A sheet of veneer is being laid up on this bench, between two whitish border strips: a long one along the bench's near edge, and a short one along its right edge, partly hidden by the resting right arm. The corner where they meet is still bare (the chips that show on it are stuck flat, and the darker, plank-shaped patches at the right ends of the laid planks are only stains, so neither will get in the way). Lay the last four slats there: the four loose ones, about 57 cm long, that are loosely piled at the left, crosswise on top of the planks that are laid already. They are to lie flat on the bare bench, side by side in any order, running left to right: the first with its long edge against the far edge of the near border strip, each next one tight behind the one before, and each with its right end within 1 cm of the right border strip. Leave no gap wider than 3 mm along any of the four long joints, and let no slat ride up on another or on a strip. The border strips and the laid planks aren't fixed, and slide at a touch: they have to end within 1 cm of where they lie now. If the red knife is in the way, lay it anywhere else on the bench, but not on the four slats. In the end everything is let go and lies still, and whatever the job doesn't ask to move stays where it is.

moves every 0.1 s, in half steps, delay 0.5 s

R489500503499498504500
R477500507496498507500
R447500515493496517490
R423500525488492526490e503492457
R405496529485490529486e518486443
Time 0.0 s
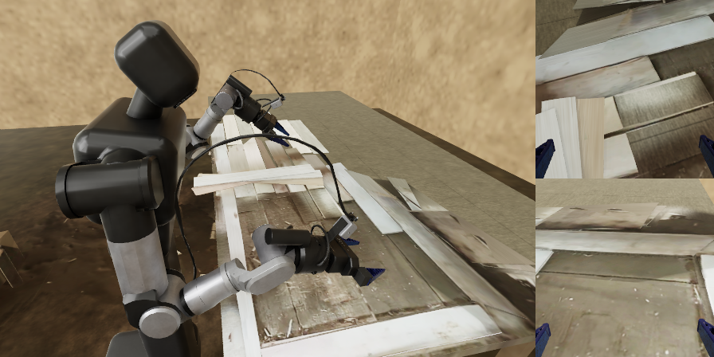C530 R568637389590526534535499406103e443634350 L520607515583556495493502400104e419611522

R392496532482488532490
R388498537484486533487
R391500535484488533491
R393508534484488533489e559482493
R397510535484488531492e566476489
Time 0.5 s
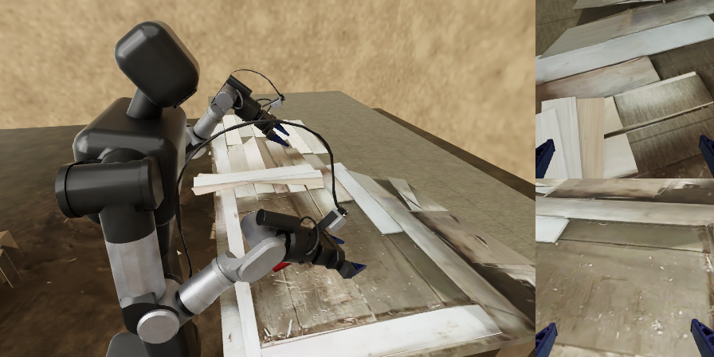C530 R553638393582546534539498408090e445633347 L520607515583556495493502400104e419611522

R410514527483488528491
R418514527486488525494
R436516510484490518494e602406439
R450510512490492514500
R467506511493494508500
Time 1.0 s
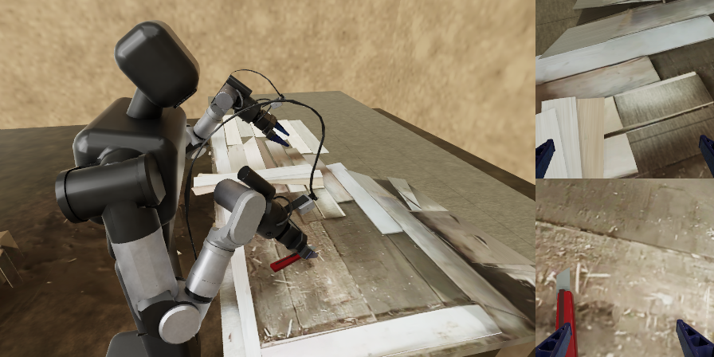C530 R523641401559574532549498413071e457628343 L520607515583556495493502400104e419611522

R481504507496496505500e530468497
R491502501e519476493
hold
hold
hold
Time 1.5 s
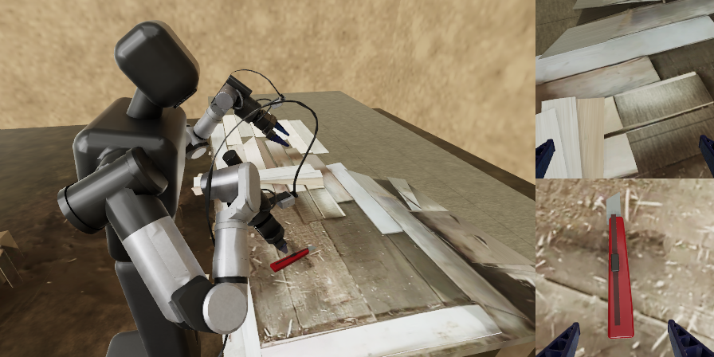C530 R507644406543586528555500416063e477612332 L520607515583556495493502400104e419611522

R509512505
R518524510
R529542515498502501492e512484495
R535554521498502501492e515482498
R543556517498500499492
R536558518
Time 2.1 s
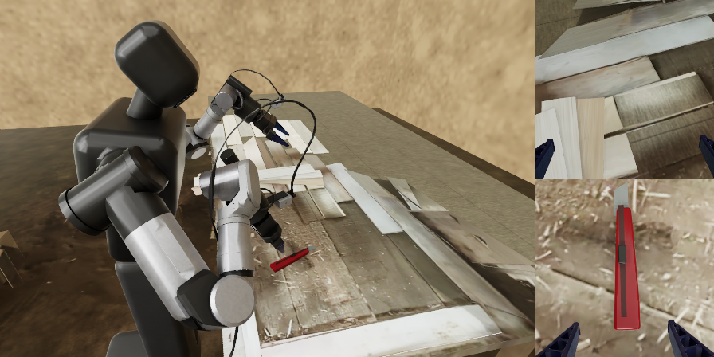C530 R508646407542586529556500417063e480609332 L520607515583556495493502400104e419611522

R524550511
R511544505
R505534504
R503528503
R502518501e502498499
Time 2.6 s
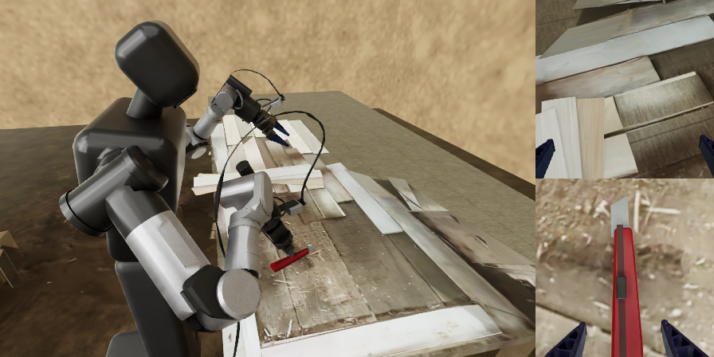C530 R517658412542586528555500417052e481609332 L520607515583556495493502400104e419611522

R500512500e502496499
R502504499
hold
hold
hold
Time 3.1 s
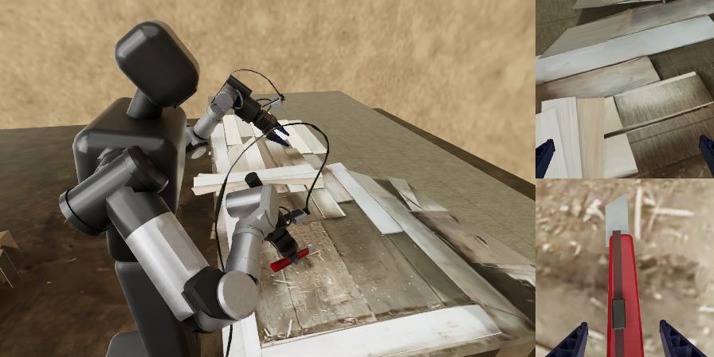C530 R518665413542586528555500417051e479610333 L520607515583556495493502400104e419611522

R500500500500500500460
R500500500500500500460
R500500500500500500462
R500500500500500500477
R500500500500500500477
R500500500500500500477
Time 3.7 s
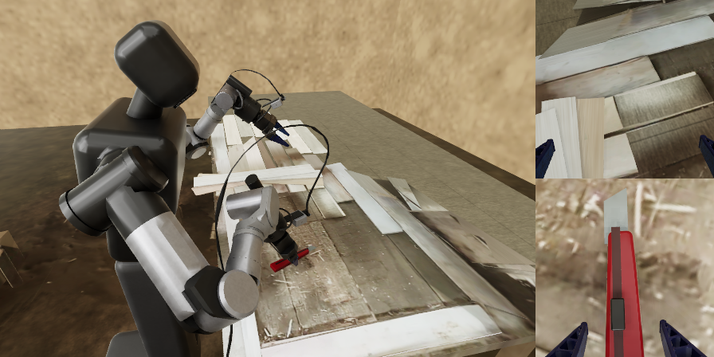C530 R518666413542586528555500417030e480610333 L520607515583556495493502400104e419611522

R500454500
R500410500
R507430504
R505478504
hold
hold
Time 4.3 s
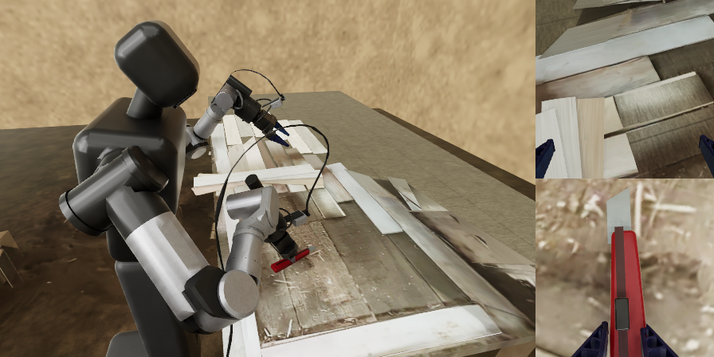C530 R517663412541587527555500417024e480609333 L520607515583556495493502400104e419611522

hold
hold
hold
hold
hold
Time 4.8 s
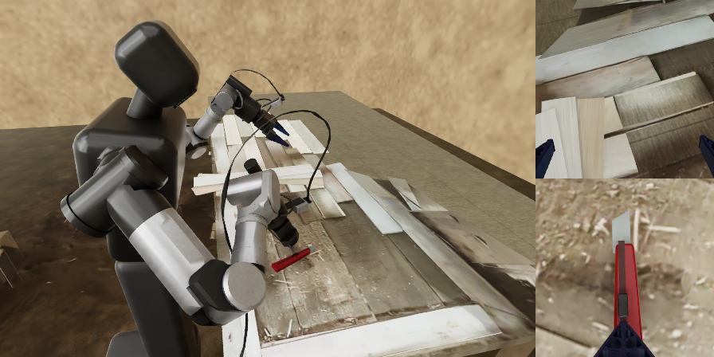C530 R519654413542586528555500417000e484606334 L520607515583556495493502400104e419611522

R500500500500500500540
R500500500500500500540
R500500500500500500540
R500500500500500500521
R500500500500500500508
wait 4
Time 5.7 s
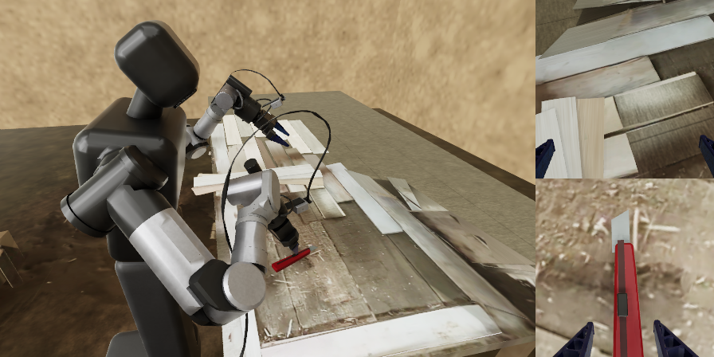C530 R519654413542586528555500417050e484606334 L520607515583556495493502400104e419611522

R500518500
R502532501
R498536499
R500530500
R499524502
R498514499
R498512499
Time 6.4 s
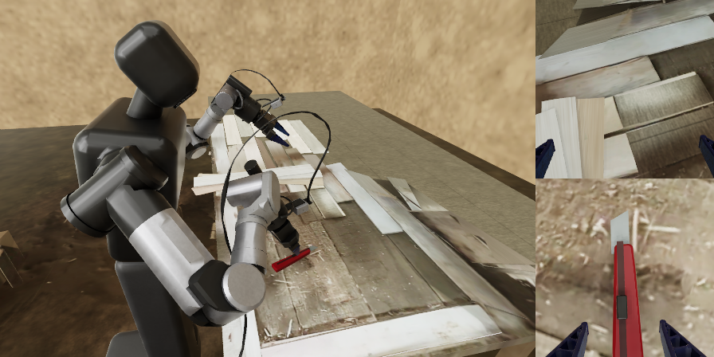C530 R519658413542586528555500416051e483607334 L520607515583556495493502400104e419611522

R500514500e501496496
R500516500e501498496
R502514501
R500514500
R498510499
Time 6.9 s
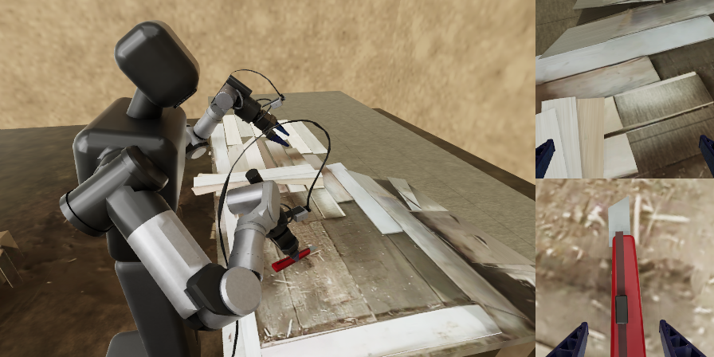C530 R519662413542586528555500416051e481609334 L520607515583556495493502400104e419611522

hold
hold
hold
R500500500500498500460
R500500500500500500460
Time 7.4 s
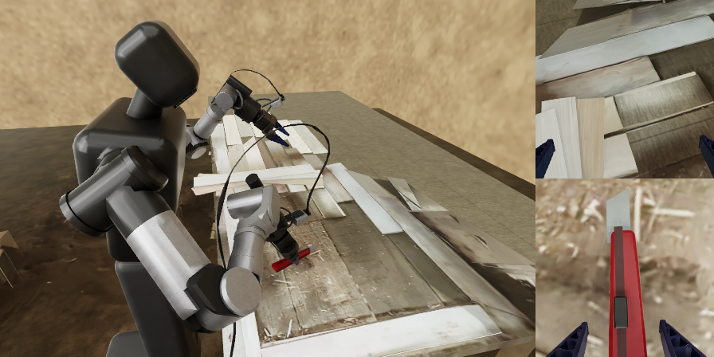C530 R519666413542586528555500416051e481609333 L520607515583556495493502400104e419611522

R500500500500500500462
R500500500500500500476
R500500500500500500476
R500500500500500500476
hold
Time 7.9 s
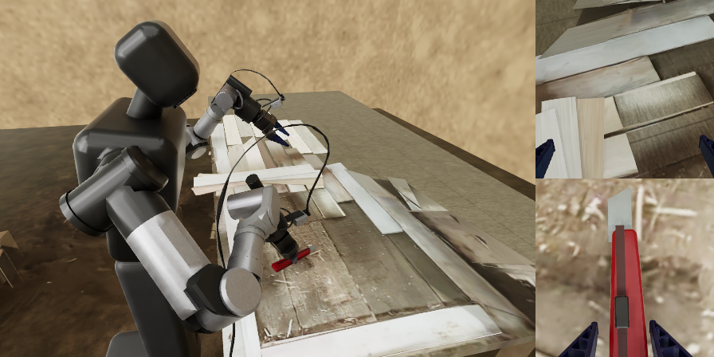C530 R519666413542586528555500417024e481609333 L520607515583556495493502400104e419611522

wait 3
R500480500
R500460500
R503446503
R504446501
R504466501
R503486503
hold
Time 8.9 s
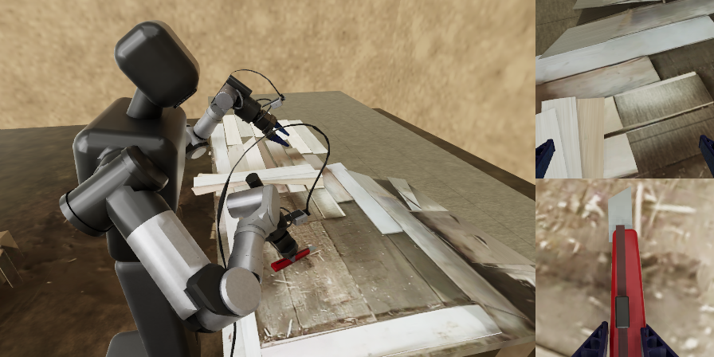C530 R518661413541587527555500417024e482608333 L520607515583556495493502400104e419611522

hold
hold
R515496498
R531498495499500498490
R569496486497500497490
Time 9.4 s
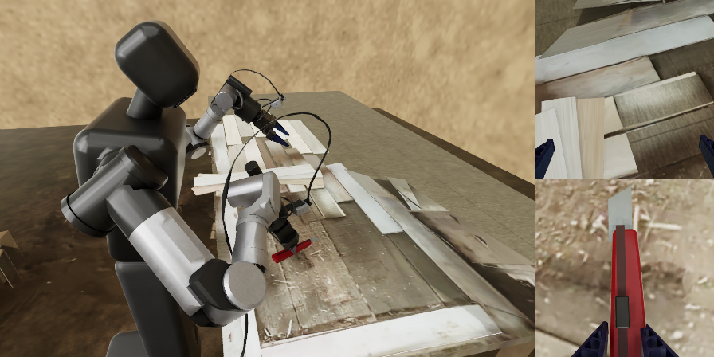C530 R519656413542587528555500417024e485605334 L520607515583556495493502400104e419611522

R596494479495498496490
R628490470494502494490
R639490470494502494490
R647490466494502494490
R644492467493500496490
R644490467493500496490
R644490467494502494490
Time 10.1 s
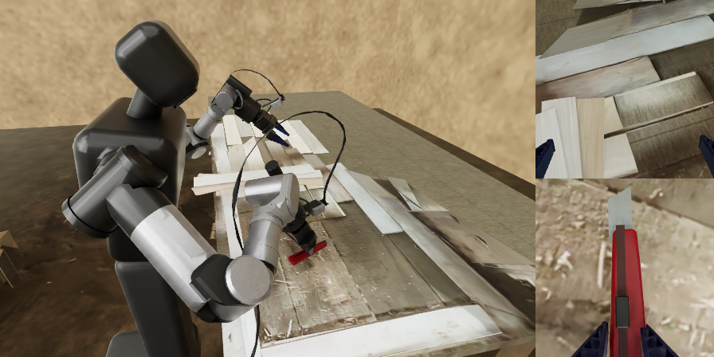C530 R537655410543587526557496418024e488600335 L520607515583556495493502400104e419611522

R636518467494504494490
R618540471495502496490
R566536476496504499490
R535532481496506499490
R526542491
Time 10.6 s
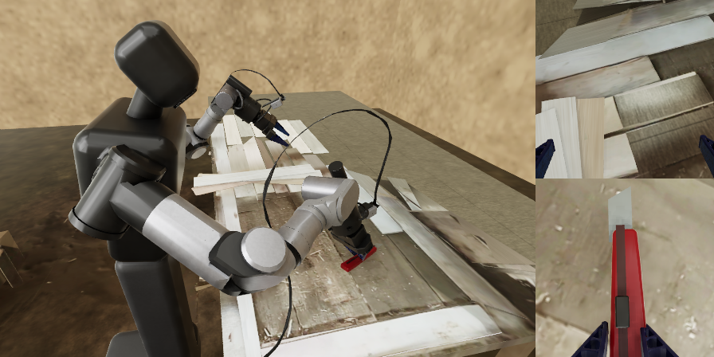C530 R578654401548585520559486420024e496592348 L520607515583556495493502400104e419611522

R514534494
R505516491
R501504498
R501500502
R501500498500498500524
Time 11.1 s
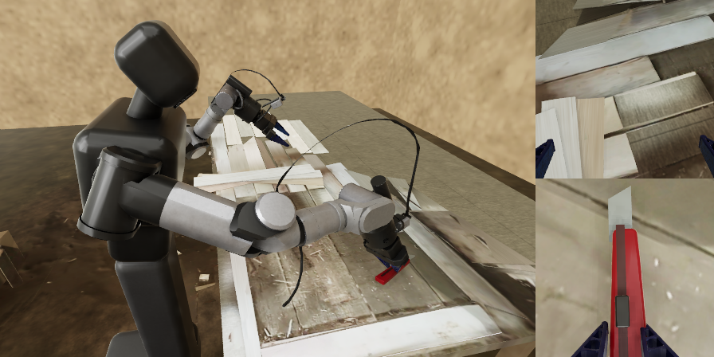C530 R592664398549585518558483421024e499588364 L520607515583556495493502400104e419611522

R500498500500500500524
R500498500500500500520
hold
hold
hold
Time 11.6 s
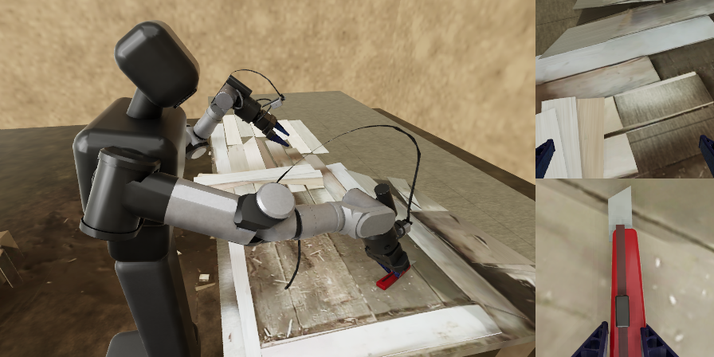C530 R593665398549585517558483420035e499587369 L520607515583556495493502400104e419611522

hold
hold
hold
hold
hold
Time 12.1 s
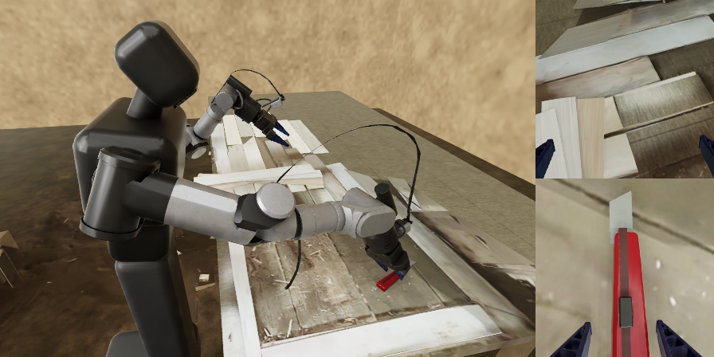C530 R593665397549585517558483420047e499587366 L520607515583556495493502400104e418611522

R498482499 L491510508499498504500
R496466499 L483520514500496508500
R478436485500488500519 L461546532499490518500
R456418472499476504519 L444564547496486526500
R437410453498462506540 L427582561496482532500e443482514
R422410449500454508534 L419592567495480536500e436474516
R412422431498454508525 L416598568495480538500
R408430432498454508509 L416596568495480536500
R403442426498454508500 L425584559496482532500
R404444424498454508500 L434574551497484529500e468468515
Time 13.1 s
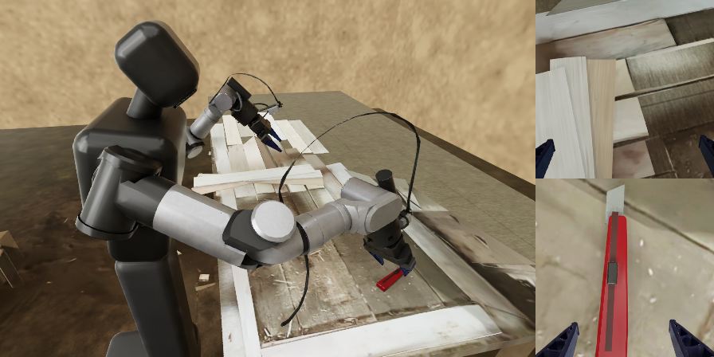C530 R584648391543587524570485431078e498585347 L509620524571570501502499400104e412610523

R401448419497456510500 L456566535497488522500e478466518
R403446420497456510500 L468562524498490520500
R410452426498458508500 L484544512498494514500
R416454432498462508500 L492526506500496508500
R431464445498470506500 L497510503
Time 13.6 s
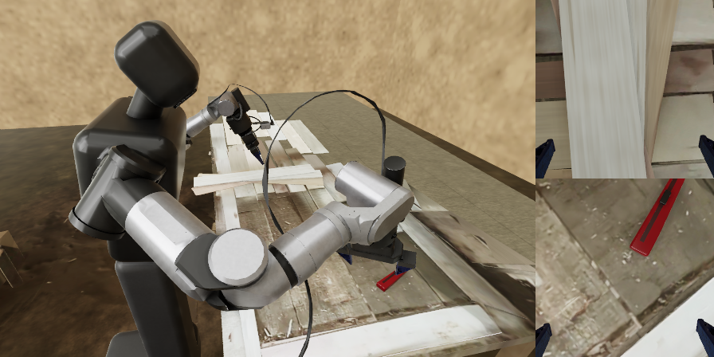C530 R558631371521591536594491468102e488578321 L490642539547588508519499402104e402606525

R448472457499476504500 Le495482509
R465482472499484504500 Le495480511
R480488483499492502500 L498504501
R492494493
hold
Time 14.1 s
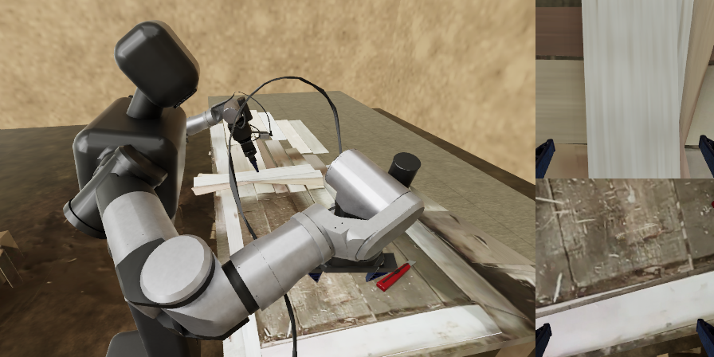C530 R535619353500592538600498505102e478570308 L485652543537593509524500403104e400602527

hold
hold
hold
L502520494
L504540489
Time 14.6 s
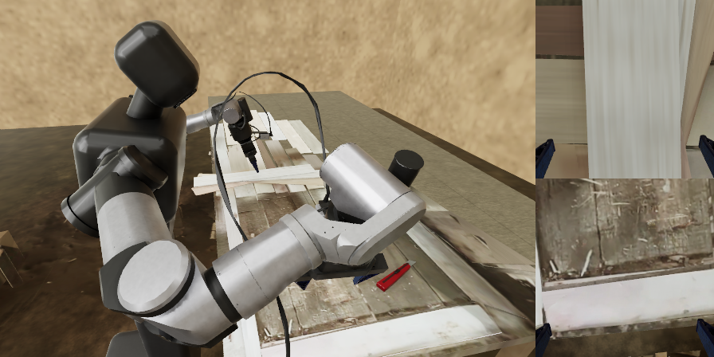C530 R530616348496593537599500513102e475569305 L485652543536593509524500403104e400601528

L501542490
L499534496
L498522499
L498514499
L500506500
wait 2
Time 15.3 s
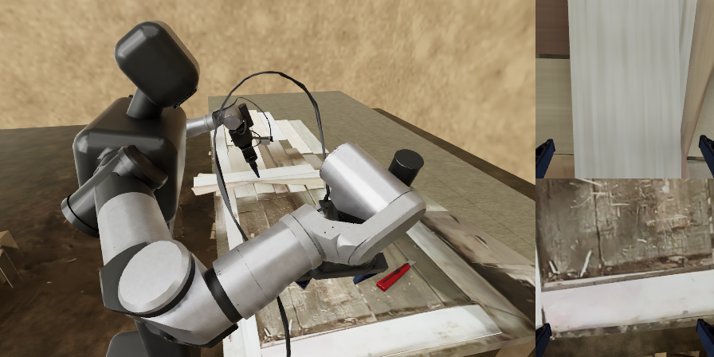C530 R530616348496593537599499513102e475569305 L486660541537593509524500403104e400603527

hold
L500500500500500500460
L500500500500500500460
L500500500500500500460
L500500500500500500460
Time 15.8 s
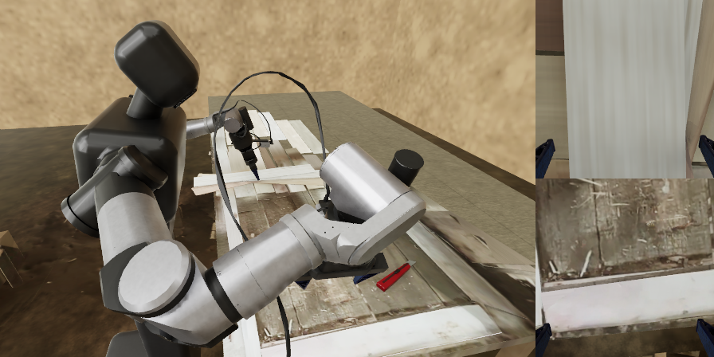C530 R530616348496593537599499513102e475569305 L486661541536593509524500403104e400604526

L500500500500500500460
L500500500500500500460
L500460500
L500420500
L507438504
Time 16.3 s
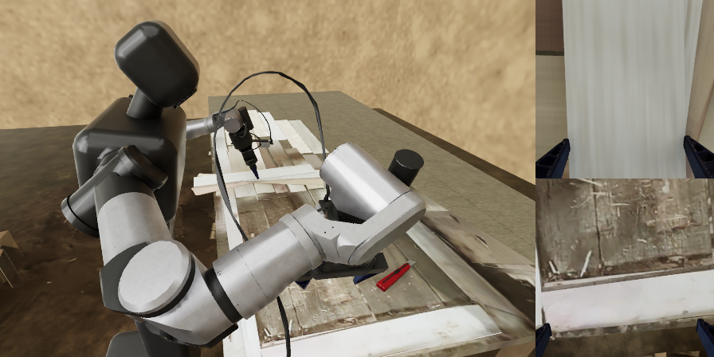C530 R530616348496593537599499513102e475569305 L486661541536593509525500403082e400603527

L504480501
hold
hold
hold
hold
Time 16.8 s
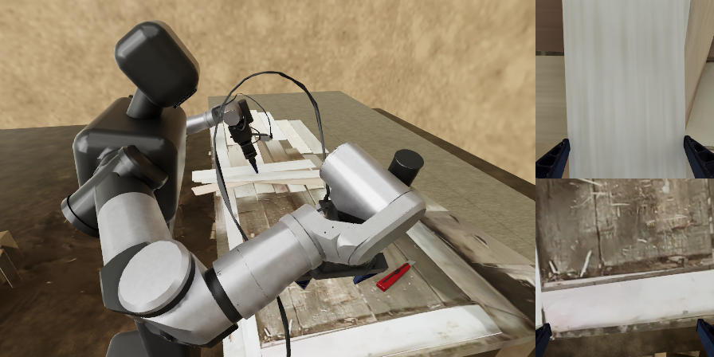C530 R530616348496593537599499513102e475569305 L486651542536593509524500403082e400601528

L502496486500506500490
L502494473500510500490
L506490441500522500490
L506486412500534500490
L509486388500542500490e509482511
L512488374500546500490e521478515
L511498369500548500490
L511506368501550498490
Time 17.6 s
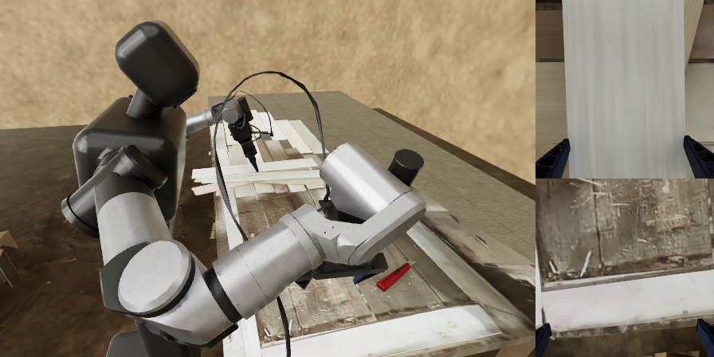C530 R530616348496593537599499513102e475569305 L486650535537593506517500401082e401600529

L511508368501550498490
L511508368500548500490
L511508368502548501490e582508492
L511508368501550498490e590508486
L511508368501550498490
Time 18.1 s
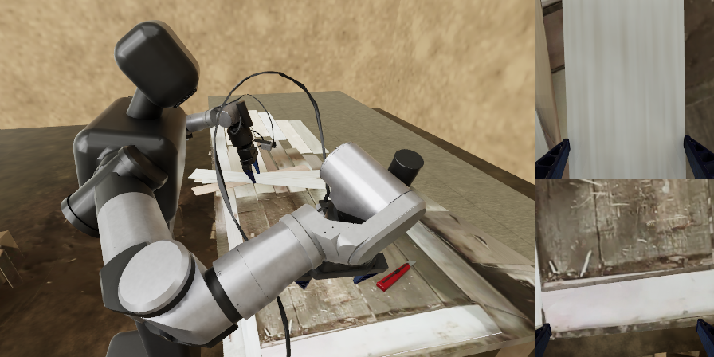C530 R530616348496593537599499513102e475569305 L488649503536593491476500403082e408598530

L510508367500548500490
L511508369500548500490
L510508371500548500490e601506443
L510512373500548500490e597496438
L510514378502546499490
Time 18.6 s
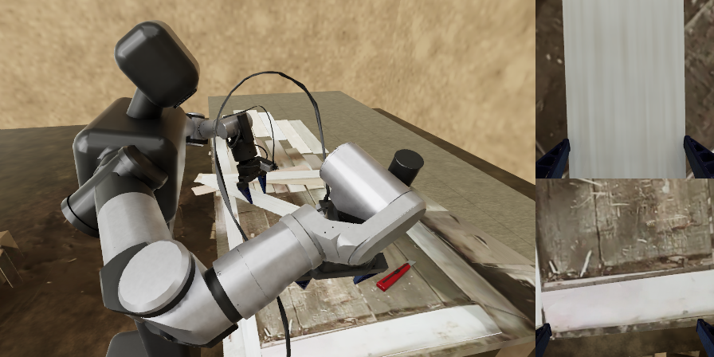C530 R530616348496593537599499513102e475569305 L491651465528593475434500425082e431603524

L509524396502540499490
L508532413500536500490
L505534435502526501490
L508530448502520501490e528496463
L504520466500514500490e519494479
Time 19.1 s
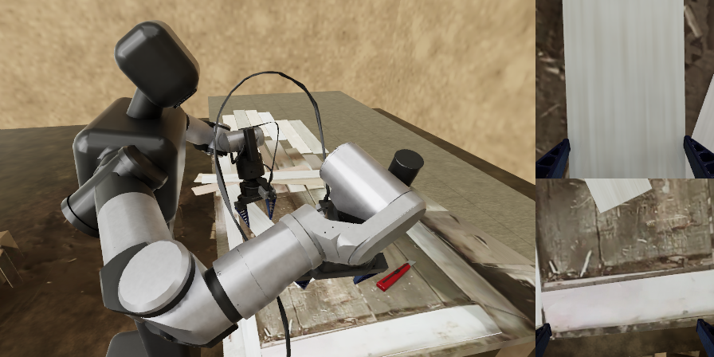C530 R530616348496593537599499513102e475569305 L493655432515593465408500460082e452607509

L503512482500508500490
L502506492
L502502499
L500502500
hold
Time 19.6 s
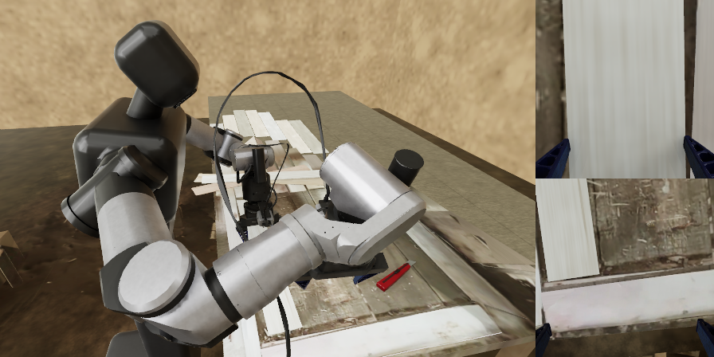C530 R530616348496593537599499513102e475569305 L494661417507593463402499479082e461608498

L499508496
L499512491
L499514491
L498512493
L499508498
L499508498
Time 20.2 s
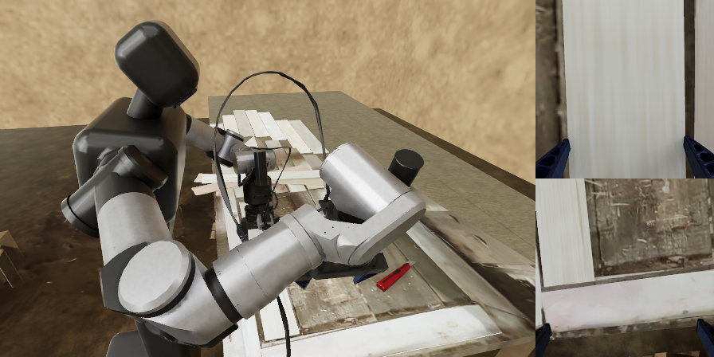C530 R530616348496593537599499513102e475569305 L494662416507593463402500480082e462608496

L501512496
L500514494
L501508498
L500504500
L499504502502502501514
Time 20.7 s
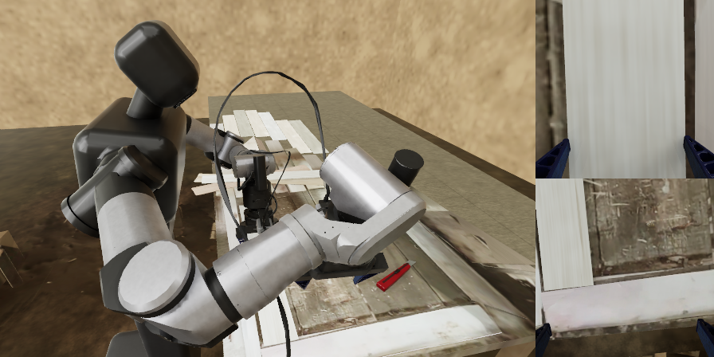C530 R530616348496593537599499513102e475569305 L494664415507593463402500480082e462609495

L499504502502502501506
L498504501
hold
hold
hold
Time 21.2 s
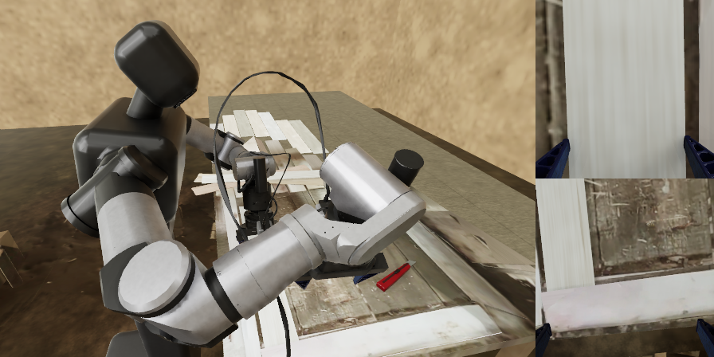C530 R530616348496593537599499513102e475569305 L494665414507593463402500481083e462609495

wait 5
L500492500
L500480500
L499454516498488499500
L501434532497478497500
L498430547499474498500
L495432557499472498500
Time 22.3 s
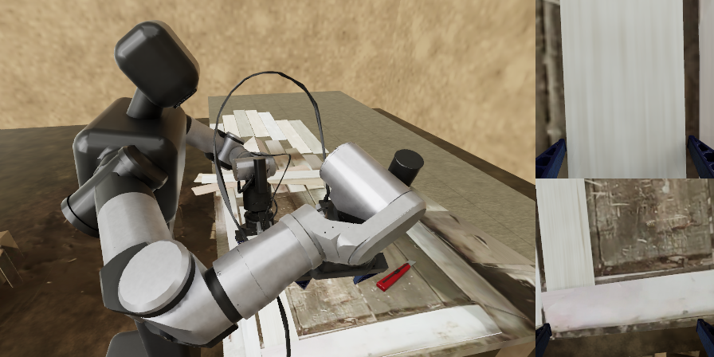C530 R530616348496593537599499513102e475569305 L494665414506593464402499481087e462608496

L502450589499466498500e470462579
L504470616499460498500e444458600
L504486631499458498505
L502492630498458499505
L503494633498458499505
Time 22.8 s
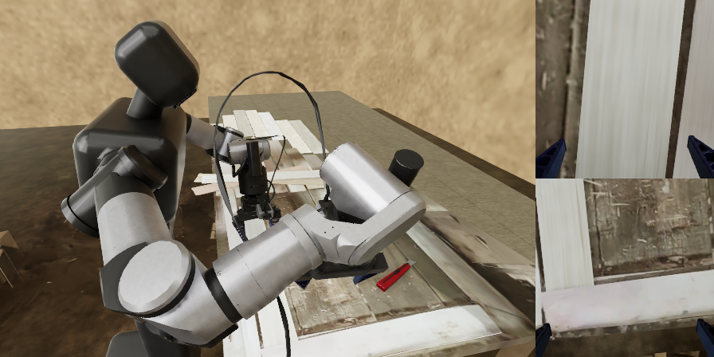C530 R530616348496593537599499513102e475569305 L492651427514593466408499460087e457604506

L506492631499458498500
L503494633501458498500
L503494633501458498500
L504496635500456500506
L506496638500456500506
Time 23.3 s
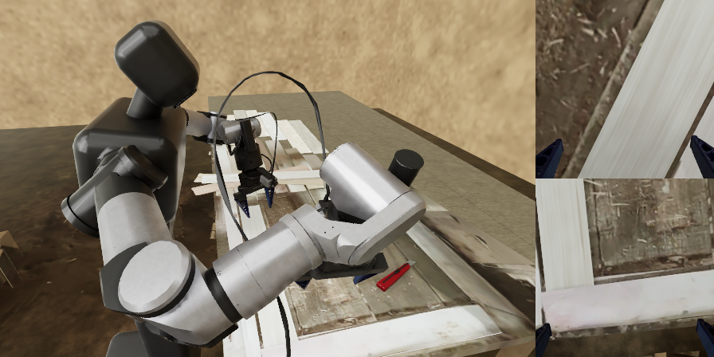C530 R530616348496593537599499513102e475569305 L493648461526593474430500429093e438593526

L506496638501456498506
L503494639501458498500
L502498637500458500500e452486500
L504500635501458498500e465504498
L504508616501462498500
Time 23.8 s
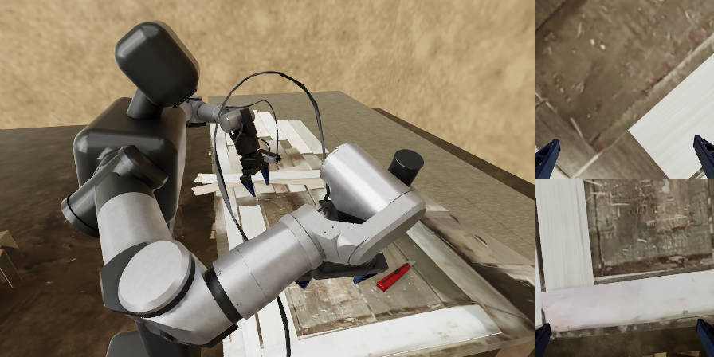C530 R530616348496593537599499513102e475569305 L493648496534593486462500408099e417582536

L504514602501468498500
L504516581501474498500
L503514566501478498500
L504508541501486498500
L504504526501492498500
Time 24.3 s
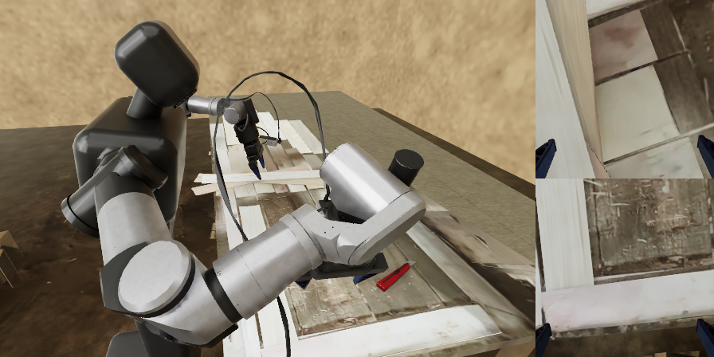C530 R530616348496593537599499513102e475569305 L493650528537593498496500400101e406577537

L505500512
L505496506
L506494502
L506494502
L506494502
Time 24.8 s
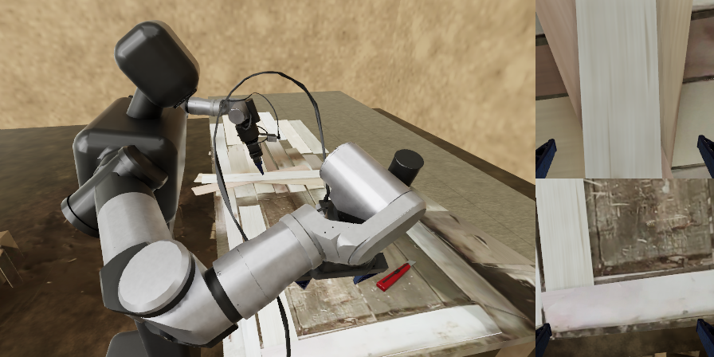C530 R530616348496593537599499513102e475569305 L493653540537593504510500401101e405578537

L506494502
L504496501
hold
hold
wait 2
L500522500500500500490
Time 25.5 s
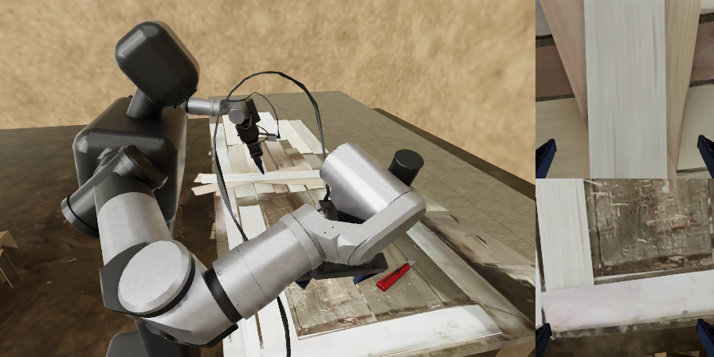C530 R530616348496593537599499513102e475569305 L493653540537593504511500401101e405578537

L501544498500500500490
L499548496498500501491
L501536496
L500522500
L498514499
L500506500
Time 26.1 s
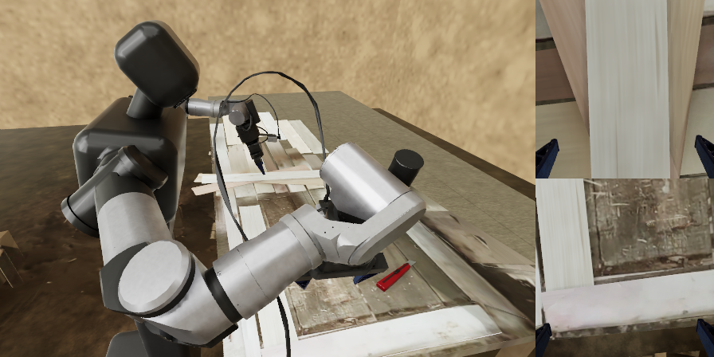C530 R530616348496593537599499513102e475569305 L494658540538593504510500401092e405580536

hold
hold
hold
L500502500500500500460
L500502500500500500460
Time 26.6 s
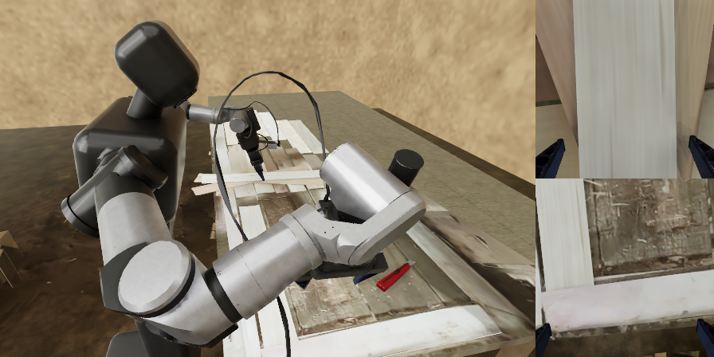C530 R530616348496593537599499513102e475569305 L494662540537593504510500401089e406584536

L500500500500500500460
L500500500500500500460
L500500500500500500460
L500500500500500500460
L500460500
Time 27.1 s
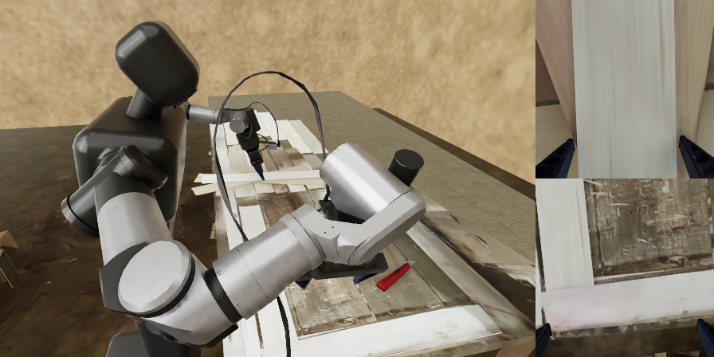C530 R530616348496593537599499513102e475569305 L494663540537593504510500401070e406584536

L500420500
L506440502
L502484501
L496502499
hold
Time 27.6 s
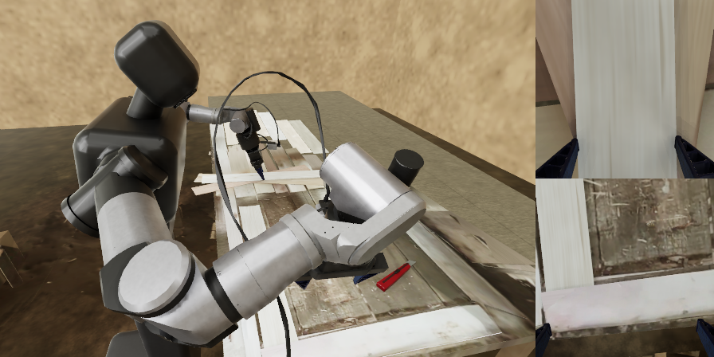C530 R530616348496593537599499513102e475569305 L493660540537593503511499401070e406583536

hold
hold
hold
hold
L503496484500506500490
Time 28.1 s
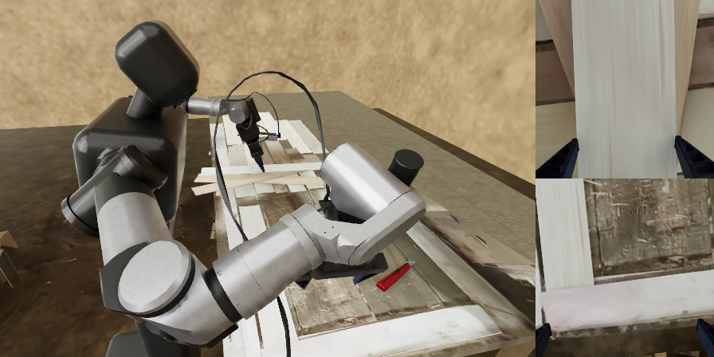C530 R530616348496593537599499513102e475569305 L494653540537593503510500400070e406578537

L505494470500510500490
L514488435500524500490
L518482407502534501490
L524484380500542500490
L527490366501548498490
L529500358501550498490
L530504356500550500490
L530504356500550500490
L529504358501550498490
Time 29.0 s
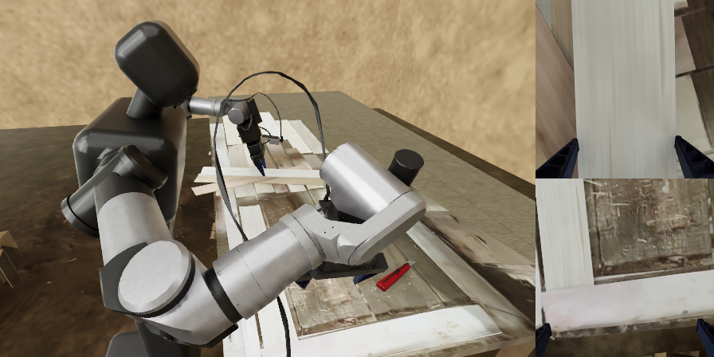C530 R530616348496593537599499513102e475569305 L497650522537593495488499401070e411580536

L529506358501550498490e594558452
L529506358501550498490e598552440
L528506360500548500490
L528506362500548500490
L529508366501548498490
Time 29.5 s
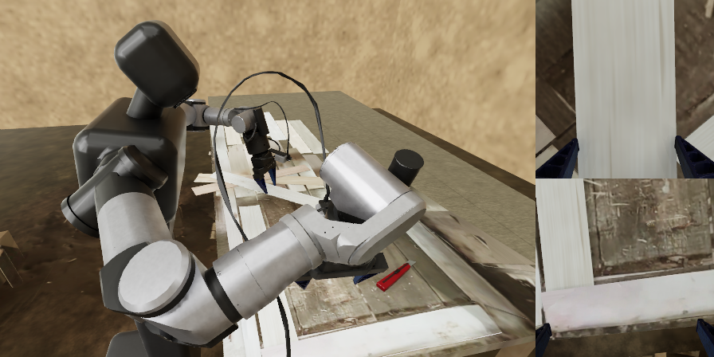C530 R530616348496593537599499513102e475569305 L504651485531593479446499416070e430590531

L528510368501546498490
L522522388502540501490
L521532406502536501490
L517534430502528501490
L515530446500520500490
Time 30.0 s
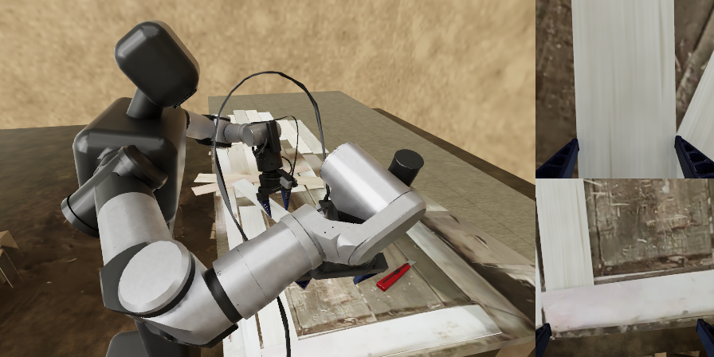C530 R530616348496593537599499513102e475569305 L511653444518592466412500452070e455600512

L510522468501512498490
L506514481502508499490
L505506491
L503502497
hold
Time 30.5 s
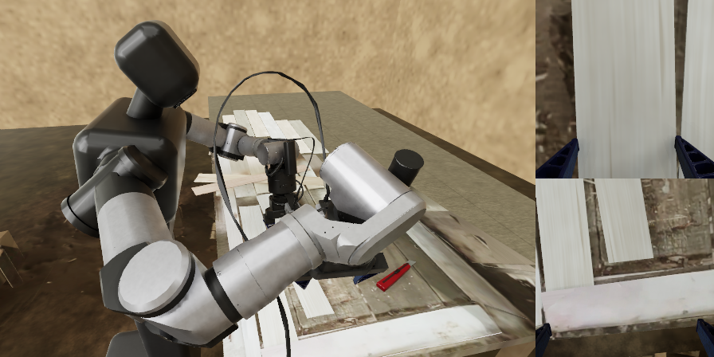C530 R530616348496593537599499513102e475569305 L515660423508592463403499477069e466602496

hold
L501508496
L500512492
L499512491
L498512493
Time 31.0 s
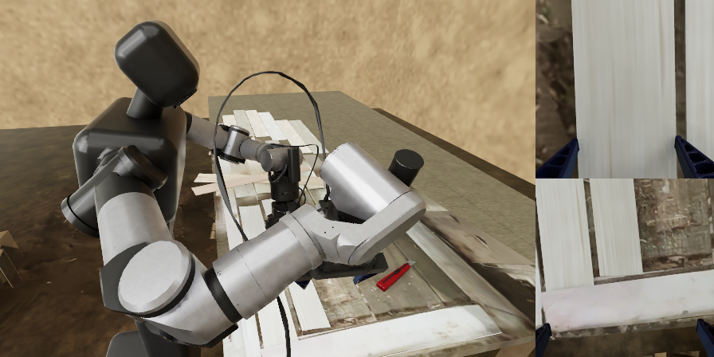C530 R530616348496593537599499513102e475569305 L515662421507593463402500480069e468602492

L499510496
L499510498
L501510496
L499512496
L501508498
L500504500
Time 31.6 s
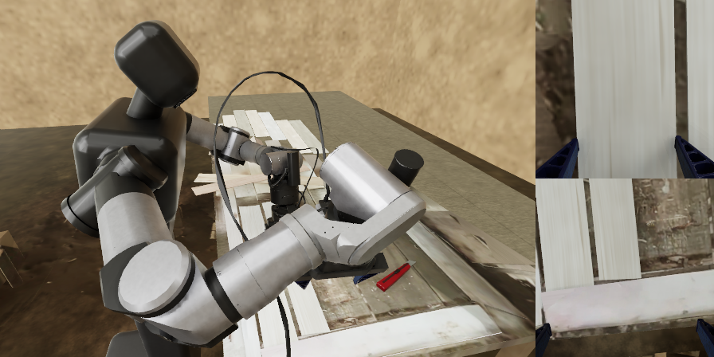C530 R530616348496593537599499513102e475569305 L515664419507593463402500481069e468603491

hold
L500502500500500500514
L500502500500500500506
hold
hold
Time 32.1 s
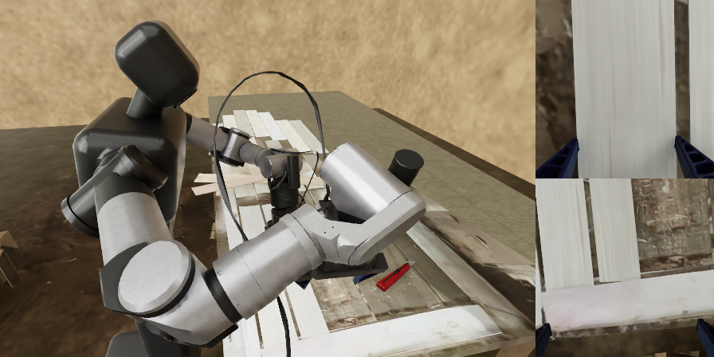C530 R530616348496593537599499513102e475569305 L515665418507593463402500480069e468604490

hold
hold
hold
hold
hold
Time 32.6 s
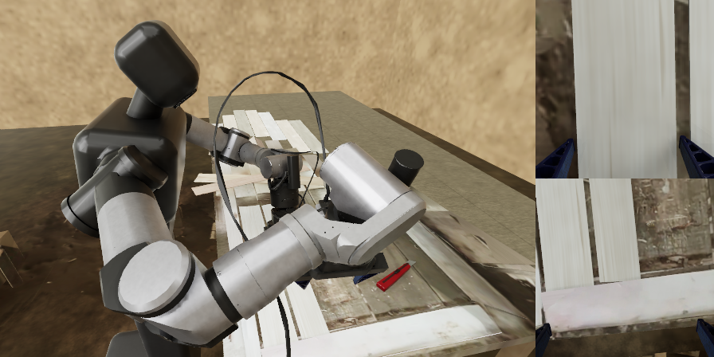C530 R530616348496593537599499513102e475569305 L515666418507593463402500480075e468603491

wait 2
L500490500
L500480500
L499456518500488500500
L497438537498474499500
L492434552499468498500
L485440562500466500500
L479458583500462500500
L474476599499458498500
L469492608501456498507
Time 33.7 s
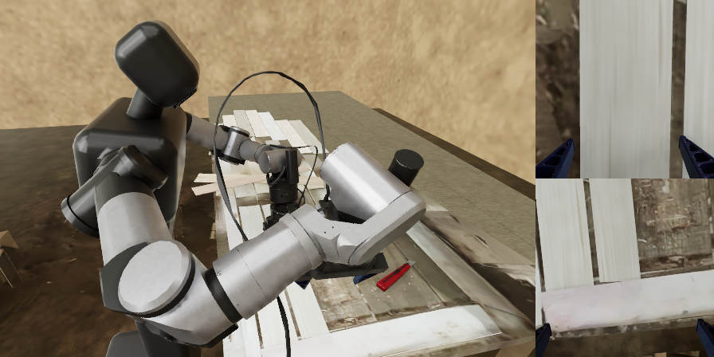C530 R530616348496593537599499513102e475569305 L514657424512593465405500468075e466602497

L469496608500458500507
L468496610500458500509
L468496610498456499505e417474571
L468496610498456499506e414468563
L468496611500456500500
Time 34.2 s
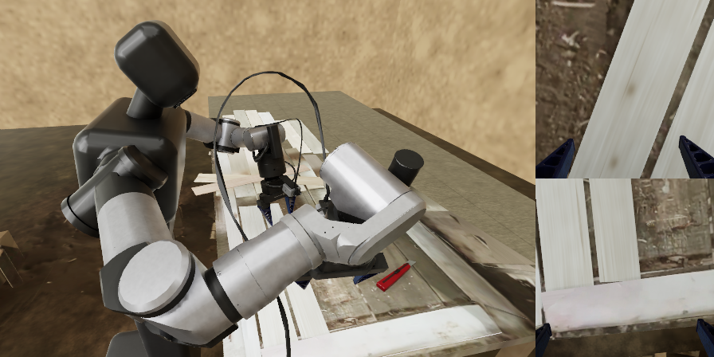C530 R530616348496593537599499513102e475569305 L509650445523593471422500438078e456599512

L468496610500456500507
L468498611500456500505
L468498611500454500506
L468498611502454501500
L468498611502456501506
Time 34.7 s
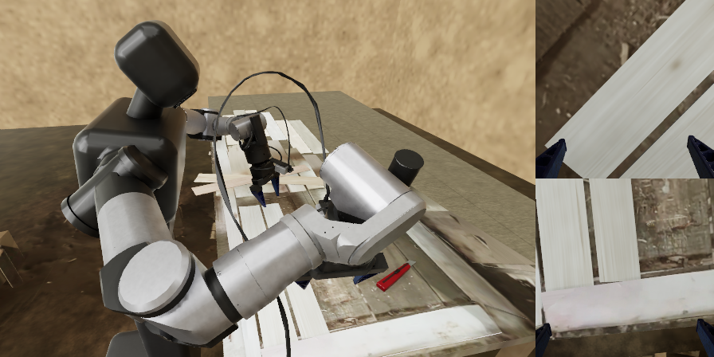C530 R530616348496593537599499513102e475569305 L502649475533593482453500412089e434594528

L467498613500456500505
L467502613500454500506e435488499
L468508610500454500500e445504494
L472514596500460500500
L478518585500466500500
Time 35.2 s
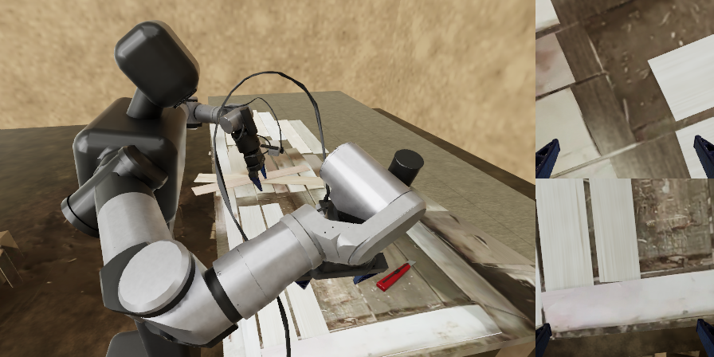C530 R530616348496593537599499513102e475569305 L493649507538593499497500400099e412584536

L484518566500472500500
L486514552500478500500
L492508533498486499500
L495504522500490500500
L499502510
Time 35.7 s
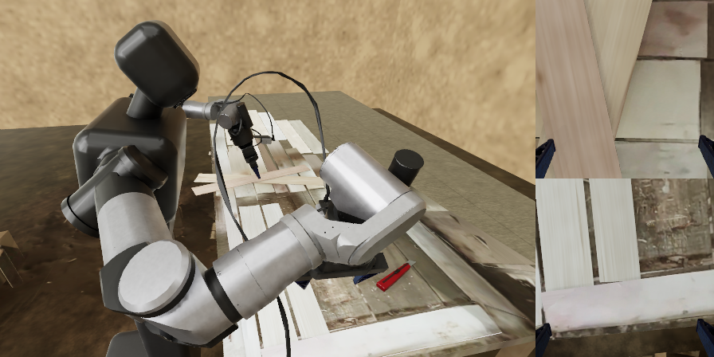C530 R530616348496593537599499513102e475569305 L486652531536593512531500405103e400582535

hold
hold
hold
hold
L503520497500500500484
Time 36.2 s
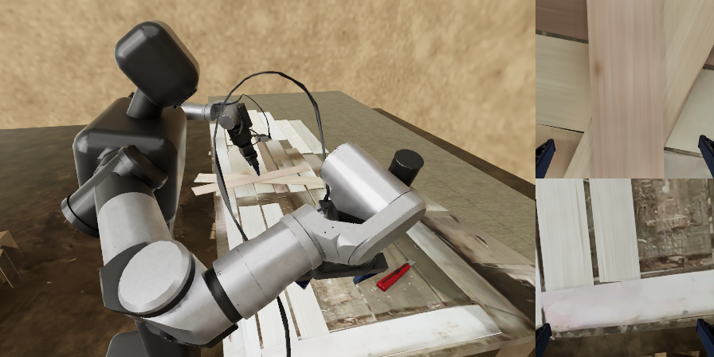C530 R530616348496593537599499513102e475569305 L484654538534593515540500408103e398583535

L504542495500500500484
L500546494498500499486
L499536498498500499494
L500522500
L502512499
L502504499
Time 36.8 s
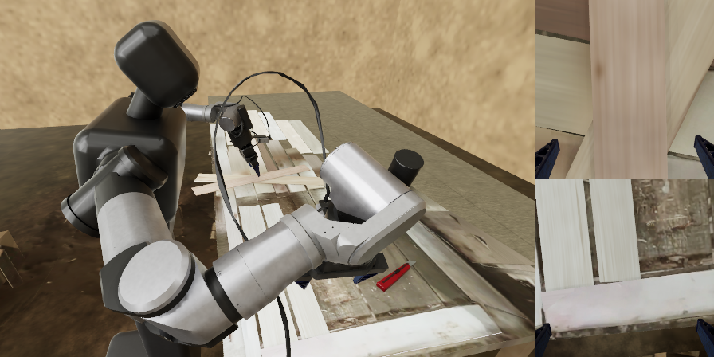C530 R530616348496593537599499513102e475569305 L485659538534593516540500409087e398585534

hold
hold
hold
L502500501500500500460
L500500500500500500460
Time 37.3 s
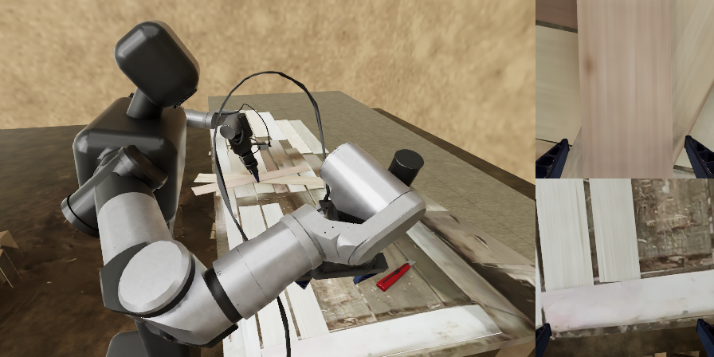C530 R530616348496593537599499513102e475569305 L484664538534593515541500409083e399588533

L500500500500500500460
L500500500500500500460
L500500500500500500460
L500500500500500500460
L500460500
L500420500
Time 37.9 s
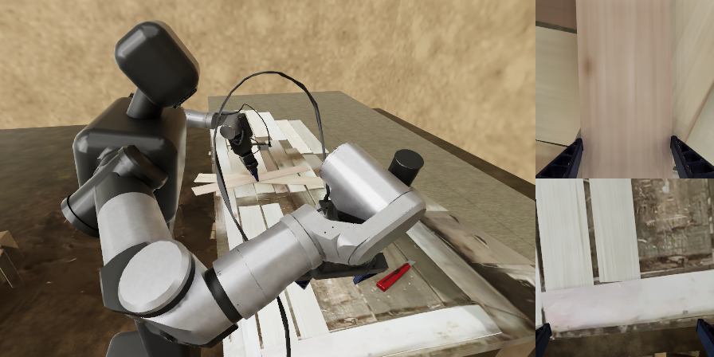C530 R530616348496593537599499513102e475569305 L485664538534593515541500409064e399588533

L505440504
L501482502
hold
hold
hold
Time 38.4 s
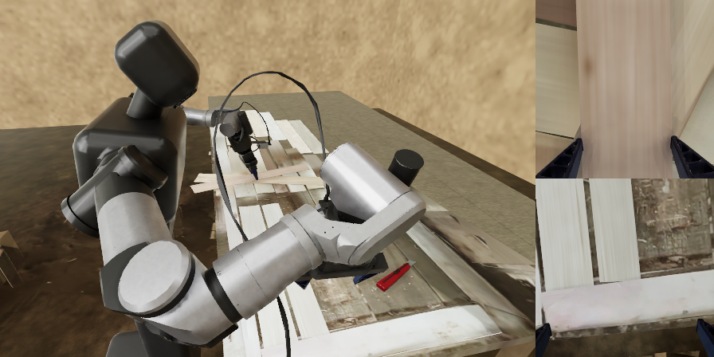C530 R530616348496593537599499513102e475569305 L485655538535593515540500409064e398585534

L504498487500506500490
L509494478500510500490
L524490451500522500490
L534486429500532500490
L541486408500542500490
L546486399500546500490
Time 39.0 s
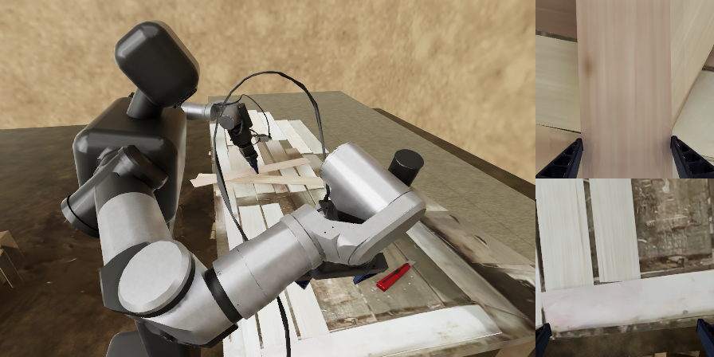C530 R530616348496593537599499513102e475569305 L485654537535593515539500408064e400583535

L548494393500548500490
L550500392500548500490
L548502391500548500490
L551502394501548498490
L549504394501546498490
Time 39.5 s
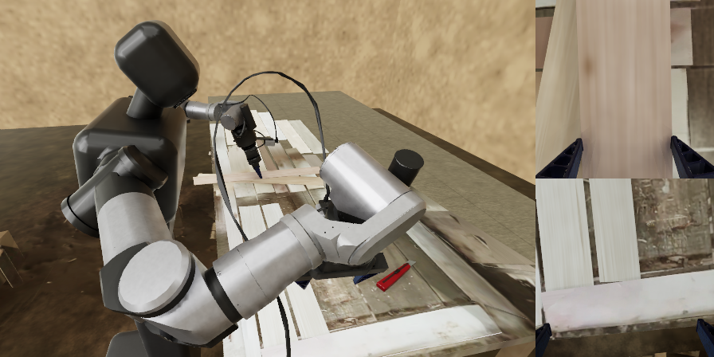C530 R530616348496593537599499513102e475569305 L493651518537593504510500401064e409584535

L549502394500546500490
L549502396500546500490
L549504396500546500490
L549504396500546500490
L549504396500546500490
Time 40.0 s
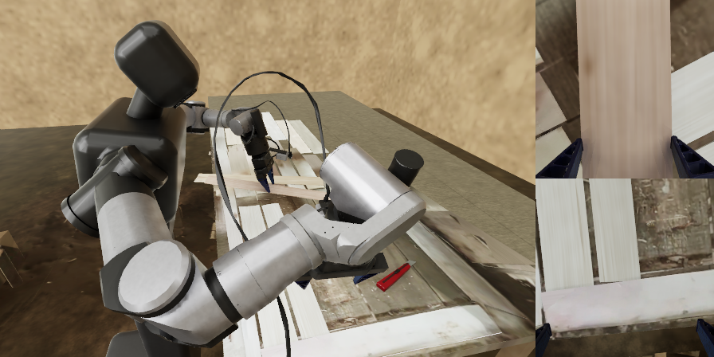C530 R530616348496593537599499513102e475569305 L505652490535593487467500406064e429591531

L548504398500546500490
L546504397500546500490
L547510401500544500490
L546514403502542501490
L540524418502536501490
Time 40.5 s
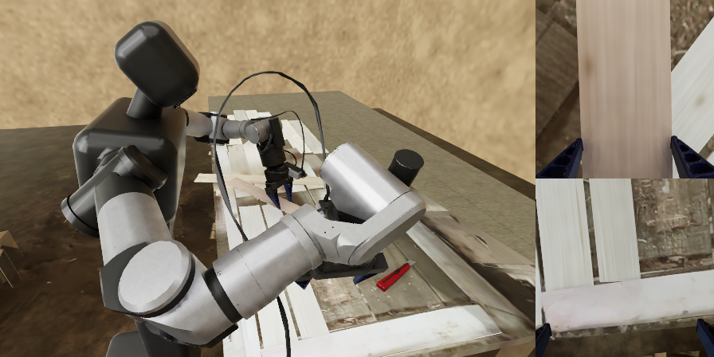C530 R530616348496593537599499513102e475569305 L519653459525593472426500432064e453597515

L534530431500532500490
L524532451501526502490
L521526458501520502490
L516516476500512500490
L509510486500508500490
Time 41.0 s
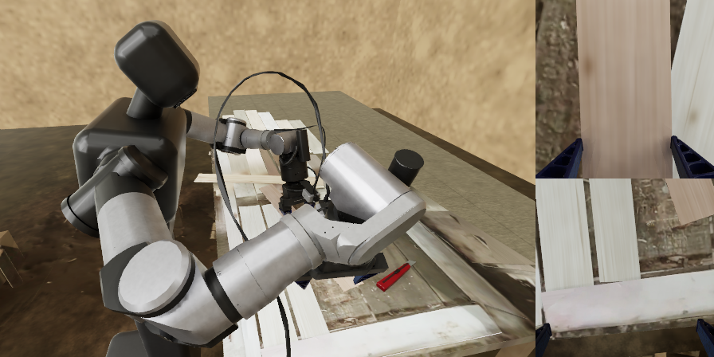C530 R530616348496593537599499513102e475569305 L530657434513593464406501467064e469597496

L504506495
L501502496
hold
hold
hold
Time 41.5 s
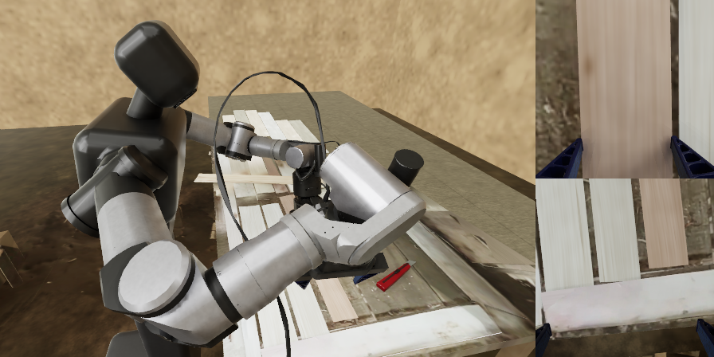C530 R530616348496593537599499513102e475569305 L533661426507593463402500480064e474596485

L500506494
L501510490
L501512490
L502510494
L501508496
L501508496
L501510496500498500490
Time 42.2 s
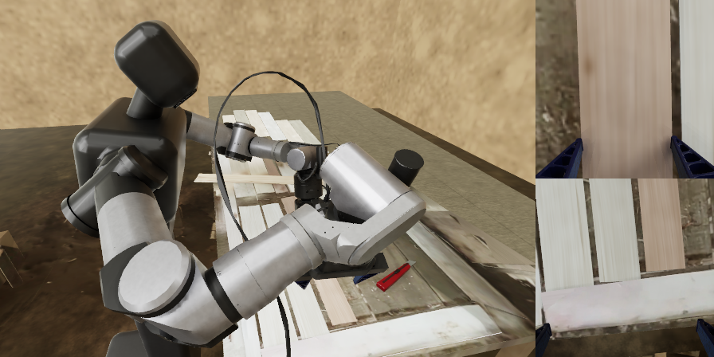C530 R530616348496593537599499513102e475569305 L533663424507593463402500481064e475596483

L501512496
L501510498
L498506499
hold
L499502502500500500514
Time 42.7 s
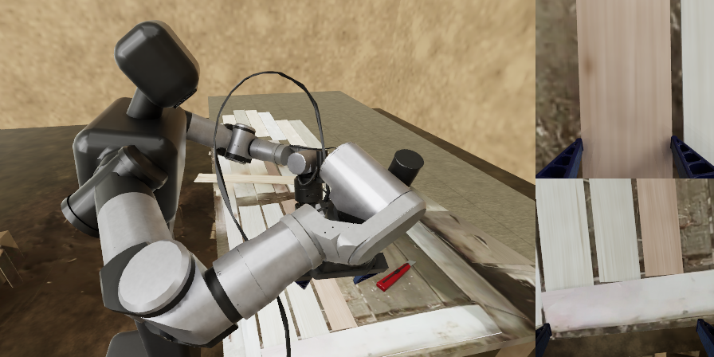C530 R530616348496593537599499513102e475569305 L534665422507593463402500481064e475597481

L499502502500500500506
hold
hold
hold
hold
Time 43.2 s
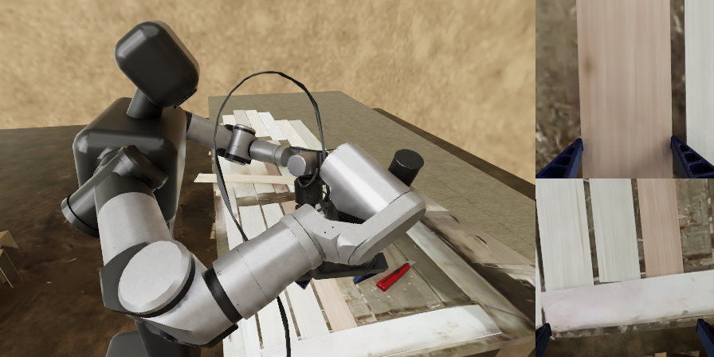C530 R530616348496593537599499513102e475569305 L534666422507593463402500480068e475597481

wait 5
L500490500
L499478502
L496452520500488500500
L494432540500478500500
L484436566499472498500
L473446582499468498500
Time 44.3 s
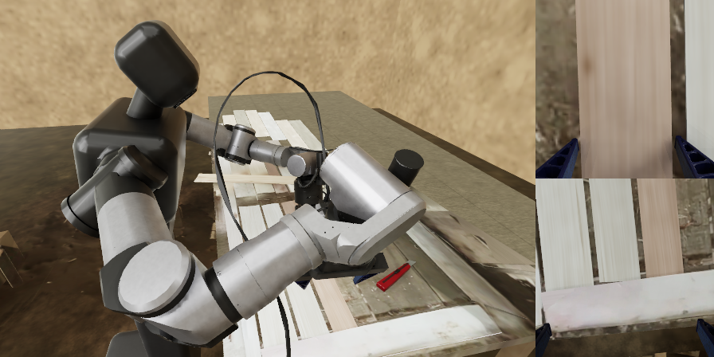C530 R530616348496593537599499513102e475569305 L534665423507593463402500481070e474597484

L457470606500466500507
L449488618500464500507
L443498625500462500510
L443496623499462498507
L445496623498460499509
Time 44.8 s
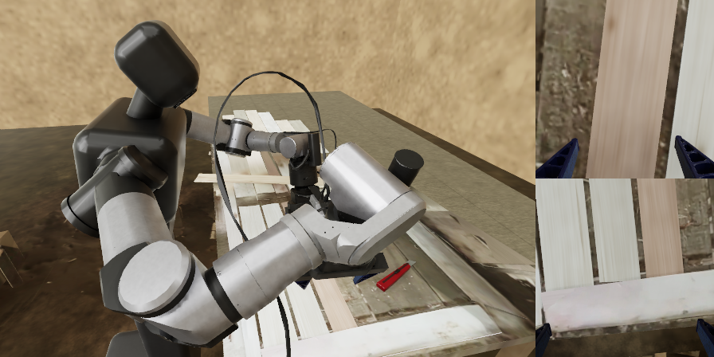C530 R530616348496593537599499513102e475569305 L530652437515593466409500460070e468595497

L443498625500460500506
L445496625500460500509
L443498625498460499506
L446498628498460499509
L444498629499460502506e399468528
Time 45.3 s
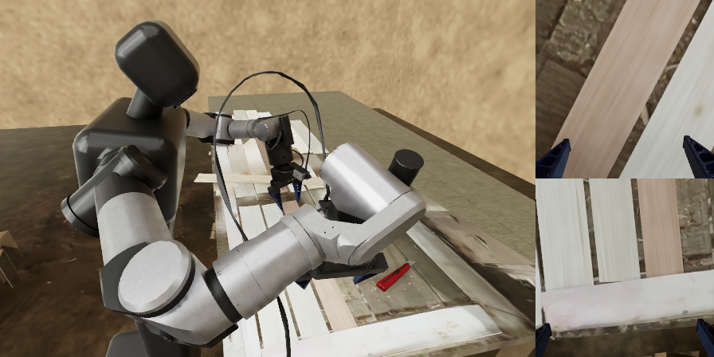C530 R530616348496593537599499513102e475569305 L517650470526593474429500430084e447595521

L447500626500460500509e407470517
L447502624500460500506
L451512611499462502500
L459520598500466500500
L468522576500474500500
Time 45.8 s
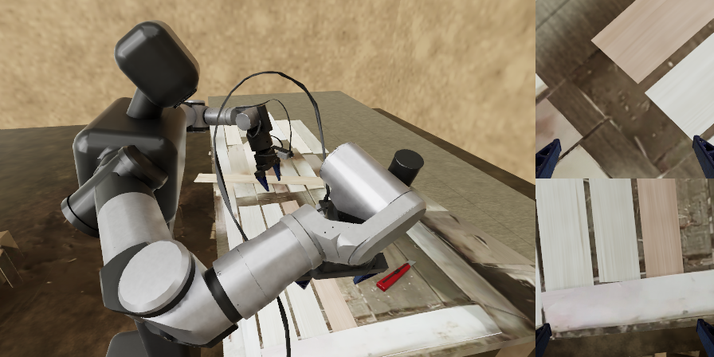C530 R530616348496593537599499513102e475569305 L501650508535593486462500407099e419587534

L475520561500480500500
L486512540498486499500
L490508524498492499500
L499502510
hold
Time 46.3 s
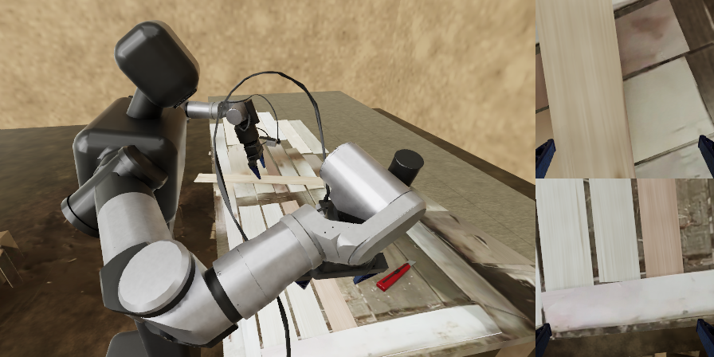C530 R530616348496593537599499513102e475569305 L491654533537593497490501401103e404583536

hold
hold
hold
hold
hold
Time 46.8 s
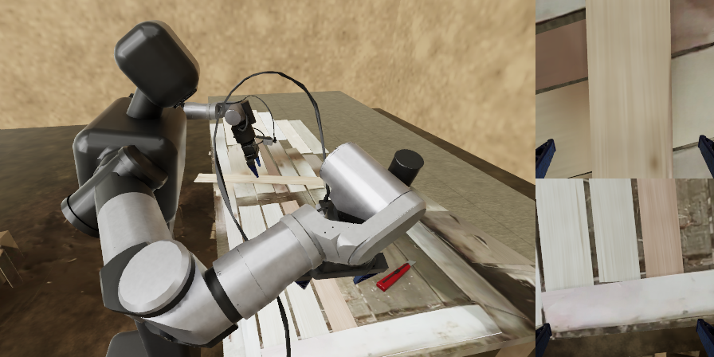C530 R530616348496593537599499513102e475569305 L489655538537593498495500400103e401584535

L503520497500500500492
L504542493500500500492
L498546493499500502493
L499536496
L500524500
L498516499
L500506500
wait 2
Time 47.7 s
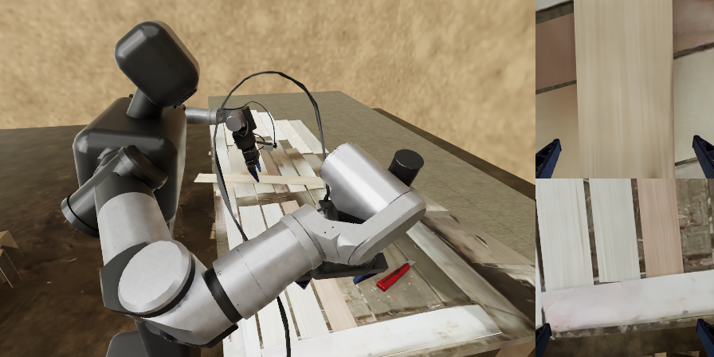C530 R530616348496593537599499513102e475569305 L490663536537593498495500400094e401587534

hold
hold
hold
hold
L500500500500500500460
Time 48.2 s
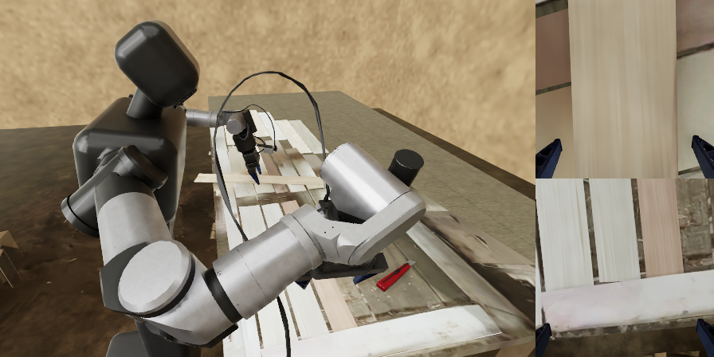C530 R530616348496593537599499513102e475569305 L490665536537593498495500400093e402589534

L500500500500500500460
L500500500500500500460
L500500500500500500460
L500500500500500500460
L500500500500500500460
L500460500
L500420500
L503440503
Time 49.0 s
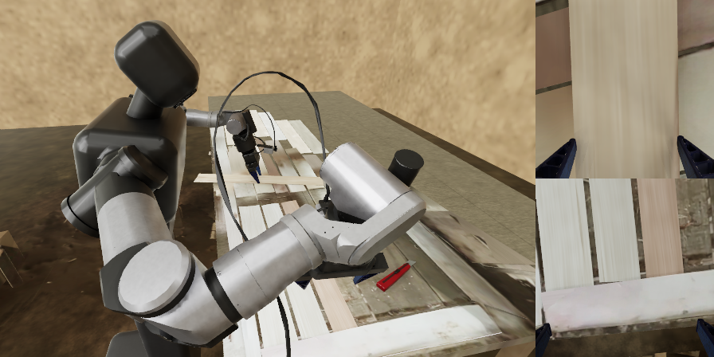C530 R530616348496593537599499513102e475569305 L490665536537593498495500400072e402588534

L500484500
L496502499
hold
hold
L507498485500506500490
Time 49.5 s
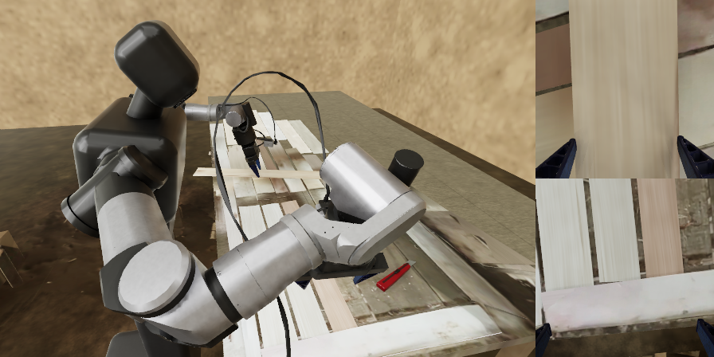C530 R530616348496593537599499513102e475569305 L490655537538593498495500400072e401584535

L515494473501510498490
L537486442501520498490
L552482420502530499490
L567482397503538497490
L574488383504544495490
L576494375504546495490
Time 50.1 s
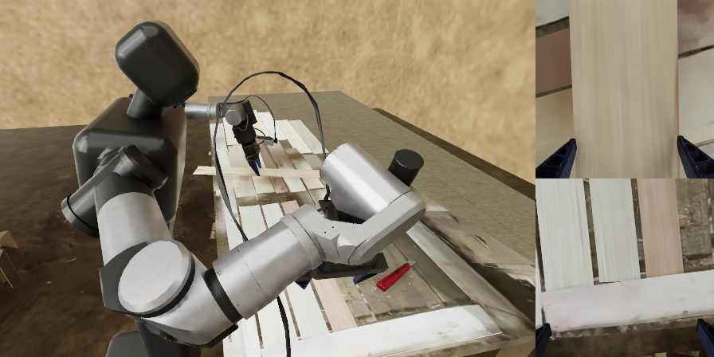C530 R530616348496593537599499513102e475569305 L491654534538593497492500400072e405584535

L576498375503544497490
L578500377503544497490
L579500378503544497490
L577502379503542497490
L576502381504542495490
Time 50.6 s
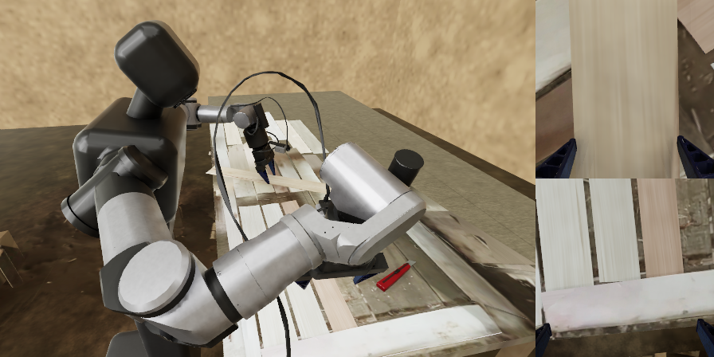C530 R530616348496593537599499513102e475569305 L509652504536592485455503411072e425589532

L574502381503542497490
L574502381505542497490
L575502385505540497490
L575504387503540497490
L565516403503534497490e565486390
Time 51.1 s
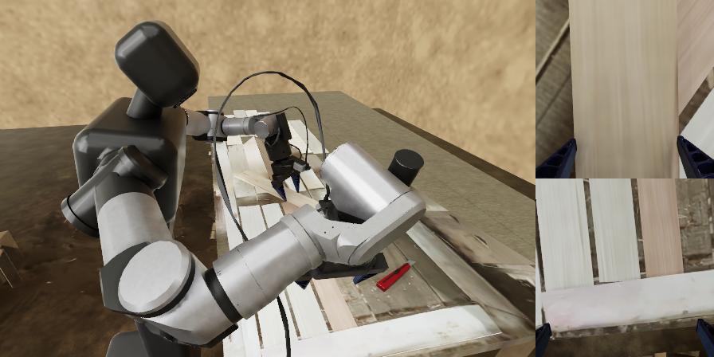C530 R530616348496593537599499513102e475569305 L527653475532592475426507433072e449596519

L554526418502530499490
L542528438502522501490
L534524452502516501490
L521518471502510501490
L513512485500506500490
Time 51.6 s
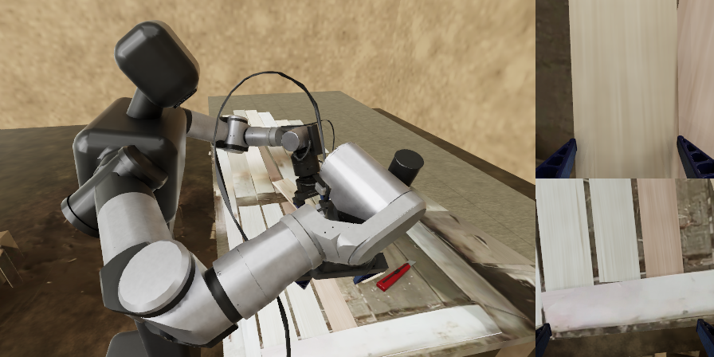C530 R530616348496593537599499513102e475569305 L545655445523592468407512466072e470594495

L507504496
hold
hold
hold
hold
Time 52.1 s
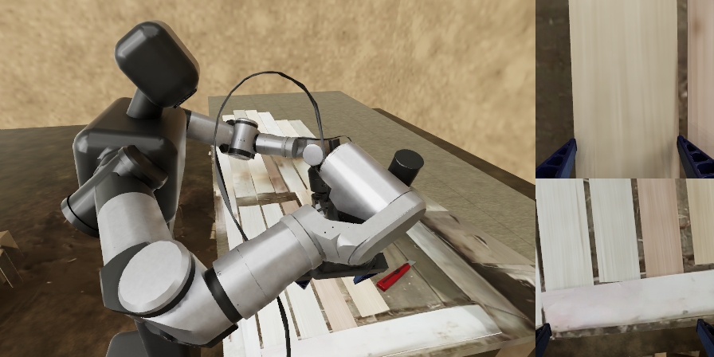C530 R530616348496593537599499513102e475569305 L552661433518592465403512481072e478590476

L500506494
L499512491
L496514493
L497516497
L497512497
L498510499
L499512498
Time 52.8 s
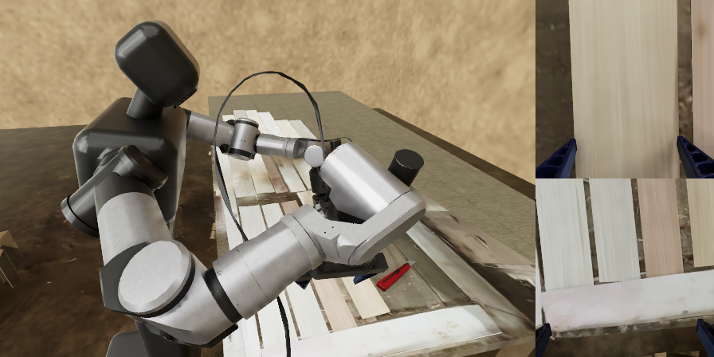C530 R530616348496593537599499513102e475569305 L553661431518592465403512481072e478590474

L499514496e502492501
L499510498e503490503
L501504509
L500504506
L500502506502498501514
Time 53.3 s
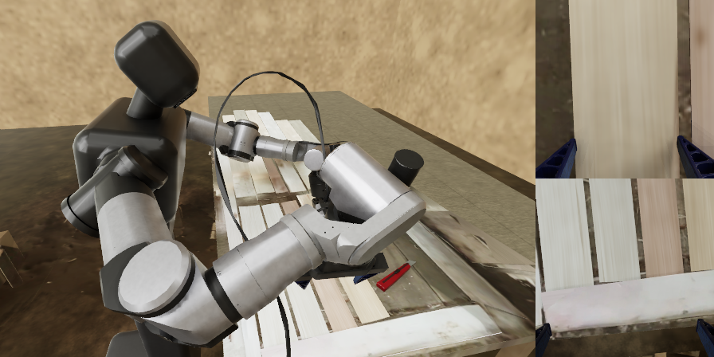C530 R530616348496593537599499513102e475569305 L552664430518592465403512481072e478590473

L500504506502498501506
L499504504
hold
hold
hold
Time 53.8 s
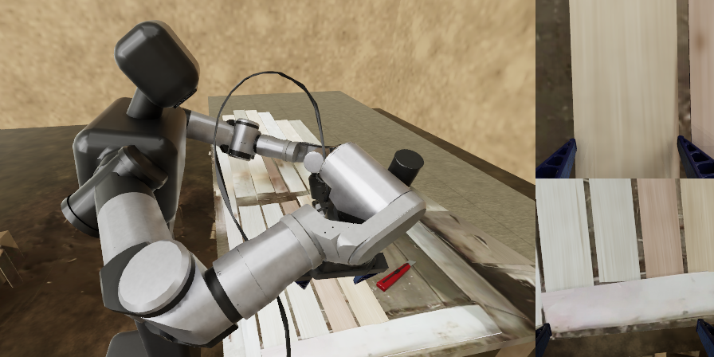C530 R530616348496593537599499513102e475569305 L552664430518592465403512481077e479589473

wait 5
L499488502
L499476502
L515478498501496496480
L528486496500494492480
L532492497501492490470
L534494500501490490480
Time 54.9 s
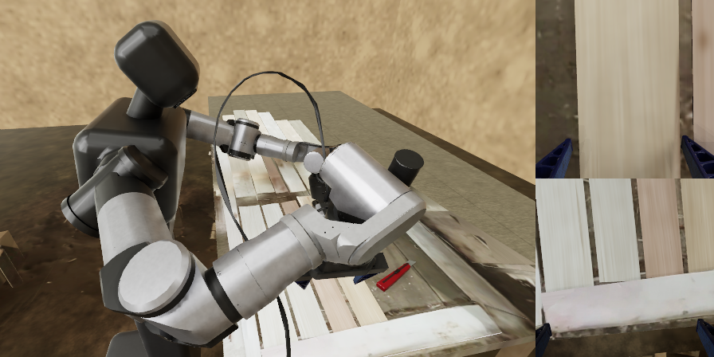C530 R530616348496593537599499513102e475569305 L552664431518592466403511480079e479589473

L533492495500492492470
L534492498502492492479e506480473
L534494498503490490469
L533496502503490490478
L520508498499496496491
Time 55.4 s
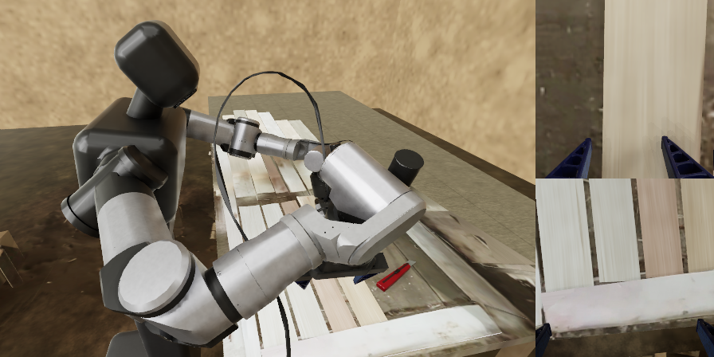C530 R530616348496593537599499513102e475569305 L558662431526591469405518474037e479587471

L511518497
L504516499
L502506499
L503502497
L500502494
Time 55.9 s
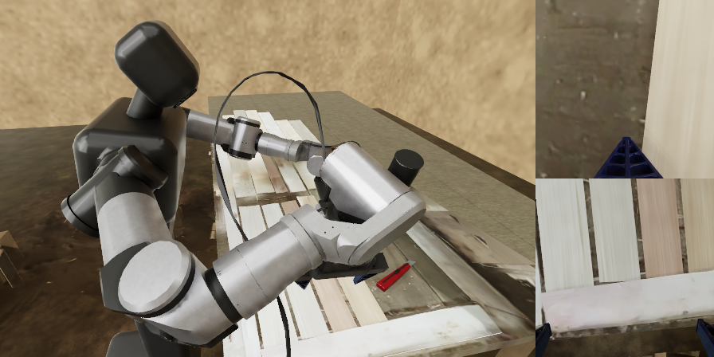C530 R530616348496593537599499513102e475569305 L565663431533590472408524469000e480585466

L492504493
L485506493e499522558
L481504494499500504500e499518556
L475506492500504506500
L476504490497502510500
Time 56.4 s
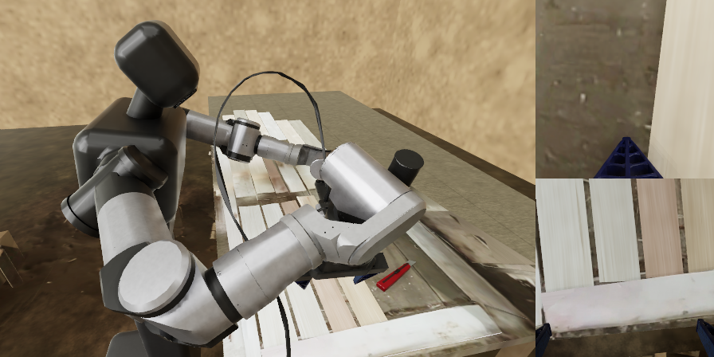C530 R530616348496593537599499513102e475569305 L566666431534590472408524468000e480585462

L475504492497502510500
L475504494497500510500
L475504494497500510500
L477504493497500510500
L477504493497500510500
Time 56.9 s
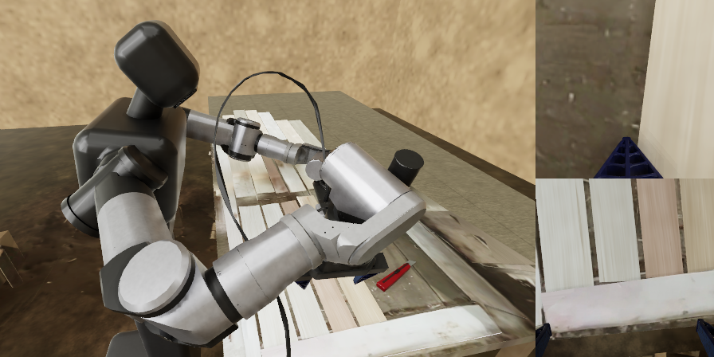C530 R530616348496593537599499513102e475569305 L562666430530591471408521468000e480587467

L483504495498500508500
L483504495498500506500
L481504494498500506500
L483504495498502506500
L483504495498502508500
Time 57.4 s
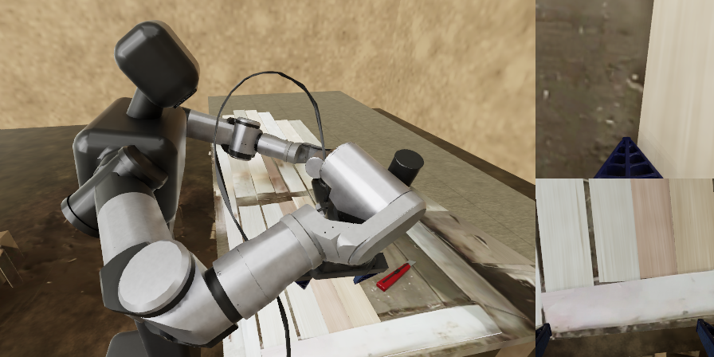C530 R530616348496593537599499513102e475569305 L558666430525592469407514467000e480587469

L480504496498500508500
L481504494498500508500
L487504496
L490504497
L492504498
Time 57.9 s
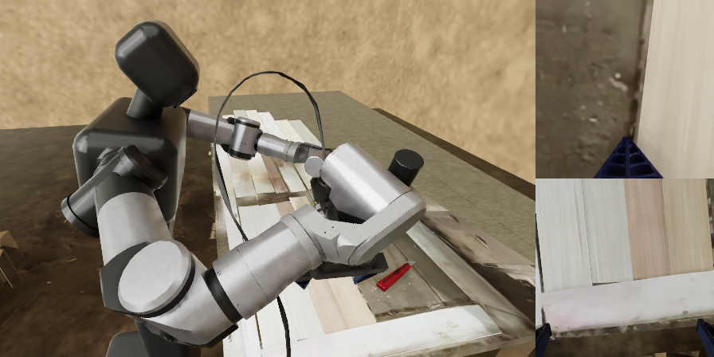C530 R530616348496593537599499513102e475569305 L555666429521592468406510467000e480587470

L492504498
L492504498
L492504498
L494504498
L494504498
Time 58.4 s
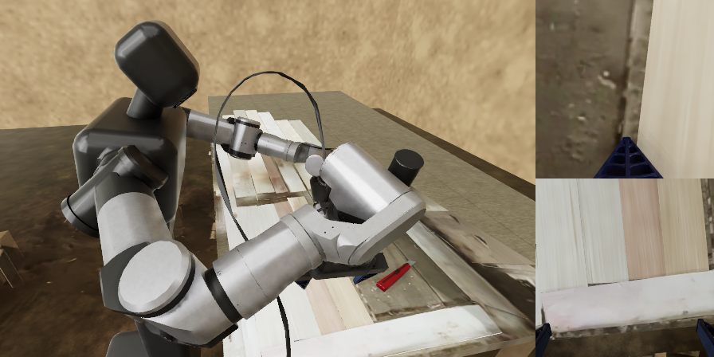C530 R530616348496593537599499513102e475569305 L553666429519592467406508467000e480587470

L494504498
L495504496
L494504498
L494504498
L494504498
L494504498
L496504499
L496504499
L496504499
L504502501
L512500502
L511474504
L500500500
L500500500500500500500
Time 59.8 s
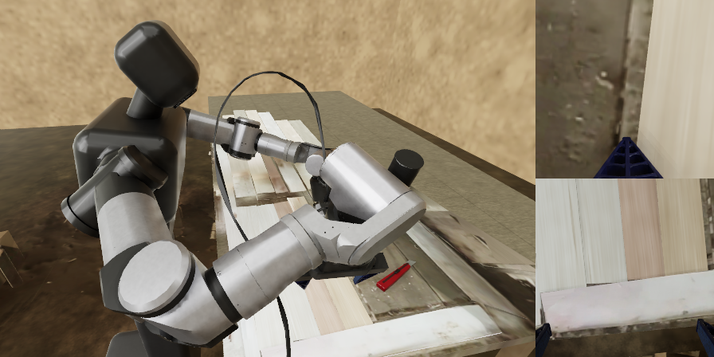C530 R530616348496593537599499513102e475569305 L553666429519592467406507467000e480587470

L497502503
L503494503
L504494499
L504494499
L506492500
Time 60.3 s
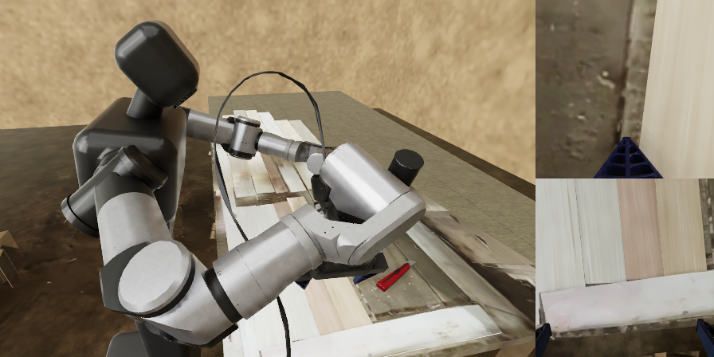C530 R530616348496593537599499513102e475569305 L552666429517593467405506468000e480586468

L508490500
L509490499499500496500
L507488496e500498513
L506486500
L509482499
L508466500501500496500
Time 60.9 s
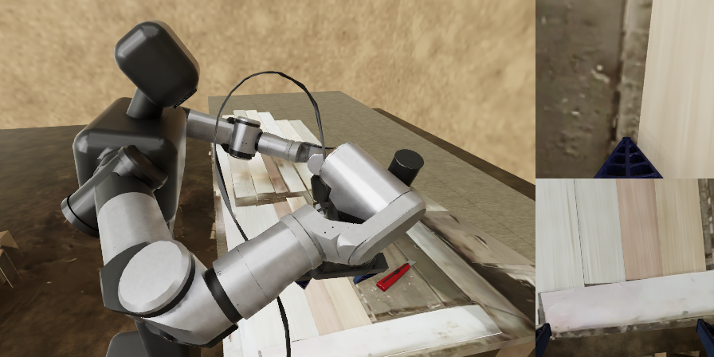C530 R530616348496593537599499513102e475569305 L553666430516593468405506468000e480585468

L507454498e503484530
L492440506499502496534
L476428511499500498534
L468426515501504498540
L468426509501504498540
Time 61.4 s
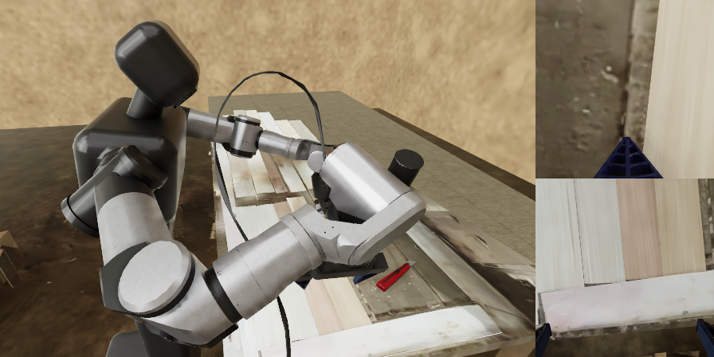C530 R530616348496593537599499513102e475569305 L554660430518593468406507468000e480583473

L470422510499502498540
L470420510499502498540
L484450504499502498532
L499480496499502498518
L501496496498500499506
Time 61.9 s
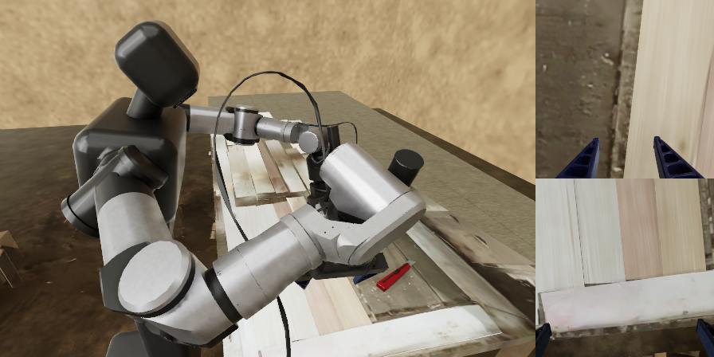C530 R530616348496593537599499513102e475569305 L547643434519593469406508467064e479579486

L501496496
L501496496
L503496497
L502496499
hold
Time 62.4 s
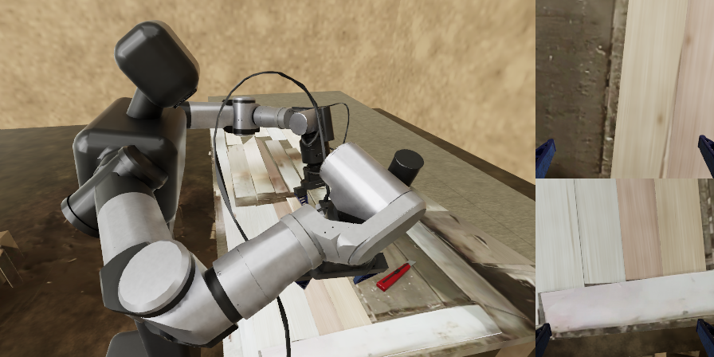C530 R530616348496593537599499513102e475569305 L544636435519593468406508468103e478575492

hold
hold
hold
hold
hold
hold
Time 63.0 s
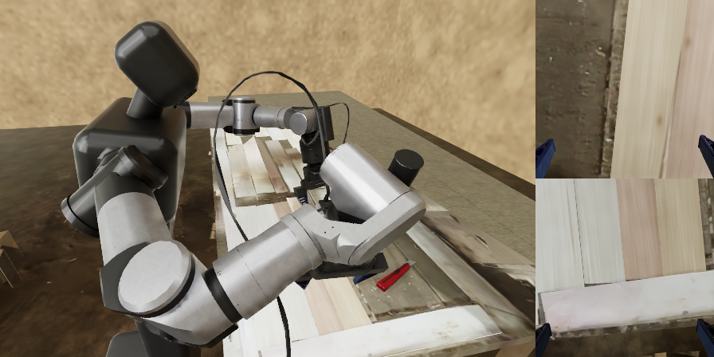C530 R530616348496593537599499513102e475569305 L544635435519593468406508468103e478575492

hold
hold
hold
hold
hold
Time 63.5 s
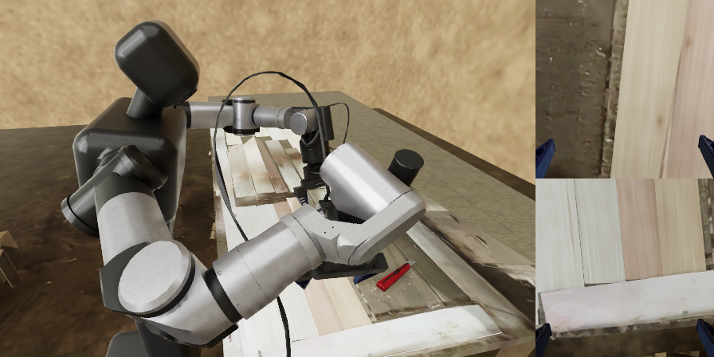C530 R530616348496593537599499513102e475569305 L544635435519593468406508468103e478575492

hold
hold
hold
hold
hold
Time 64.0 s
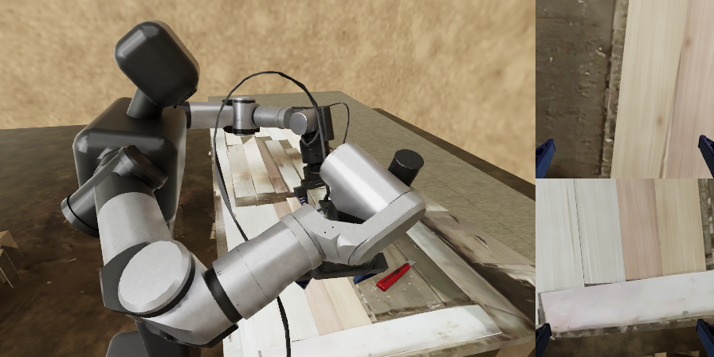C530 R530616348496593537599499513102e475569305 L544635435519593468406508468103e478575492

done
